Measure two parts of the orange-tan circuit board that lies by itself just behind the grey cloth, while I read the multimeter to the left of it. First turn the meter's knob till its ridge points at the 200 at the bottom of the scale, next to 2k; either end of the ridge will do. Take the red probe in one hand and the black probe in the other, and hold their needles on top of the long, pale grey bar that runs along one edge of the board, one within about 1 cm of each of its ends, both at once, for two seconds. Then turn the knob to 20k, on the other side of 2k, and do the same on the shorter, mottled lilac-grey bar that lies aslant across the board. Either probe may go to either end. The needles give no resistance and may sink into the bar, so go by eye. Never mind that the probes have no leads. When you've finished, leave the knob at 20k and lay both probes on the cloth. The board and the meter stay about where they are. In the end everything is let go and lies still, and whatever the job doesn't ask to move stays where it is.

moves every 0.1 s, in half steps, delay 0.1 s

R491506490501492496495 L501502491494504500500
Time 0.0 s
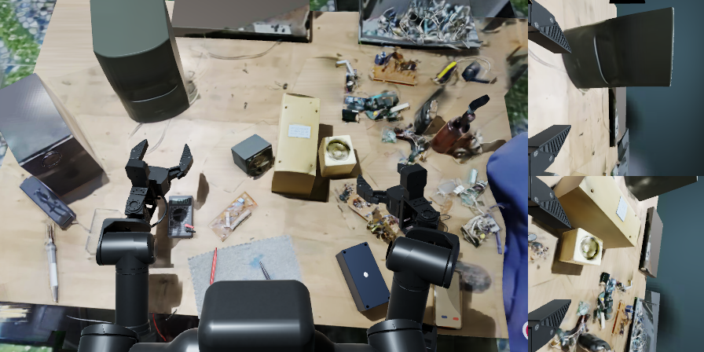C567 R574753364475557579595501530108e574748241 L433759387512528595599499488108e425753241

R479510481500486492495 L502502480487506498500
R459526456499472484483 L500498460474512496485
R439534439499458475485 L504498444461518496485e426482523
R430548423495452472474e569460418 L497488438457522497476e416474545
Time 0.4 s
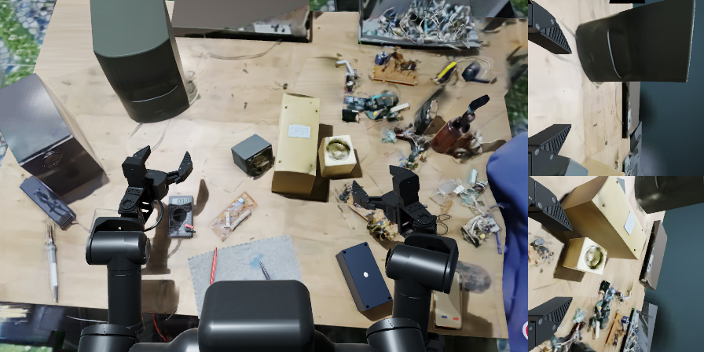C567 R568755359469558575590492543098e579746234 L435762380520543588598493481103e421752243

R427546422497450470481 L494490435455522497483
R427546422499448469475 L499490435454520493478
R421544422499448469483 L497490438456520493485
R415536430501448468482 L498496440459508496480
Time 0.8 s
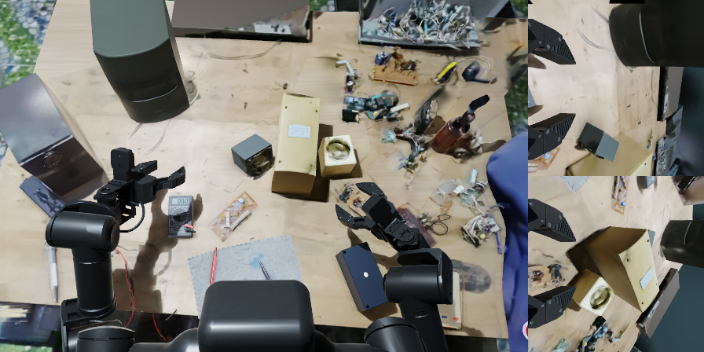C567 R554763345458566562566475571071e592737222 L437763366535567565593480470077e407747254

R407526437503446470489 L487514420449496497486e374410531
R405520444506446471488 L488516403441476500481e375408503
R403516445506446473492 L484516390436456503487e381412481
R402512449508448472490 L478524375428440506482e390418463
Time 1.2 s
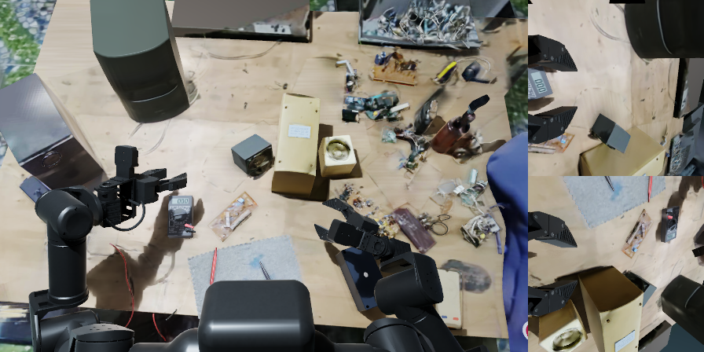C567 R534769331453575546524461589053e605728227 L441763360536576555593475474054e393737257

R403510451510448472493 L472544356419426509488e407428458
R402510449508446472490 L470566338411420511483e430446457
R403508451508446472492 L476576331410424514488e438444469
R405504457509448474490 L490572342421436514484e433424494
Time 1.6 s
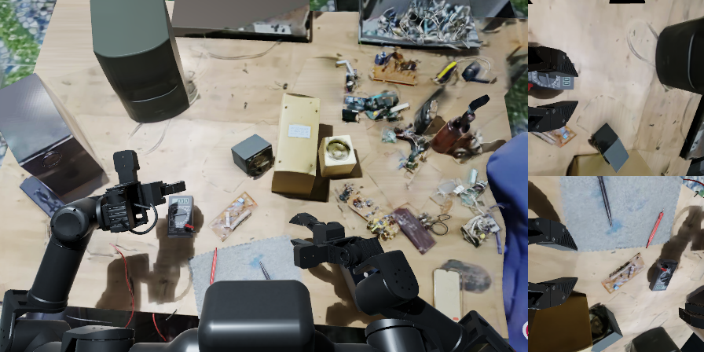C567 R518771323454582534487455588044e610725240 L439765348520588542595473512038e383729254

R408506460509450476493 L502554372439448513489e435408520
R430504472507464483494 L503532417463464509489e455424529
R452502481505478490500 L502516453482480508494
R477500493503490495500 L503504482493494504500
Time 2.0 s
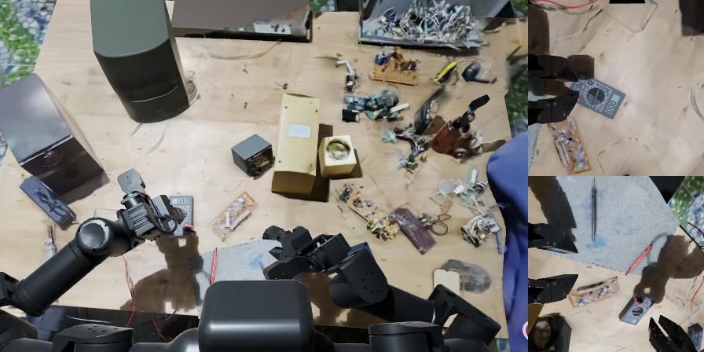C567 R503773315459587526455456578036e604729253 L438774328505599512586490549024e373717255

R491498497 L503500497e496488508
hold
hold
hold
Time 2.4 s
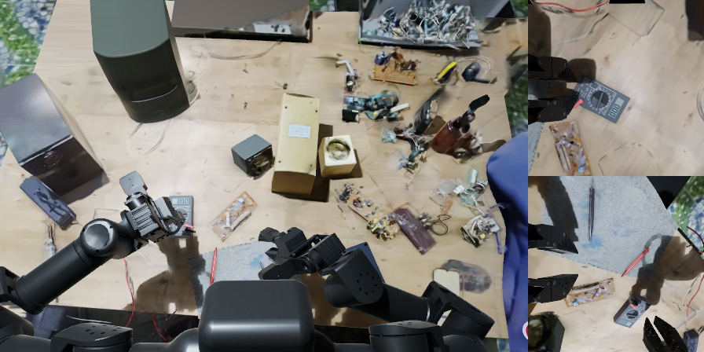C567 R501773314459588525452456576035e602731255 L439774326503599510586492551022e372714257

hold
L499500503500492500500
L500502506497484499500
L503510510495468497500
L503512516496454499500
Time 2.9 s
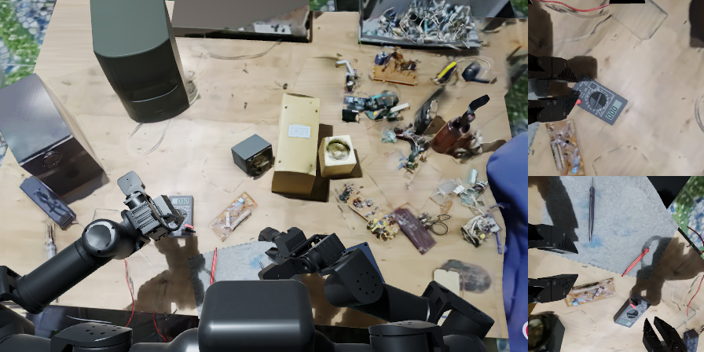C567 R501772315459588525452456576035e602731255 L438775328503600509578492562022e373714259

L505512517496448499500
L508512520496446499500
L507514521496446499500
L505514522496446499500
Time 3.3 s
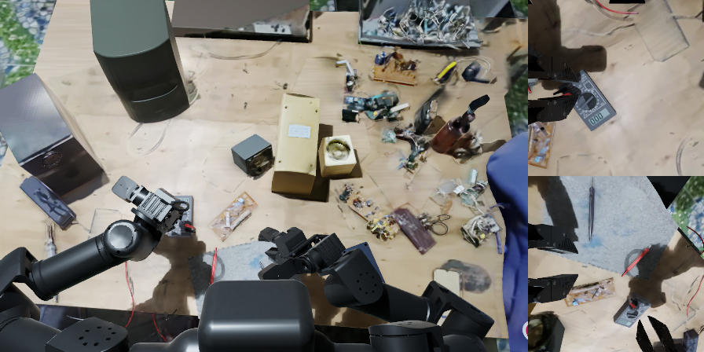C567 R501772315459588525452456576035e602731255 L439777331501600507551494586022e376713268

L503514522494444500495
L503514524494442500495
L502512527496444499495
L503514524496444499500
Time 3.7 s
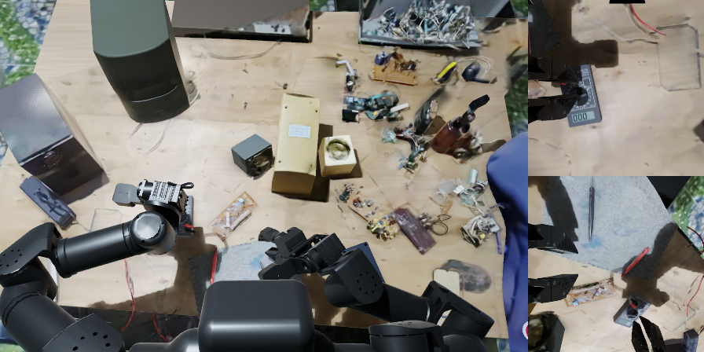C567 R501772315459588525452456576035e602731255 L439780336500600503511497599019e383712281

L502518520496454499500
L501522516496464501500
L499520509498480501500e519498519
L501516504500492500500e507492510
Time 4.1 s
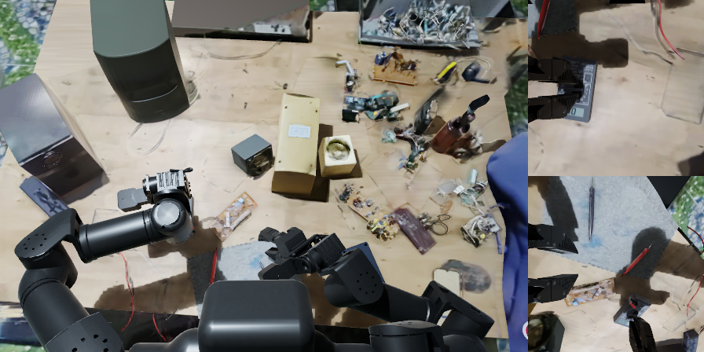C567 R501772315459588525452456576035e602731255 L439784339500600500481500598017e391713288

L499504504
hold
hold
hold
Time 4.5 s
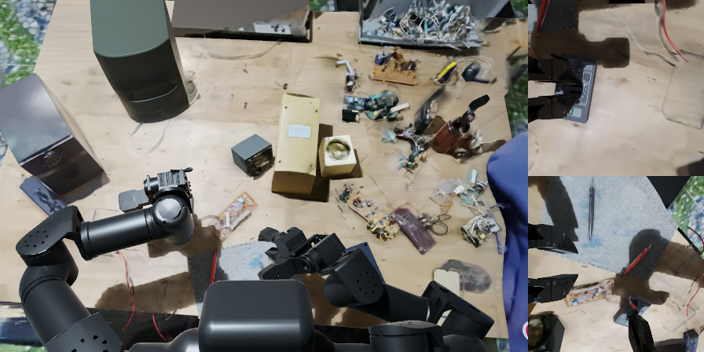C567 R501772315459588525452456576035e602731255 L439785339500600500479500598017e392712289

hold
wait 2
L502506499
L504510499
L503512497
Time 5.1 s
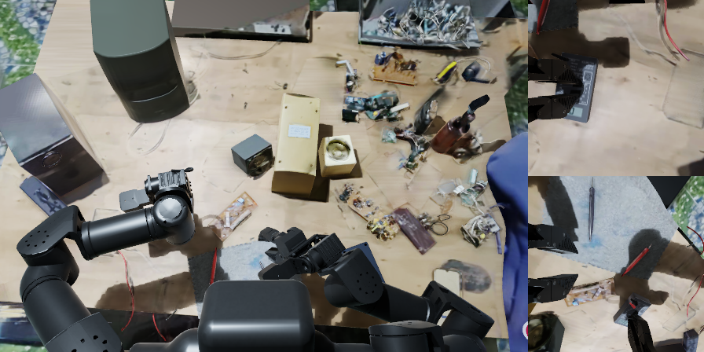C567 R501772315459588525452456576035e602731255 L439786340500600500479500598017e392712289

L501510497
L501510497e499494503
L501510497e499492503
L500500500
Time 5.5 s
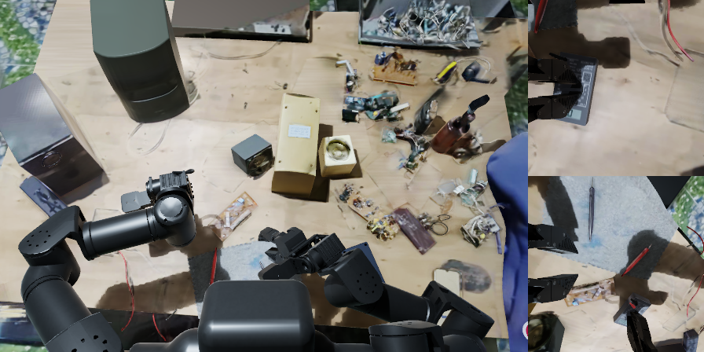C567 R501772315459588525452456576035e602731255 L440788339500600500478500598017e392712290

L500500500
hold
hold
L499504498500500500492
L499508496499500498492
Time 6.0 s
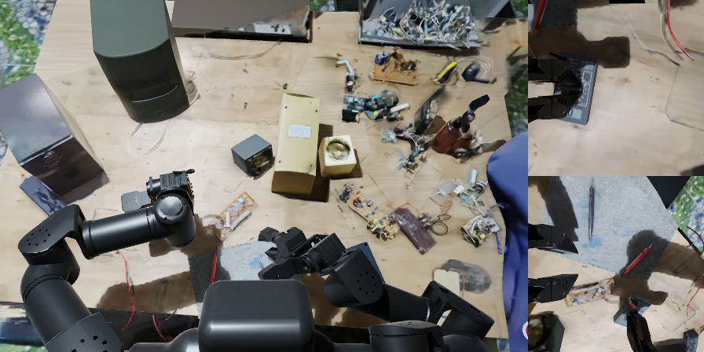C567 R501772315459588525452456576035e602731255 L440788340500600500478500598016e392712290

L499506496497500499484
L498506494498500501488
L496506495501500502493
L496506495500500500495
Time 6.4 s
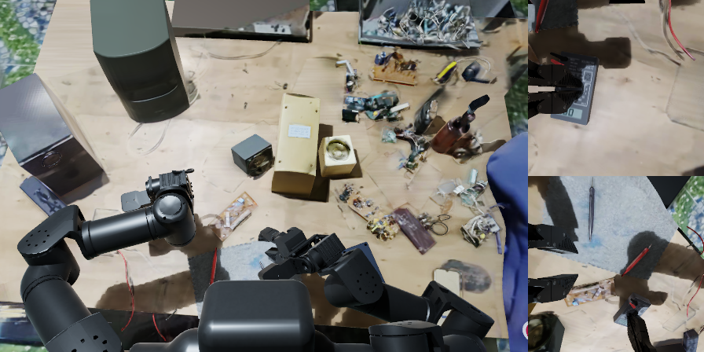C567 R501772314459588525452456576035e602731255 L440788340501600500478500598005e392712290

L498506494498502501495
L498506494498500501495
L498506494498510501495
L496506495498520501495
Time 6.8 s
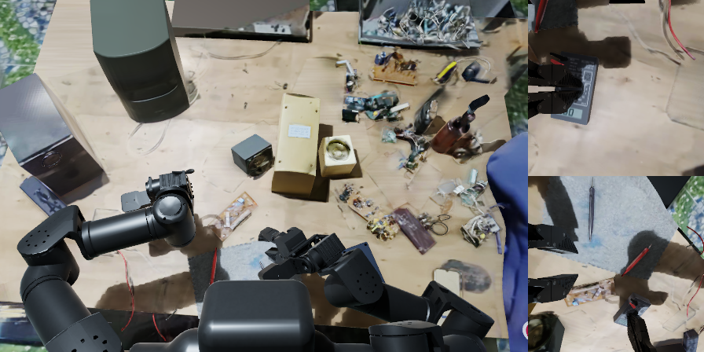C567 R501772314459588525452456576035e602731255 L440788340501600500480500598005e392712289

L496506495498536501495
L498506494501546502495
L496506495501550502495
L496506495498550501495
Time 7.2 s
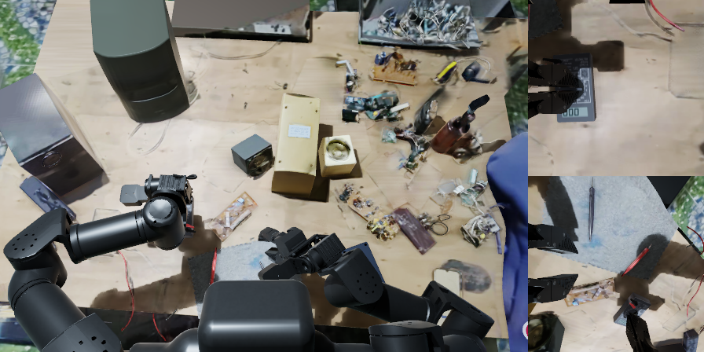C567 R501772314459588525452456576035e602731255 L440788340500600500506500600005e387709286

L496506495498548501495
L496506495500548500495
L497506497500548500495
L497506497499546503495
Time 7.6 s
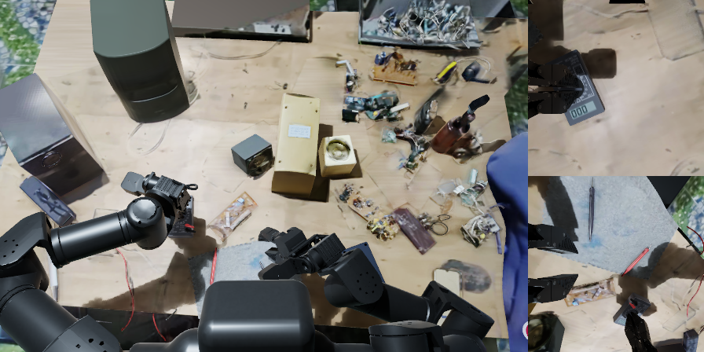C567 R501772314459588525452456576035e602731255 L440788339501600500542500591005e381704283

L495506497499546503495
L494506495498548501495
L494506495500548500495
L494506495500548500495
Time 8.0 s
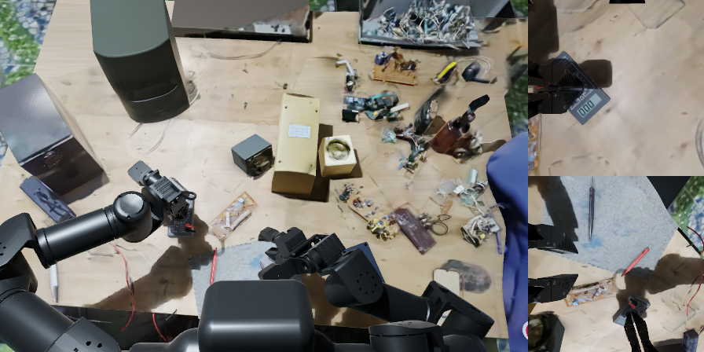C567 R501772314459588525452456576035e602731255 L441788339500600500571500571005e378700281

L494506495498546501495
L492506496498546501495
L492506496499548503495
L495506497499548503495
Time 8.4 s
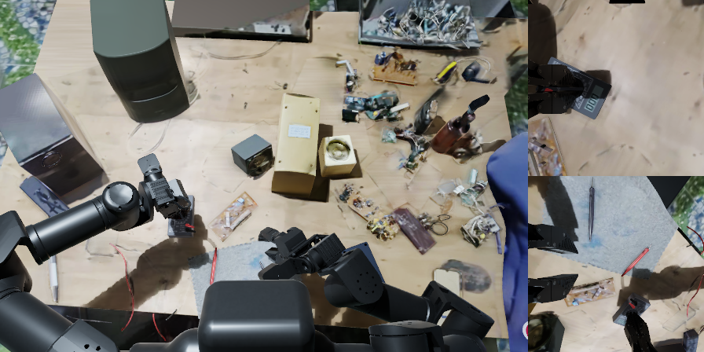C567 R501772314459588525452456576035e602731255 L441788339501600501591499542005e377697281

L495506497499536503495
L495506497498526501495
L495506497498514501495
L495506497
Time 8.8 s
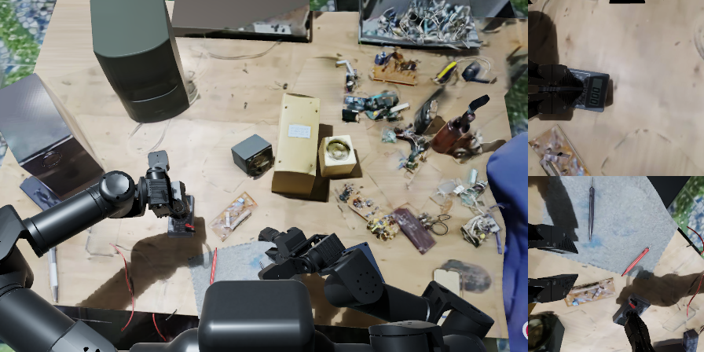C567 R501772314459588525452456576035e602731255 L440788339500600500598500518005e378696283

L495506497
L495506497
L495506497
L495506497
L495506497
L495506497
R501502496500492500500 L495504497500500500514
R503504491501484497500 L495500497500500500505
R513508488504468492500 L495494497501498502510
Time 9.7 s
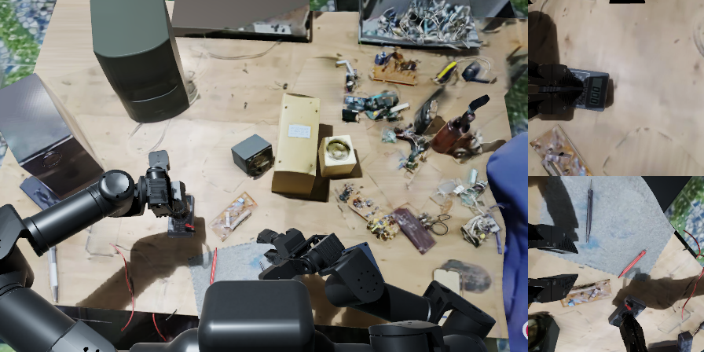C567 R500773313458588522447456573035e604728256 L441788339501600500599499517011e378696283

R512510479503454489500 L495490497499498503505
R519512479504448486500 L502484493500500500506
R518512478504444486500 L502480493
R518512478504444486500 L514472472496504499506
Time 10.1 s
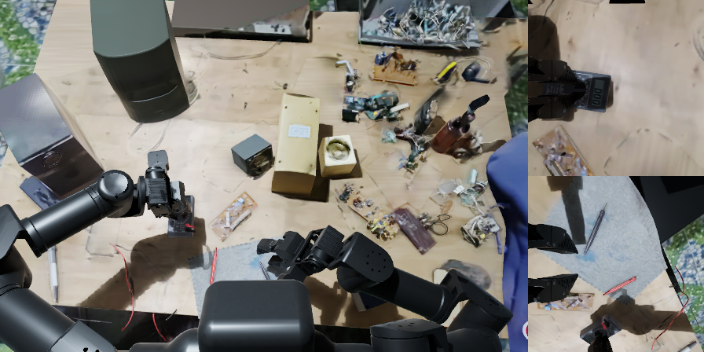C567 R501775306458590509424459550035e608723261 L440786338500600500598500518016e378695283

R516512476505444488500 L527466458489506499505
R515512474505442488500 L545476436481512500507
R513512475504444486500 L555490422477516499505
R509512476502444487500 L564500409472520496506
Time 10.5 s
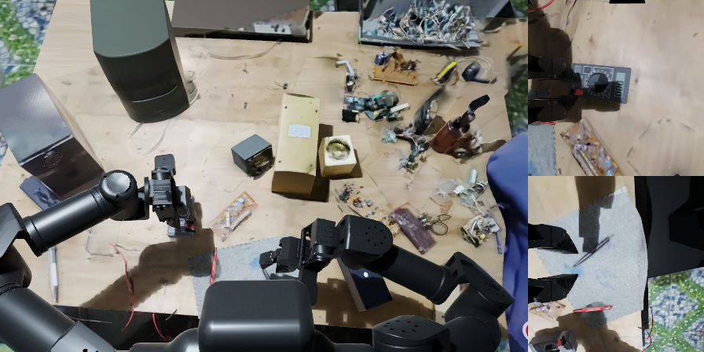C567 R505777300466594495407467512035e606720269 L446781328500599489599502513022e378694284

R506512473503442489500 L562506405468520498500
R502520479500448481500 L562510403468520499505e540504542
R498526482495452472500 L557512409468520499500e545504543
R489530485492458467500e412490593 L542518432477516501500
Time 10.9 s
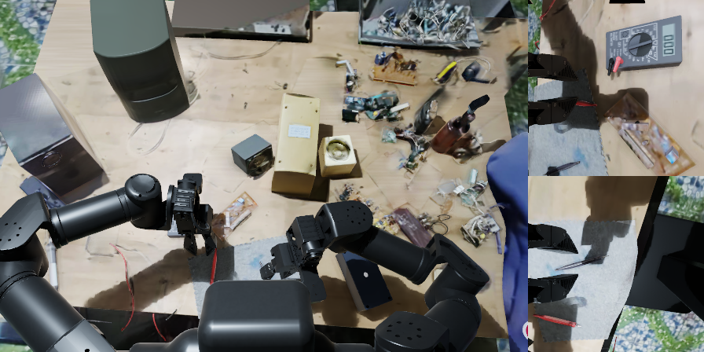C567 R507782293486598483406482470035e594721282 L461781306498593464600501496028e386697291

R487534492492464463500e403478593 L531526451484512501500
R496526501496474468500 L515526468490506501500
R493518498498484480500 L504522486e512494511
R497510499499494490500e476484524 L499512496e504488507
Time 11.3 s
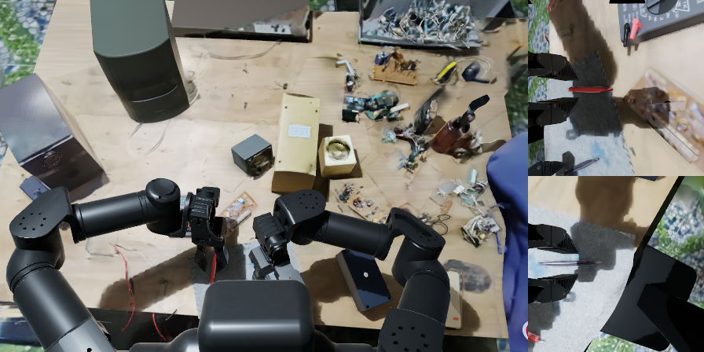C567 R505787292509597479411498454035e581720294 L465786300496591458600500491029e391699295

Re492486515 L496502501
R504500505
hold
hold
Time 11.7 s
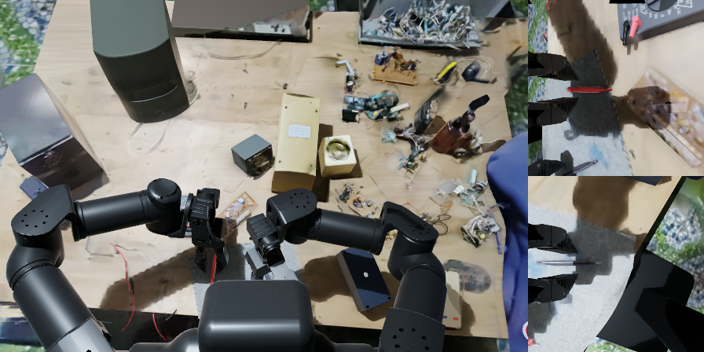C567 R505787292512597479412500453035e578718297 L465786300496591458600501491029e392698296

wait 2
R503512501500500500493 L500512500
R503524503500498500493 L502524499499498498500
R502528499500498500491e496482514 L503528497499498498495
R499524496498500501494e496476520 L501524496498500501495
R504514505501500497494 L501516496498500501493
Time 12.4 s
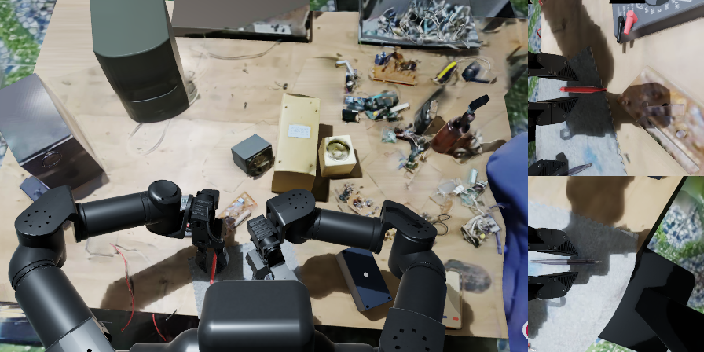C567 R505791291511597478412499452027e578717298 L465790300496591458600500492027e392699296

R503510503 L501512497e506494506
R499506498500500500491e497476518 L501508497500500500490e504490507
R500504500500500500492e496466522 L498504501500500500492
R504500505501498497479 L500502500500500500479
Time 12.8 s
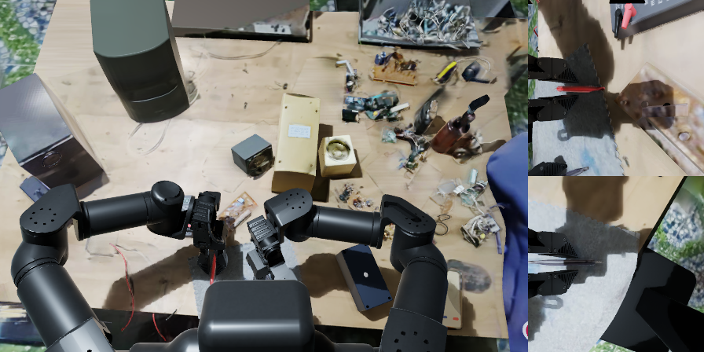C567 R505793292511597478412499453019e577714300 L466792300496591458600500492019e393699297

R503500501501498497482 L500500500500500500483
R499502498500500500490 L500500500500500500489
R499502498500500500490 L500500500500500500489
R500500500500500500490 L500500500500500500489
R500500500
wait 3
R498490501503504501490 L501492502503500497490
R499480504507506502490 L501484504505500496490
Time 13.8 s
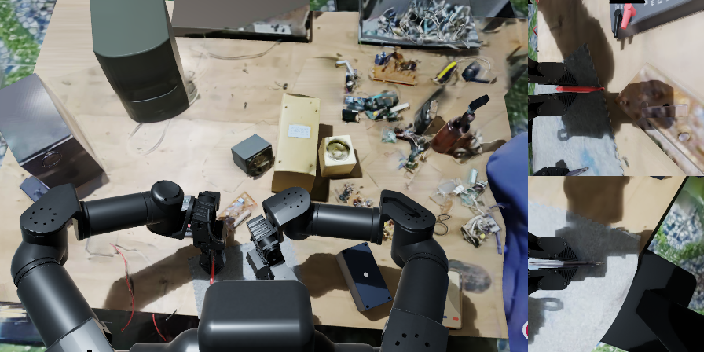C567 R505793292512597478412500453010e578711302 L465792300497591458600500492011e393698297

R495464525516516505490 L503470516513500489490
R489454545524524509490e541456504 L506458527520502483490
R484458576531532513490e541454504 L512458546528502476490
R483468600535536512490 L519466561535502470490
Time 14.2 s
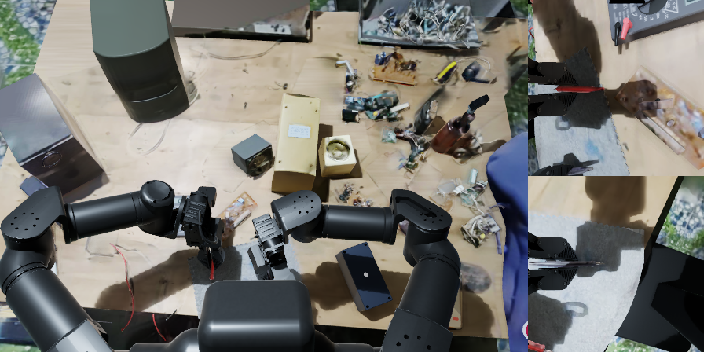C567 R503787299505599490406501466010e583707301 L466786304505595468599492491011e387695293

R479476607536540514490 L520474571538502467490
R473476613538540515490 L520478576540502467490
R473478609538540515490 L521480573538502467490
R473480607536540516490 L520480571536502468490
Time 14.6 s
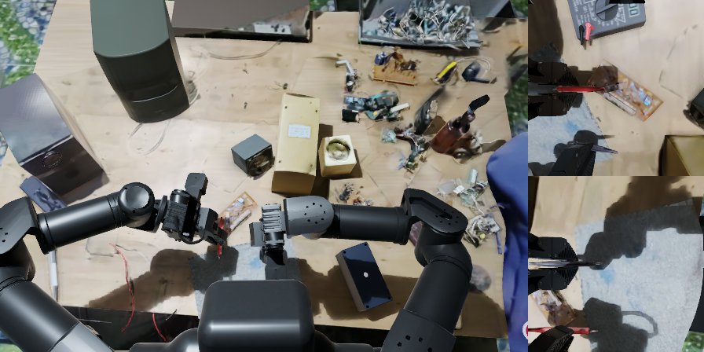C567 R499782323497598518400498494010e587705300 L471781320527596496595473484011e379693286

R474482605534540515490 L520482571536502468490
R471484601534538515490 L520486569537500470490
R476496585529532512490 L515498554526500477490
R482508569519524509490 L511508541517502482490
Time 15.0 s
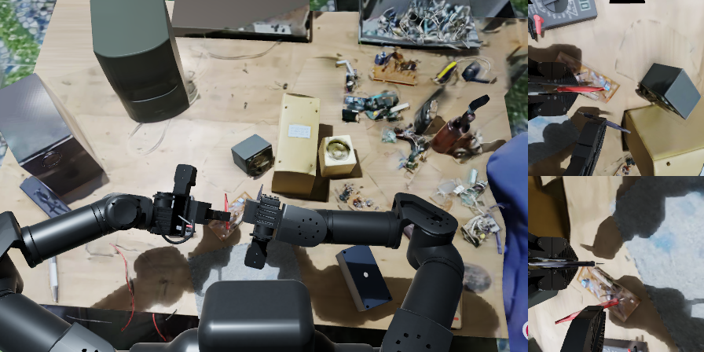C567 R494777346496589544403485520010e584709300 L475778336548586520587458472011e375695279

R489516539509512503490 L503512529510500491490e501522491
R495516518503504501490 L498514513e503518495
R497512503 L501508502
R499506498
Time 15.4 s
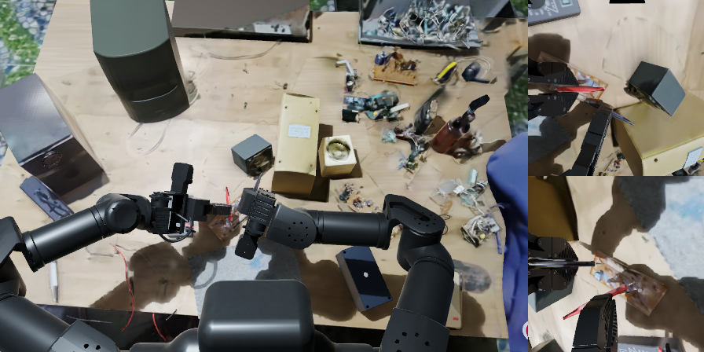C567 R493779354497586551406481527010e580712300 L476780341552581525584455470011e375698278

R497502497
R499502496
R499502496
R499502496
R497502497
R497502497
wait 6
R503506497 L502506499
R504512492 L503510497
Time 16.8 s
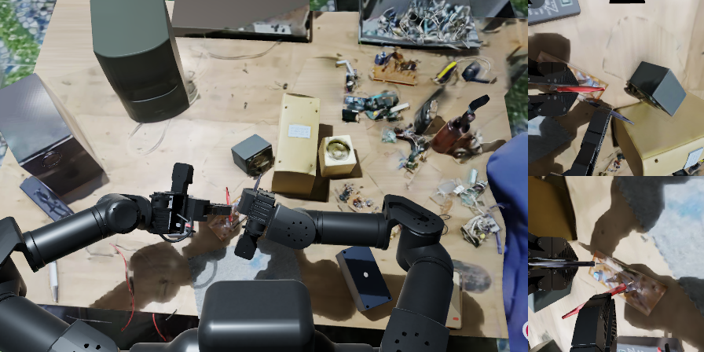C567 R492780353497586551406481527010e580712300 L476780341553581525584455470011e375698278

R505516494 L501514497
R503514497 L499514498
R503508501 L498510501
R503506501 L498506501
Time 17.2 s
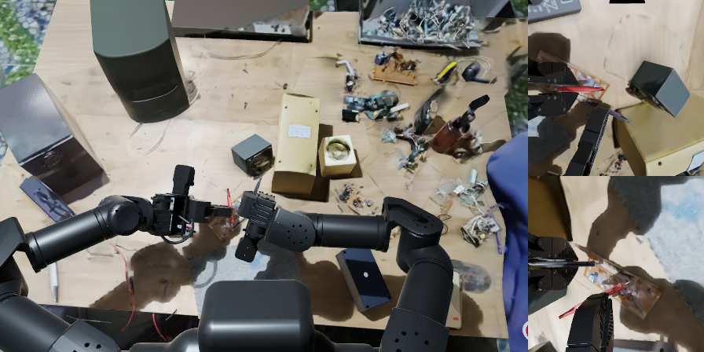C567 R493783352497586550405481527010e580713299 L476782340553581525584455469011e375699278

L498504501
hold
hold
hold
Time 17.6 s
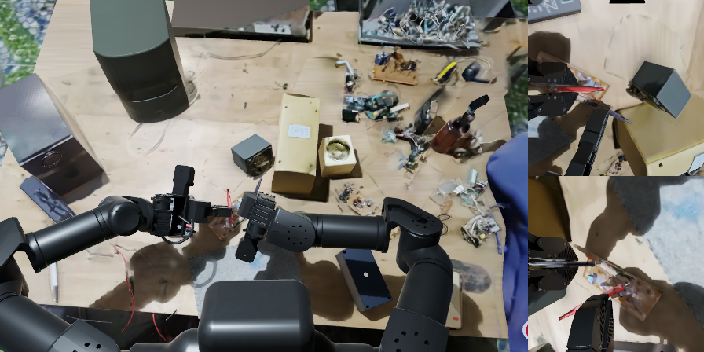C567 R493783352497586550405481527010e580713299 L476782340553581525584455470011e375699278

hold
hold
hold
hold
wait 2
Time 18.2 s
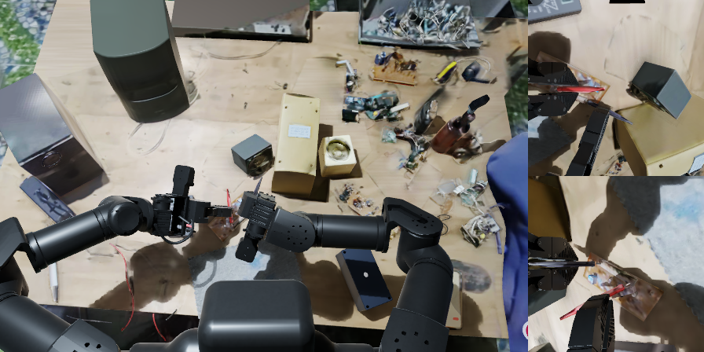C567 R493783352497586550406481527010e580713299 L476783340553581525584455470011e375699278

hold
hold
hold
hold
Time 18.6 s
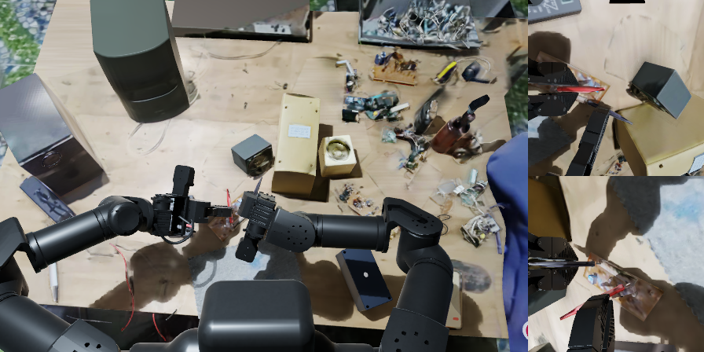C567 R493783352497586550406481527010e580713299 L476783340553581525584455470011e375699278

hold
hold
hold
hold
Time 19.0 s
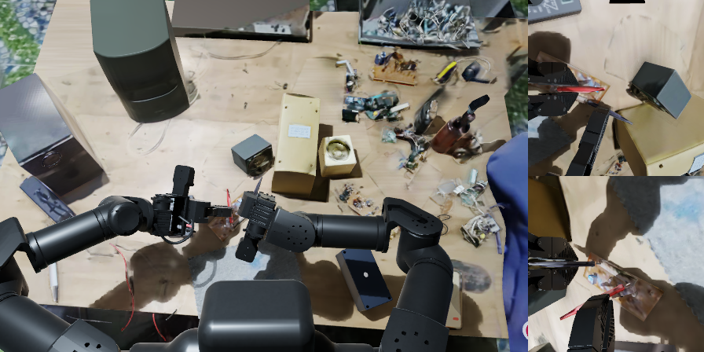C567 R493783352497586550406481527010e580713299 L476783340553581525584455470011e375699278

hold
hold
hold
hold
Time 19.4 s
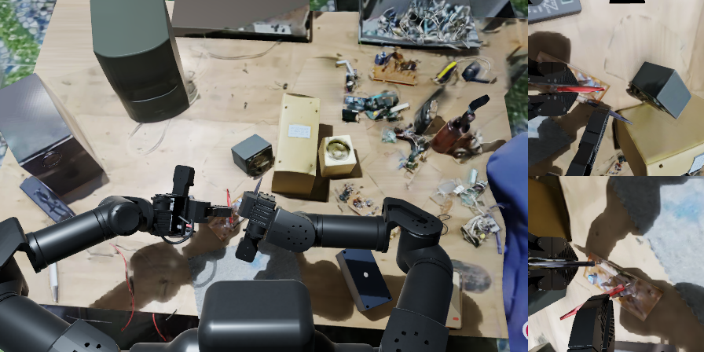C567 R493783352497586550406481527010e580713299 L476783340553581525584455470011e375699278

hold
hold
hold
hold
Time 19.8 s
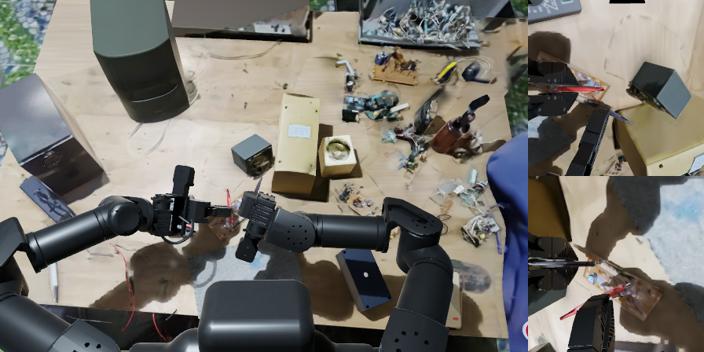C567 R493783352497586550406481527010e580713299 L476783340553581525584455470011e375699278

hold
R501492497 L500492500
R502484493 L499482498
R508472479501502502490 L499474484490494503490
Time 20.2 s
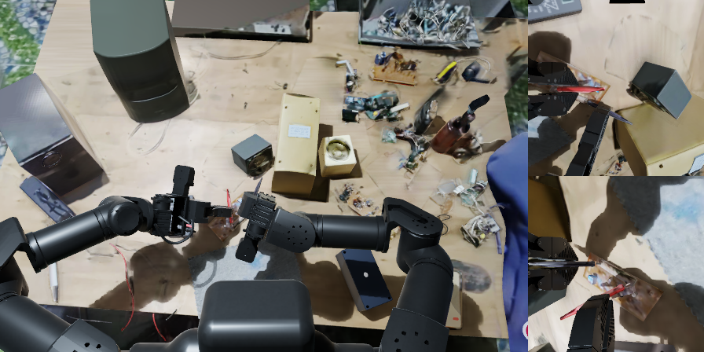C567 R493782351497587550405481527010e581713299 L476782340553581525584455470011e375699278

R513464469501504504490 L495470472483486507490
R523474459501512510490 L495482451472480511490
R530486457500520515490 L493496437464474513490
R535498458499524517490 L492504429461472514490
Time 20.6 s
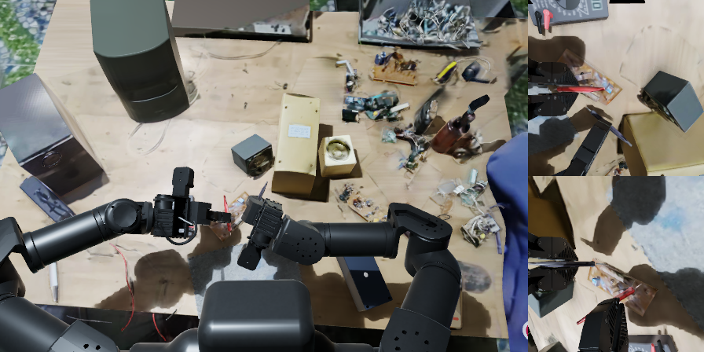C567 R497777346496586552409476533010e585714296 L475779332544588517590457489011e375697278

R532502463499526517490 L493508423459472515490
R525504471500520513490 L494512420457472516490
R514504479499512509490 L496512420457470516490
R509502489499506504490 L496510420457470516490e510528499
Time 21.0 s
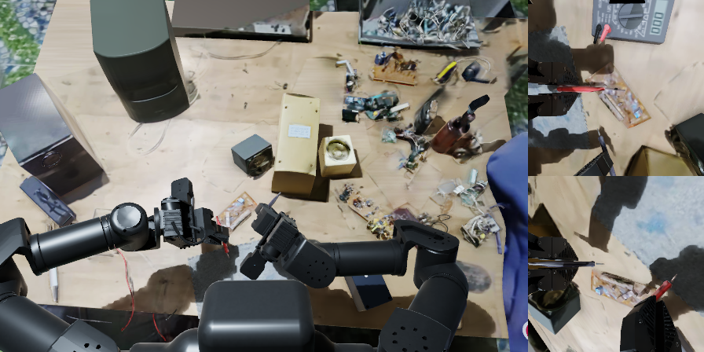C567 R503777339496585553418467547010e590718290 L472781315531595494592472526011e376699278

R505500494 L495510418457472516490e510532499
Re501488510 L497512423458472513490
Re499488511 L496514428462474514490
R499496503 L497524442474482510490
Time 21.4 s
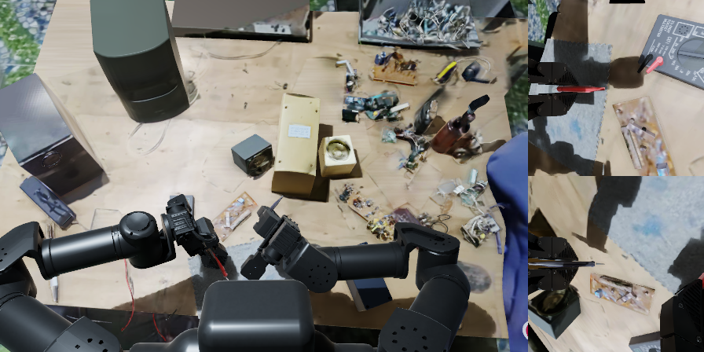C567 R503778339496585553419466548010e591718290 L470784300524593470586494551011e377704278

R499496503 L500532454483490505490
L501534470490496503490e506532486
L502532485e505532484
L501520491
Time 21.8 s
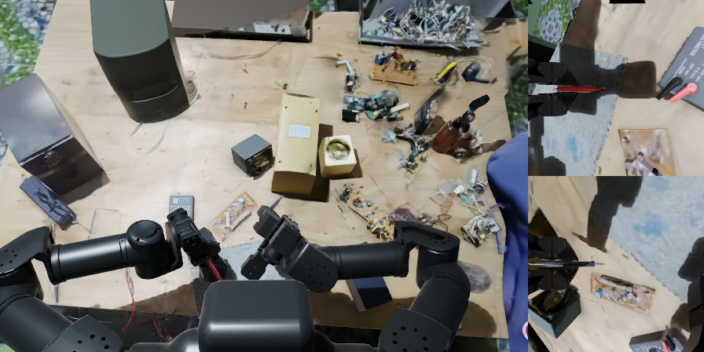C567 R503777339496585553419466548010e591717290 L470790294522591465584500554011e379708277

L501510497
L501502502500500500519
L500500500500500500519
L500500500500500500517
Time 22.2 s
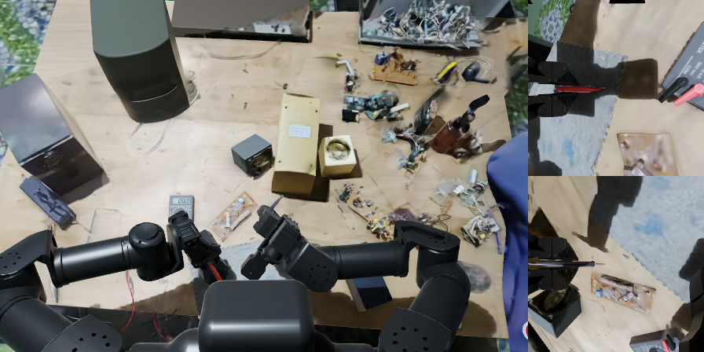C567 R503777339496585553419466548010e591717290 L470792293522591464584501554017e379710276

L500500500500500500507
hold
hold
hold
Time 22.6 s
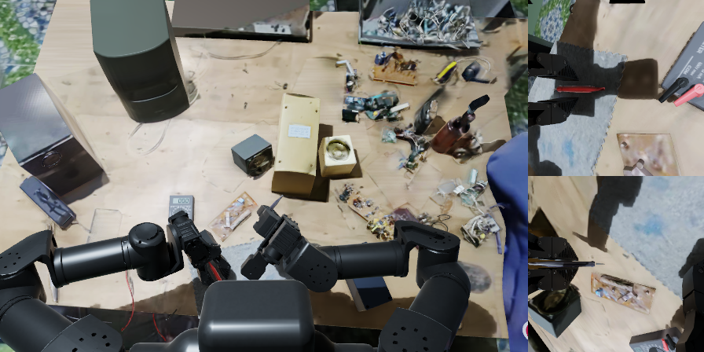C567 R503777339496585553419466548010e591717290 L470792293522591464584501554028e379710276

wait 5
L499490503
L499480503
L488466523507504502500
L477456541514510504500
L458462572526518509496
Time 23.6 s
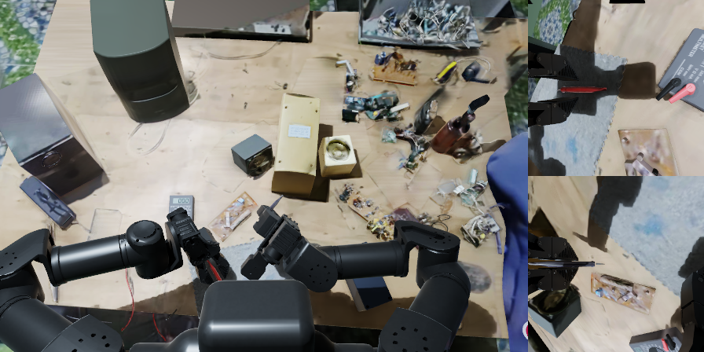C567 R503777339496585553419466548010e591717290 L469788295521592466585501552028e378708277

L441474594535526512500
L430482606538528513492
L429484606536528516494
L430486604534526515492
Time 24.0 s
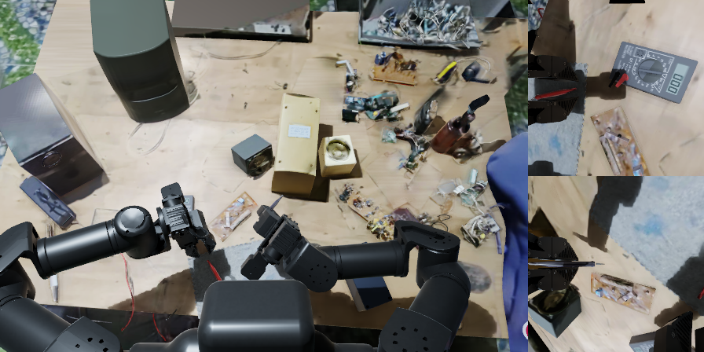C567 R503777339496585553419466548010e591717290 L457783314508599487594497535023e376702277

L433488601533526513495
L440498584520518510495
L451506566508510506500
L464512551499504503500
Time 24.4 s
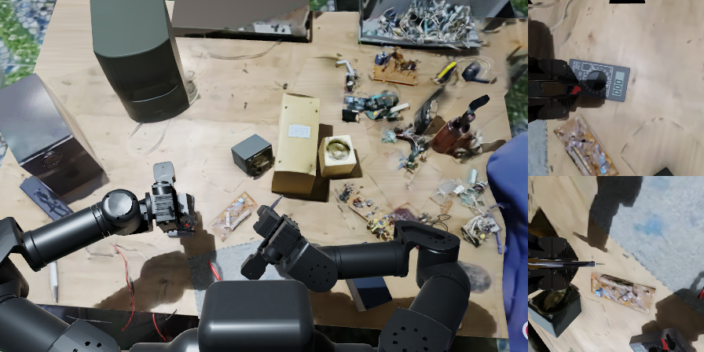C567 R503777339496585553419466548010e591717290 L445782332500600504598500519017e375698278

L472516538492500500500
L483512526493500498500
L485508519
L493502511
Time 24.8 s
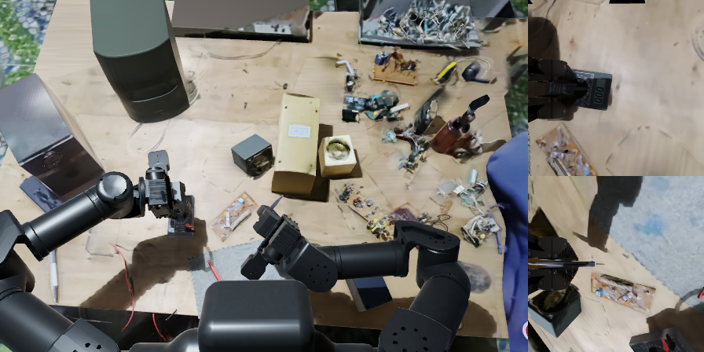C567 R503777339496585553419466548010e591717290 L440785339500600500598500518016e377698281

L499500504
hold
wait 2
L501504502
L501510502
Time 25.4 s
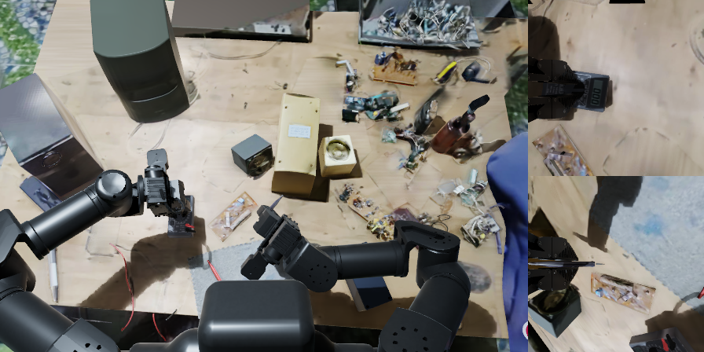C567 R503777339496585553419466548010e591717290 L440785339500600501598500517016e378698281

L500512500
L501514496
L501514496498500501493
L501512496498500501493
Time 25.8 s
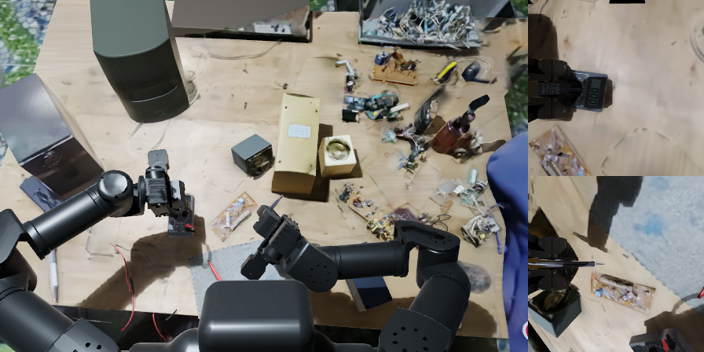C567 R503777339496585553419466548010e591717290 L440787340500600501598500517015e378699282

L499508496498500501485
L501506496498500501488
L499506496498500501493
L498506494500500500495
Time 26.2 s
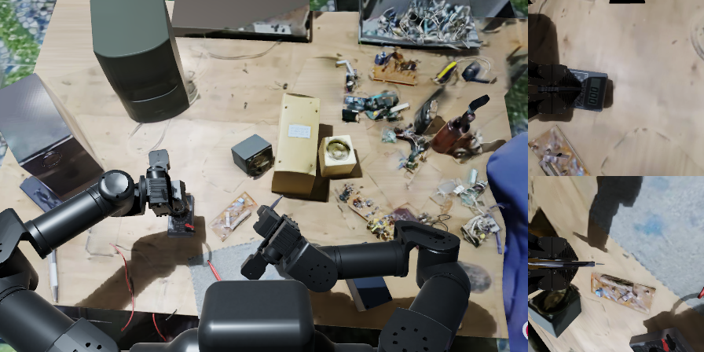C567 R503777339496585553419466548010e591717290 L440788340500600501599500517005e378699282

L498506494500500500495
L498506494498500501495
L498506494498510501495
L498506494498518501495
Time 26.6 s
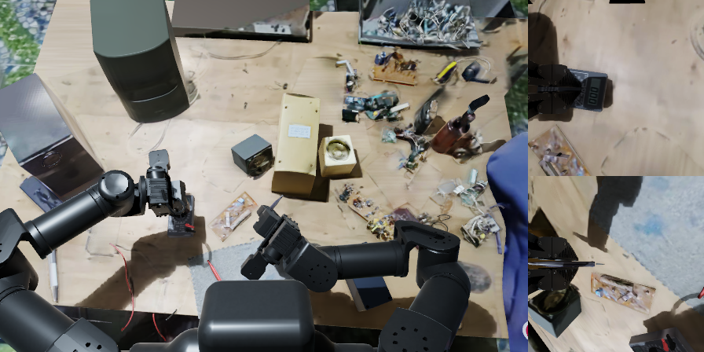C567 R503777339496585553419466548010e591717290 L440788340500600501599500516005e379699282

L498506494498532501495
L498506494498542501495
L496506495498546501495
L496506495498546501495
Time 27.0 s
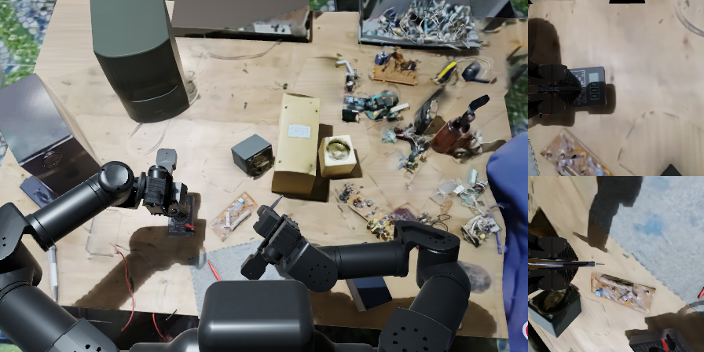C567 R503777339496585553419466548010e591717290 L440788340500600501600500490005e381698285

L496506495498544501495
L496506495499544503495
L496506495499536503495
L496506495498526501495
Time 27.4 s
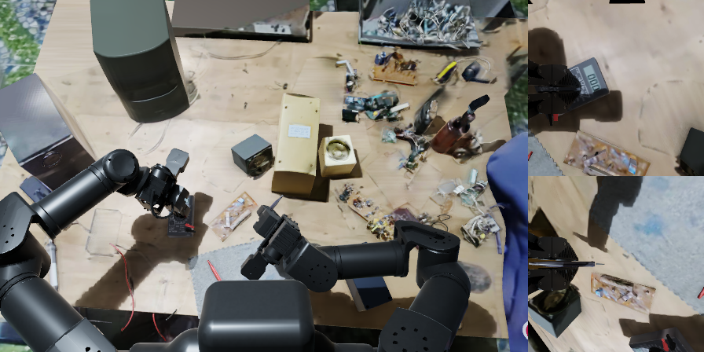C567 R503777339496585553419466548010e591717290 L441788340500600501590500456005e384696290

L496506495498512501495
L497506497
L496506495
L496506495
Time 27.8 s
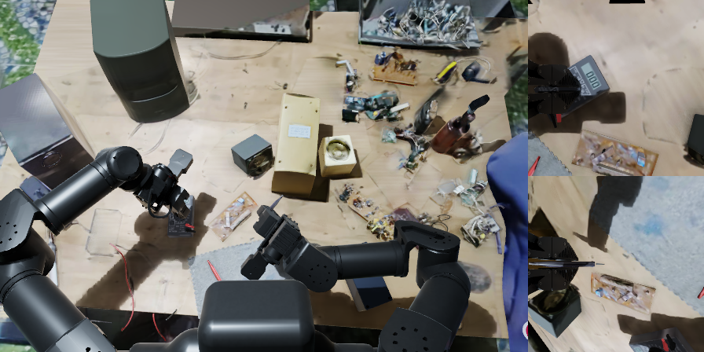C567 R503777339496585553419466548010e591717290 L441788340501600501588500452005e386696291

L496506495
L496506495
L496506495
L496506495
L496502495499500503514
L496500495499500503505
L497494497498500501510
L496490499500500500505
L501480496500498500506
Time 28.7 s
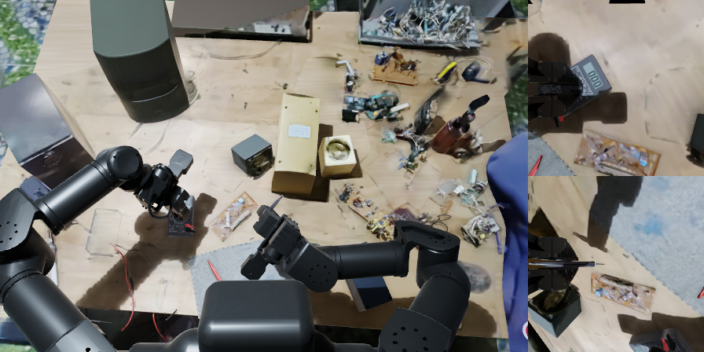C567 R503777339496585553419466548010e591717290 L440787339500600500588500452013e386696291

L505474488
L518470471496488499507
L527468452492476500505e481478487
L538484434484462501506
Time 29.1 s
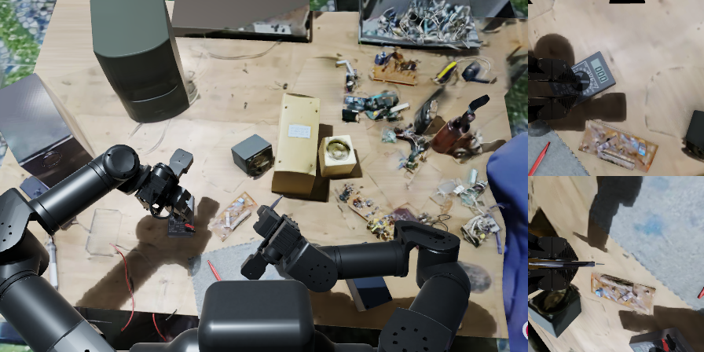C567 R503777339496585553419466548010e591717290 L443782335501600497591498458019e384694290

L545498423479452500500
L548508414475448500505
L549508409475446500500
L552508410475446500500
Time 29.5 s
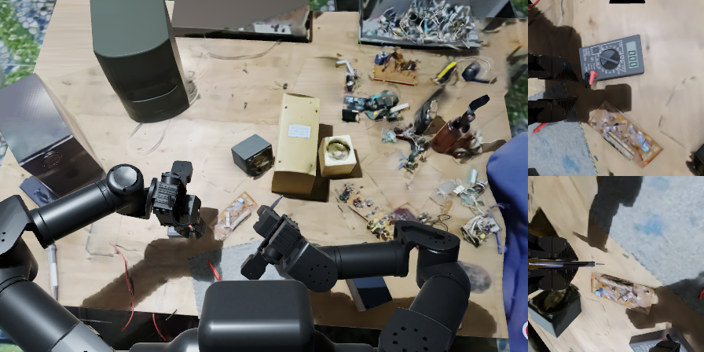C567 R503777339496585553419466548010e591717290 L453780320505598483600494494024e380694286

L553506408475448500500
L553506408475446500500
L555506407474446498500
L547514422479456498505
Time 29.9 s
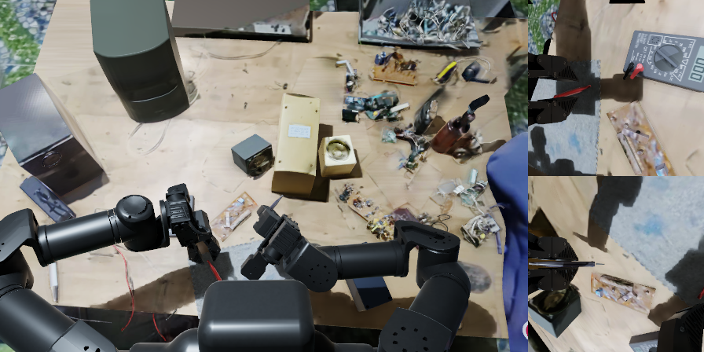C567 R503777339496585553419466548010e591717290 L464781304515594470593496536026e378698282

L537520436483466499505
L522522462489482499500e503538482
L508522479496494499500e503536482
L504514492
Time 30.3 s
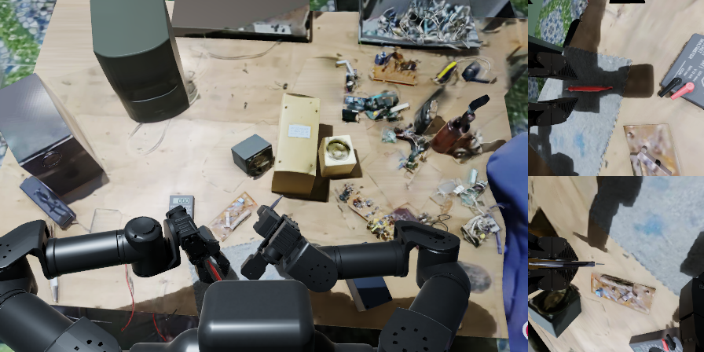C567 R503777339496585553419466548010e591717290 L470785294522591465584500554030e378703280

L501506496
hold
hold
L498512501
L499524503
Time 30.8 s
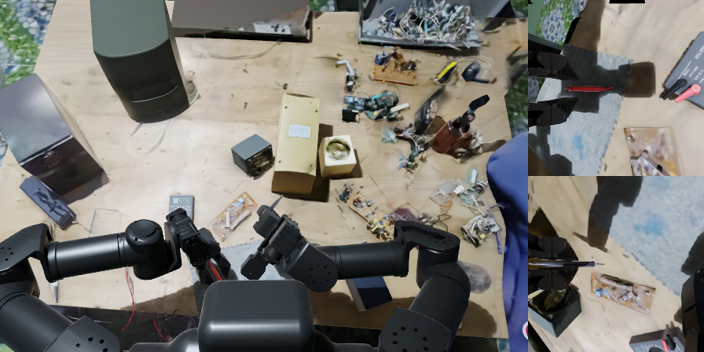C567 R503777339496585553419466548010e591717290 L470787293523591465584500555030e378705278

L500526500498500501493
L499522496498500501493
L499516498500500500493e502522487
L499512496e502524485
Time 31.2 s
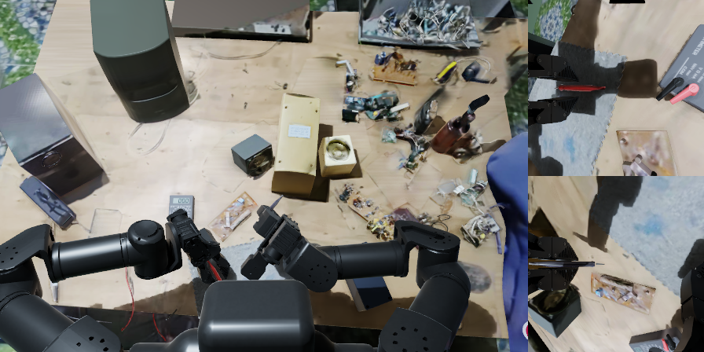C567 R503777339496585553419466548010e591717290 L470791294523591465583500555025e379707278

L503506495497500499490
L501502497497502499491
L499500498500502500479
L499500498500500500483
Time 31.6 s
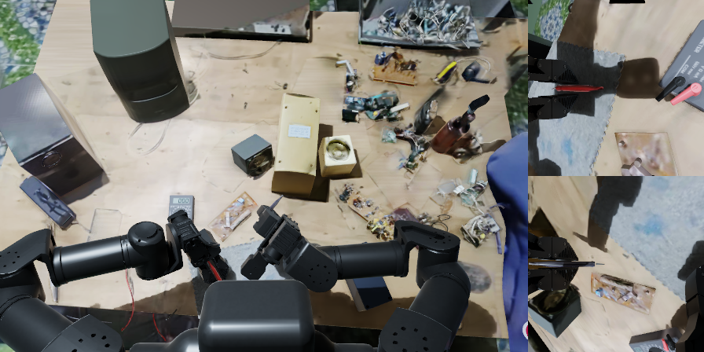C567 R503777339496585553419466548010e591717290 L470792294523591465584500555014e379709277

L501500497500500500489
L501500497500500500489
L499500498500500500489
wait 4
L500490500503502497490
L497478505507506496490
R494500500 L496464526518514490490
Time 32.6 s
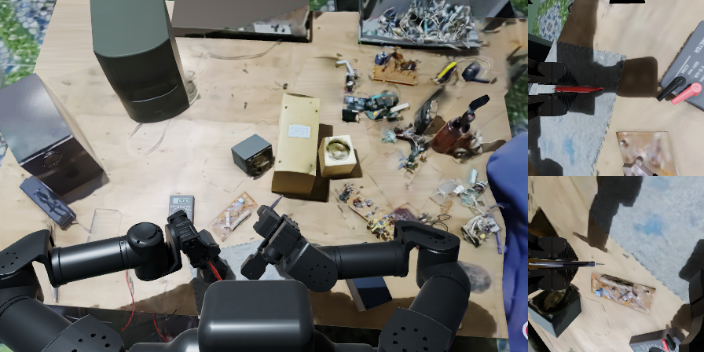C567 R503777339496585553419466548010e590717290 L470791294524591466585498553011e378708276

R490500501 L497454549529520485490
R476502503 L494460580538524482490
R466502504 L496472600543528478490
R458502505502498499490 L491482612545528477490e490492488
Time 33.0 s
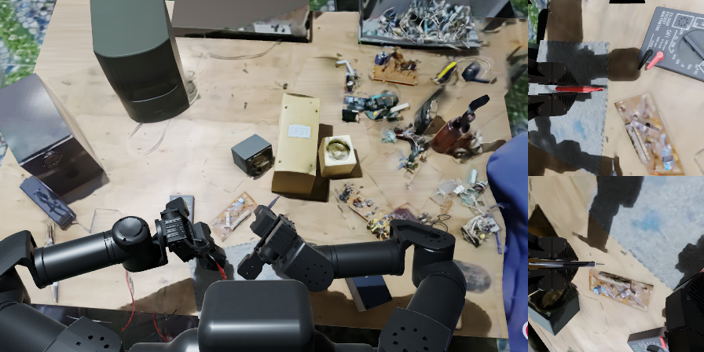C567 R500777339496585553419466548010e588718291 L470784305531593482590477536011e374704273

R456502506 L490484614545528477490e496498493
R455504504 L491486612543528478490
R453504504502500499490e453500523 L489484612543530478490
R457506503e456498520 L492482614545530477490
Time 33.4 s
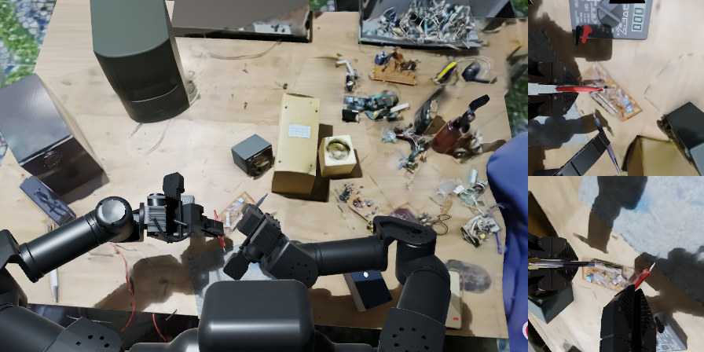C567 R490778340495584554419466547010e579720295 L470780330548587506588452499011e374702273

R461506502 L494482613545528477490
R466510500 L502492594534520483490
R470510499 L507498577526514488490
R480510498 L514504546513508494490
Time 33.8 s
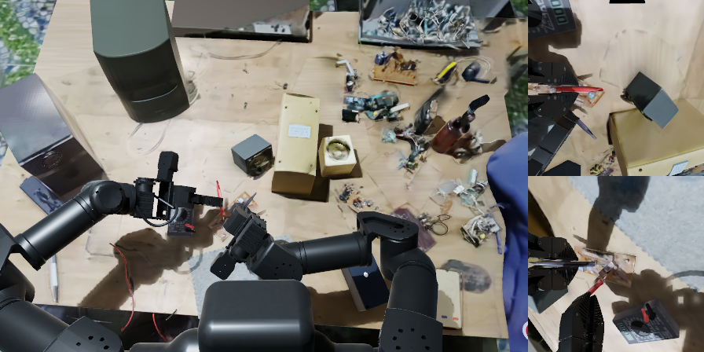C567 R484779341495584554418466547010e572721297 L470779347560578518579445473011e376703276

R486508496 L510506526e517518514
R494508495 L507502510
R498506494e497494505 L501502504
R501504496e500494506
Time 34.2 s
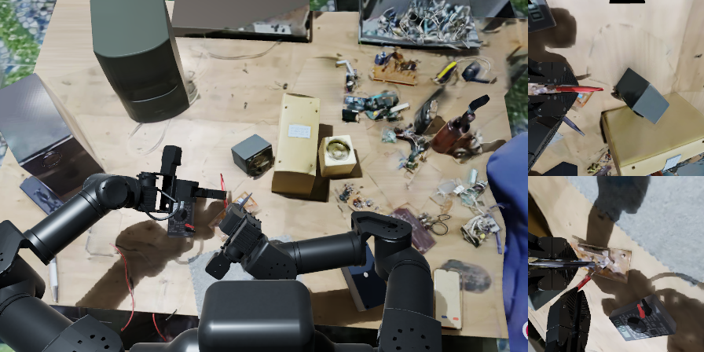C567 R482780341496584554419466547010e570721298 L472780351562576519577445469011e379706279

hold
R495500497
R497502497
hold
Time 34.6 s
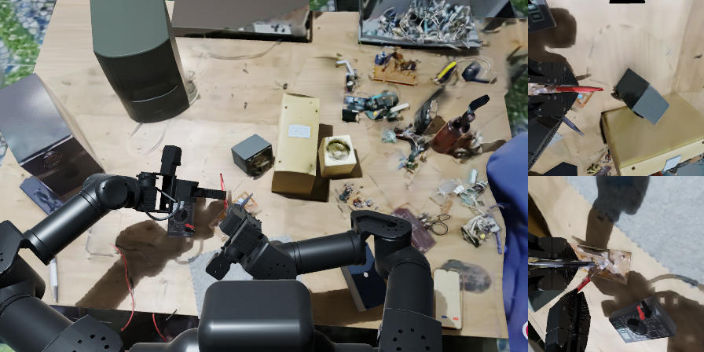C567 R482780341496584554418466547010e569721298 L471780352562576520577445469011e379706279

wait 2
R497508497 L501506502
R497512497 L499512503
R499516496 L500514500
R499516496 L500512500
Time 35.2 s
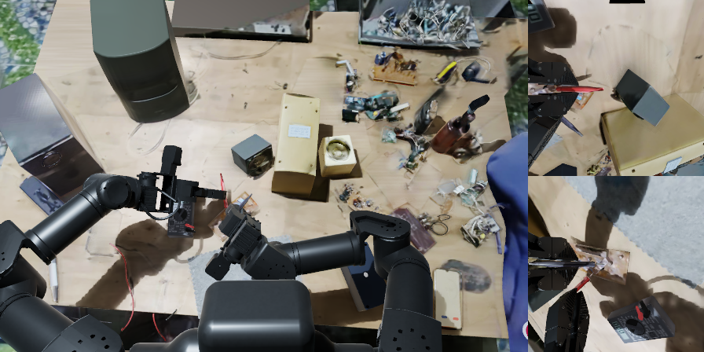C567 R482781341496584554418466547010e569721298 L471781352562576520577445469011e379706279

R499512498 L502508499
R499508498 L500506500
R499504498
R499504496e500492506
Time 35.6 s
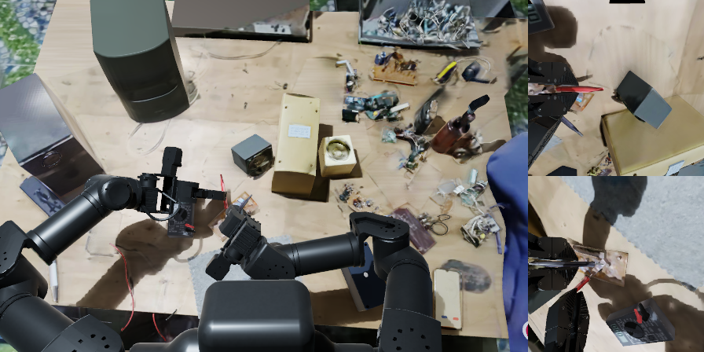C567 R482782341496584554418466547010e569721298 L471783352562576520578445469011e379707279

R499504498e500492506
hold
hold
hold
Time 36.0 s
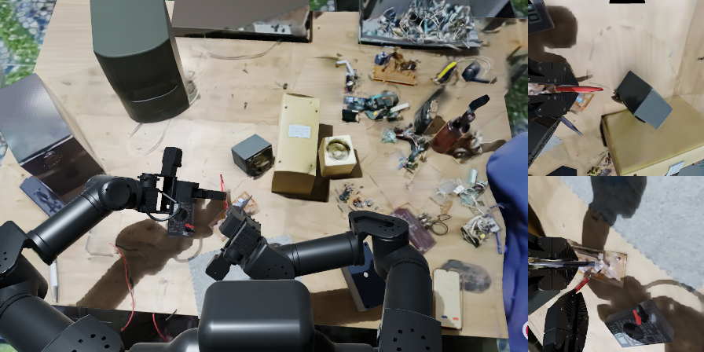C567 R482783340496584554418466547010e569721298 L471783352562576520577445469011e379707279

hold
hold
hold
hold
hold
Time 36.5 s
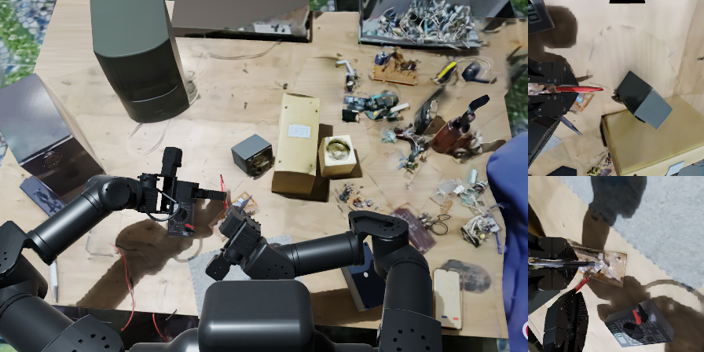C567 R482783340496584554418466547010e569721298 L471783352562576520577445469011e379707279

hold
hold
hold
hold
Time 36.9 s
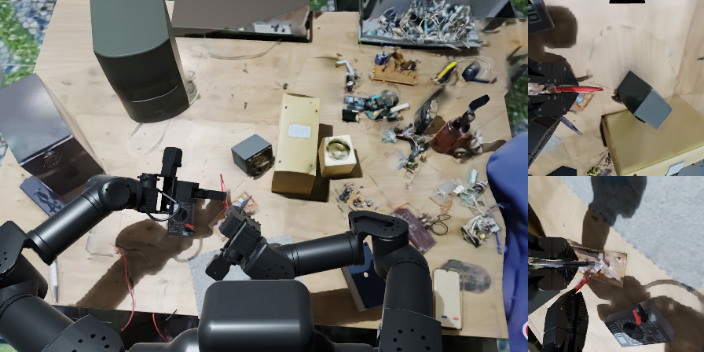C567 R482783340496584554418466547010e569721298 L471783352562576520577445469011e379707279

hold
hold
hold
hold
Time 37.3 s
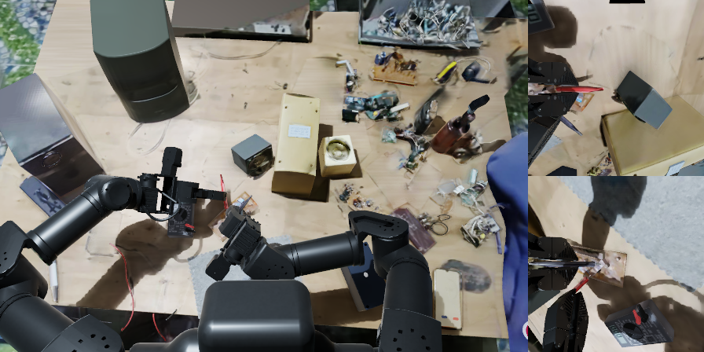C567 R482783340496584554418466547010e569721298 L471783352562576520577445469011e379707279

hold
hold
hold
hold
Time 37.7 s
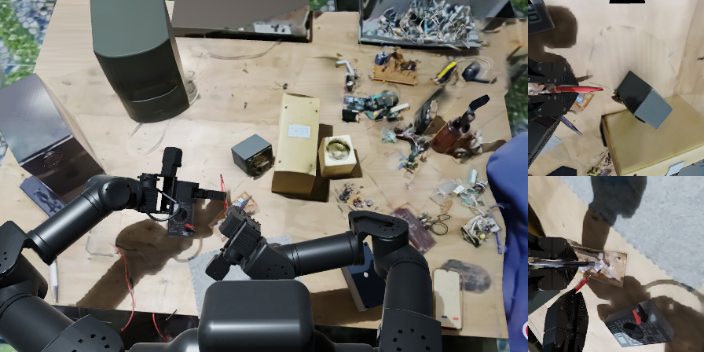C567 R482783340496584554418466547010e569721298 L471783352562576520577445469011e379707279

hold
hold
hold
hold
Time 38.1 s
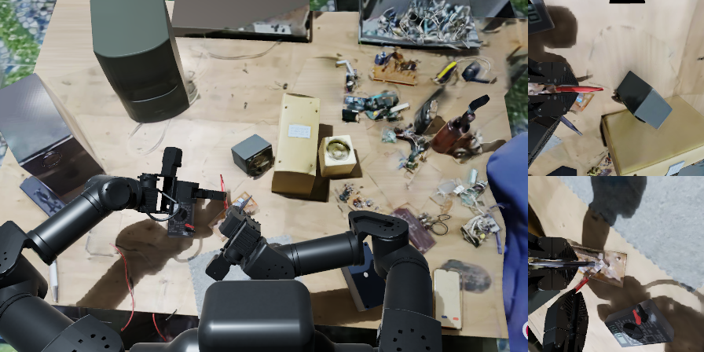C567 R482783340496584554418466547010e569721298 L471783352562576520577445469011e379707279

hold
R499492498 L499490498
R501486497 L499482498
R505478488496498501490 L498474482491494505490
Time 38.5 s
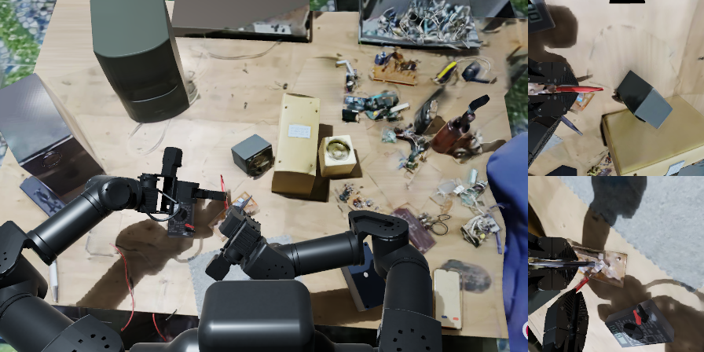C567 R482782340496584554418466547010e569720299 L472782351562576519577444470011e379706279

R512476479490498501490 L497470465484488509490
R526484463478496503490 L499482437473482515490
R535492445468494504490 L499498416462476520490
R546500433461494504490e565472494 L501510403459474521490
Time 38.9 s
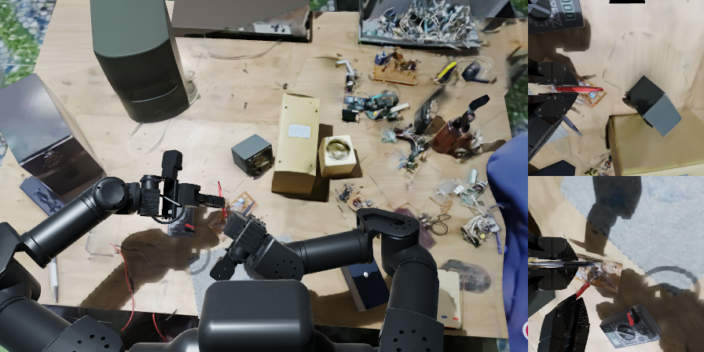C567 R485780333494590543417472548010e574718299 L471779342553584513585448489011e377705277

R548506424458494505490e565474488 L500512401459472521490
R550508426457494503490 L500512399459472521490
R550508426457494503490 L502512399459474521490
R549512424457494503490 L502512399457474522490e505526490
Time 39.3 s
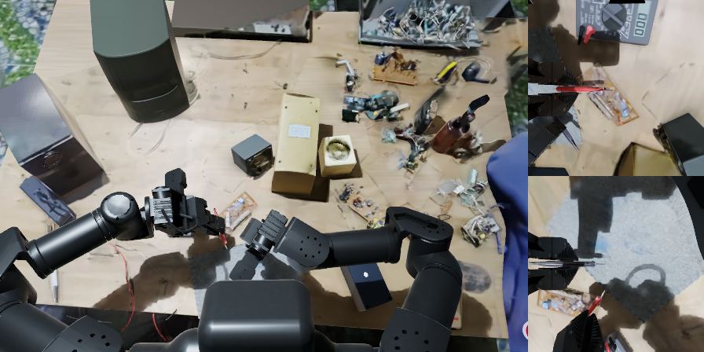C567 R496783314490599507415488550010e588713295 L470782321536593493591467526011e376707274

R548514426458494505490 L502508401459474521490e510530493
R539520437465496503490 L507508403460474519490
R535528451475498501490 L505512408462476518490
R520532462485498500490 L504524425473484513490
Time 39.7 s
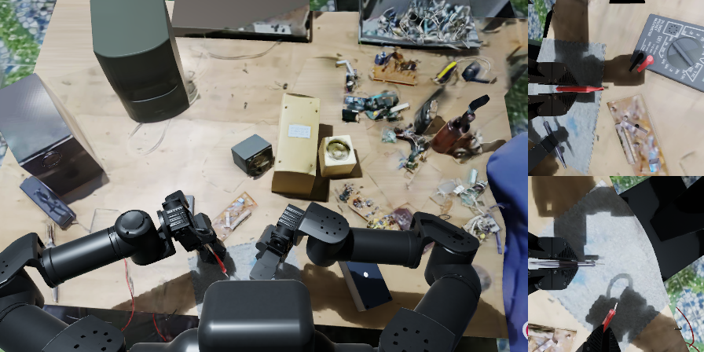C567 R503786302488598484413498549010e595713290 L470784304526593473587490548011e378711273

R514536477493500498490 L503534442482490508490
R503530484 L502534466491494505490
R501524489 L500530481
R500514494 L500520494
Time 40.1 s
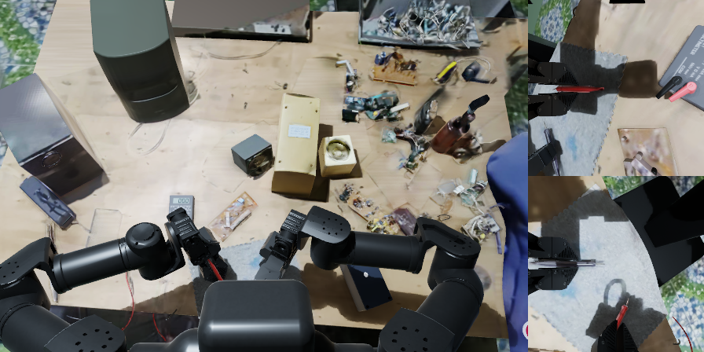C567 R505791298489597479413500548010e597714288 L470790294523591465584500555011e379714273

R501510496 L499512496
R501504497498500501520 L500504500500502500519
R501502497498500501520 L499500498500502500519
R501502497500500500517 L500500500500500500517
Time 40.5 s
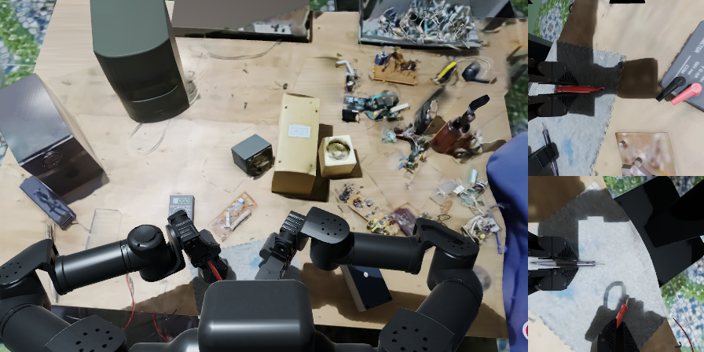C567 R505793298489597479412500548017e596715288 L470792294523591465584500555017e380715273

R502502499500500500507 L500498500500500500507
hold
hold
hold
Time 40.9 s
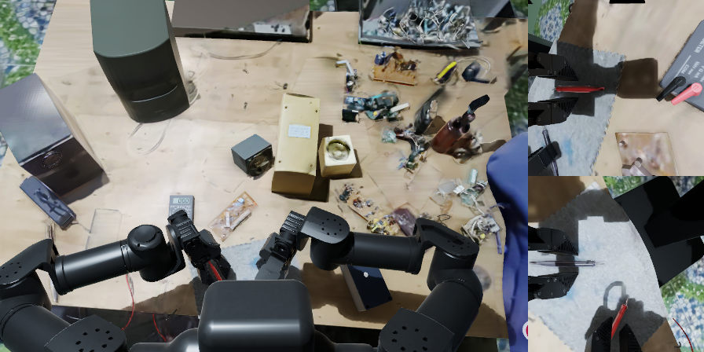C567 R505793297489597479412500548028e597714288 L470792294523591465584500555028e380715273

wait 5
R500492500 L501492502
R499484503 L499484503
R504460507500500500516 L494462508500500500516
R510438512503500501516 L487442512500500500516
R519426521503500501530 L479430519504500499530
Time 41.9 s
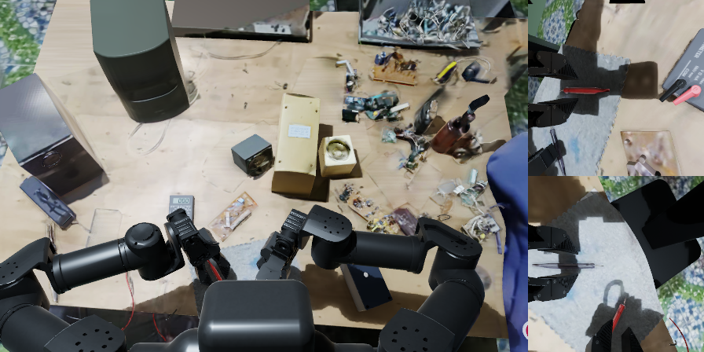C567 R506788297489597477412501548036e598713288 L470787293523590463584501554036e379713273

R528426523502500499522 L469428522504500499522
R524442522504502501522 L474446519502500499522
R516460516503500501513 L482464516502500499513
R509480508500500500507 L492484507502500499508
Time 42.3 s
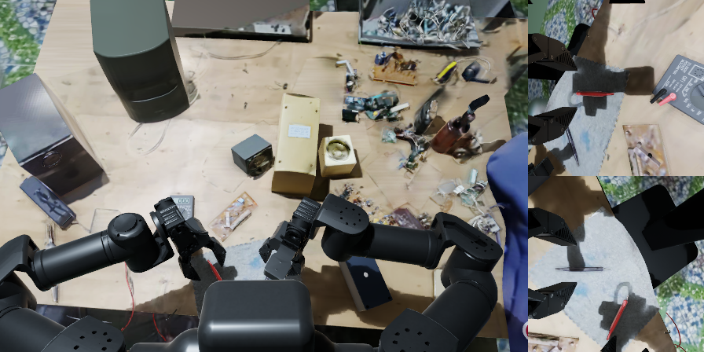C567 R510776300488597478413500549064e602707288 L465775296523590464584500554064e375707272

R502492506e504486505 L495494506
Re502488506
hold
hold
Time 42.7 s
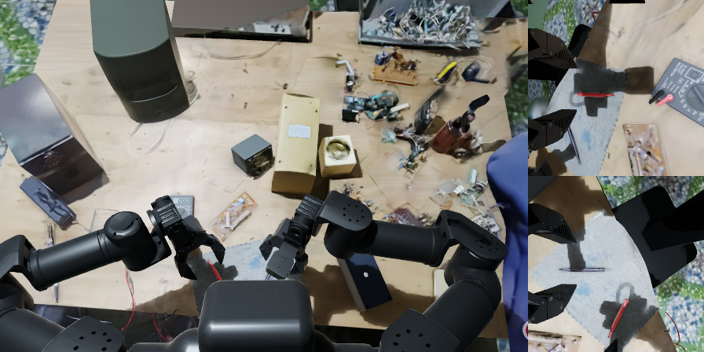C567 R511774301488597478413500549068e603705288 L464773297523591464584500554069e374706271

hold
hold
hold
hold
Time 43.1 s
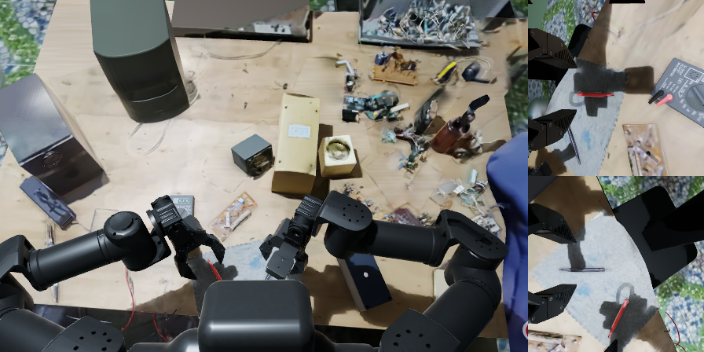C567 R511774301488597478413500549068e603705288 L464773297523591465584500554069e374706271

hold
hold
hold
hold
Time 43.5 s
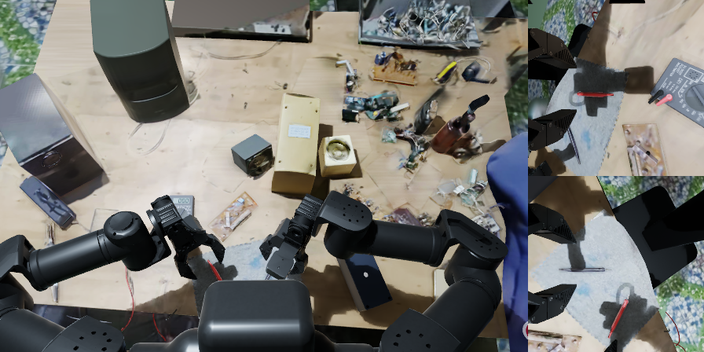C567 R511774301488597478413500549068e603705288 L464773297523591465584500554069e374706271

hold
hold
hold
hold
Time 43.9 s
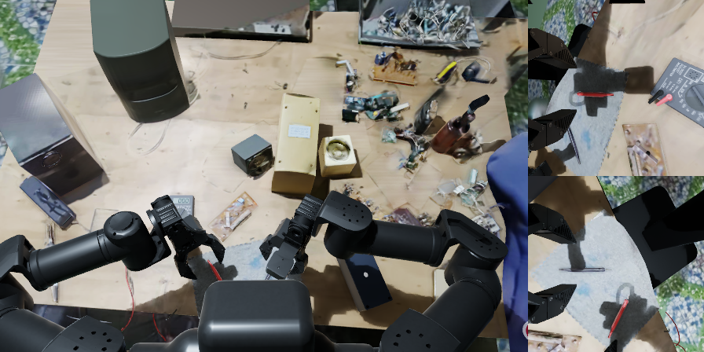C567 R511774301488597478413500549068e603705288 L464773297523591465584500554069e374706271

done
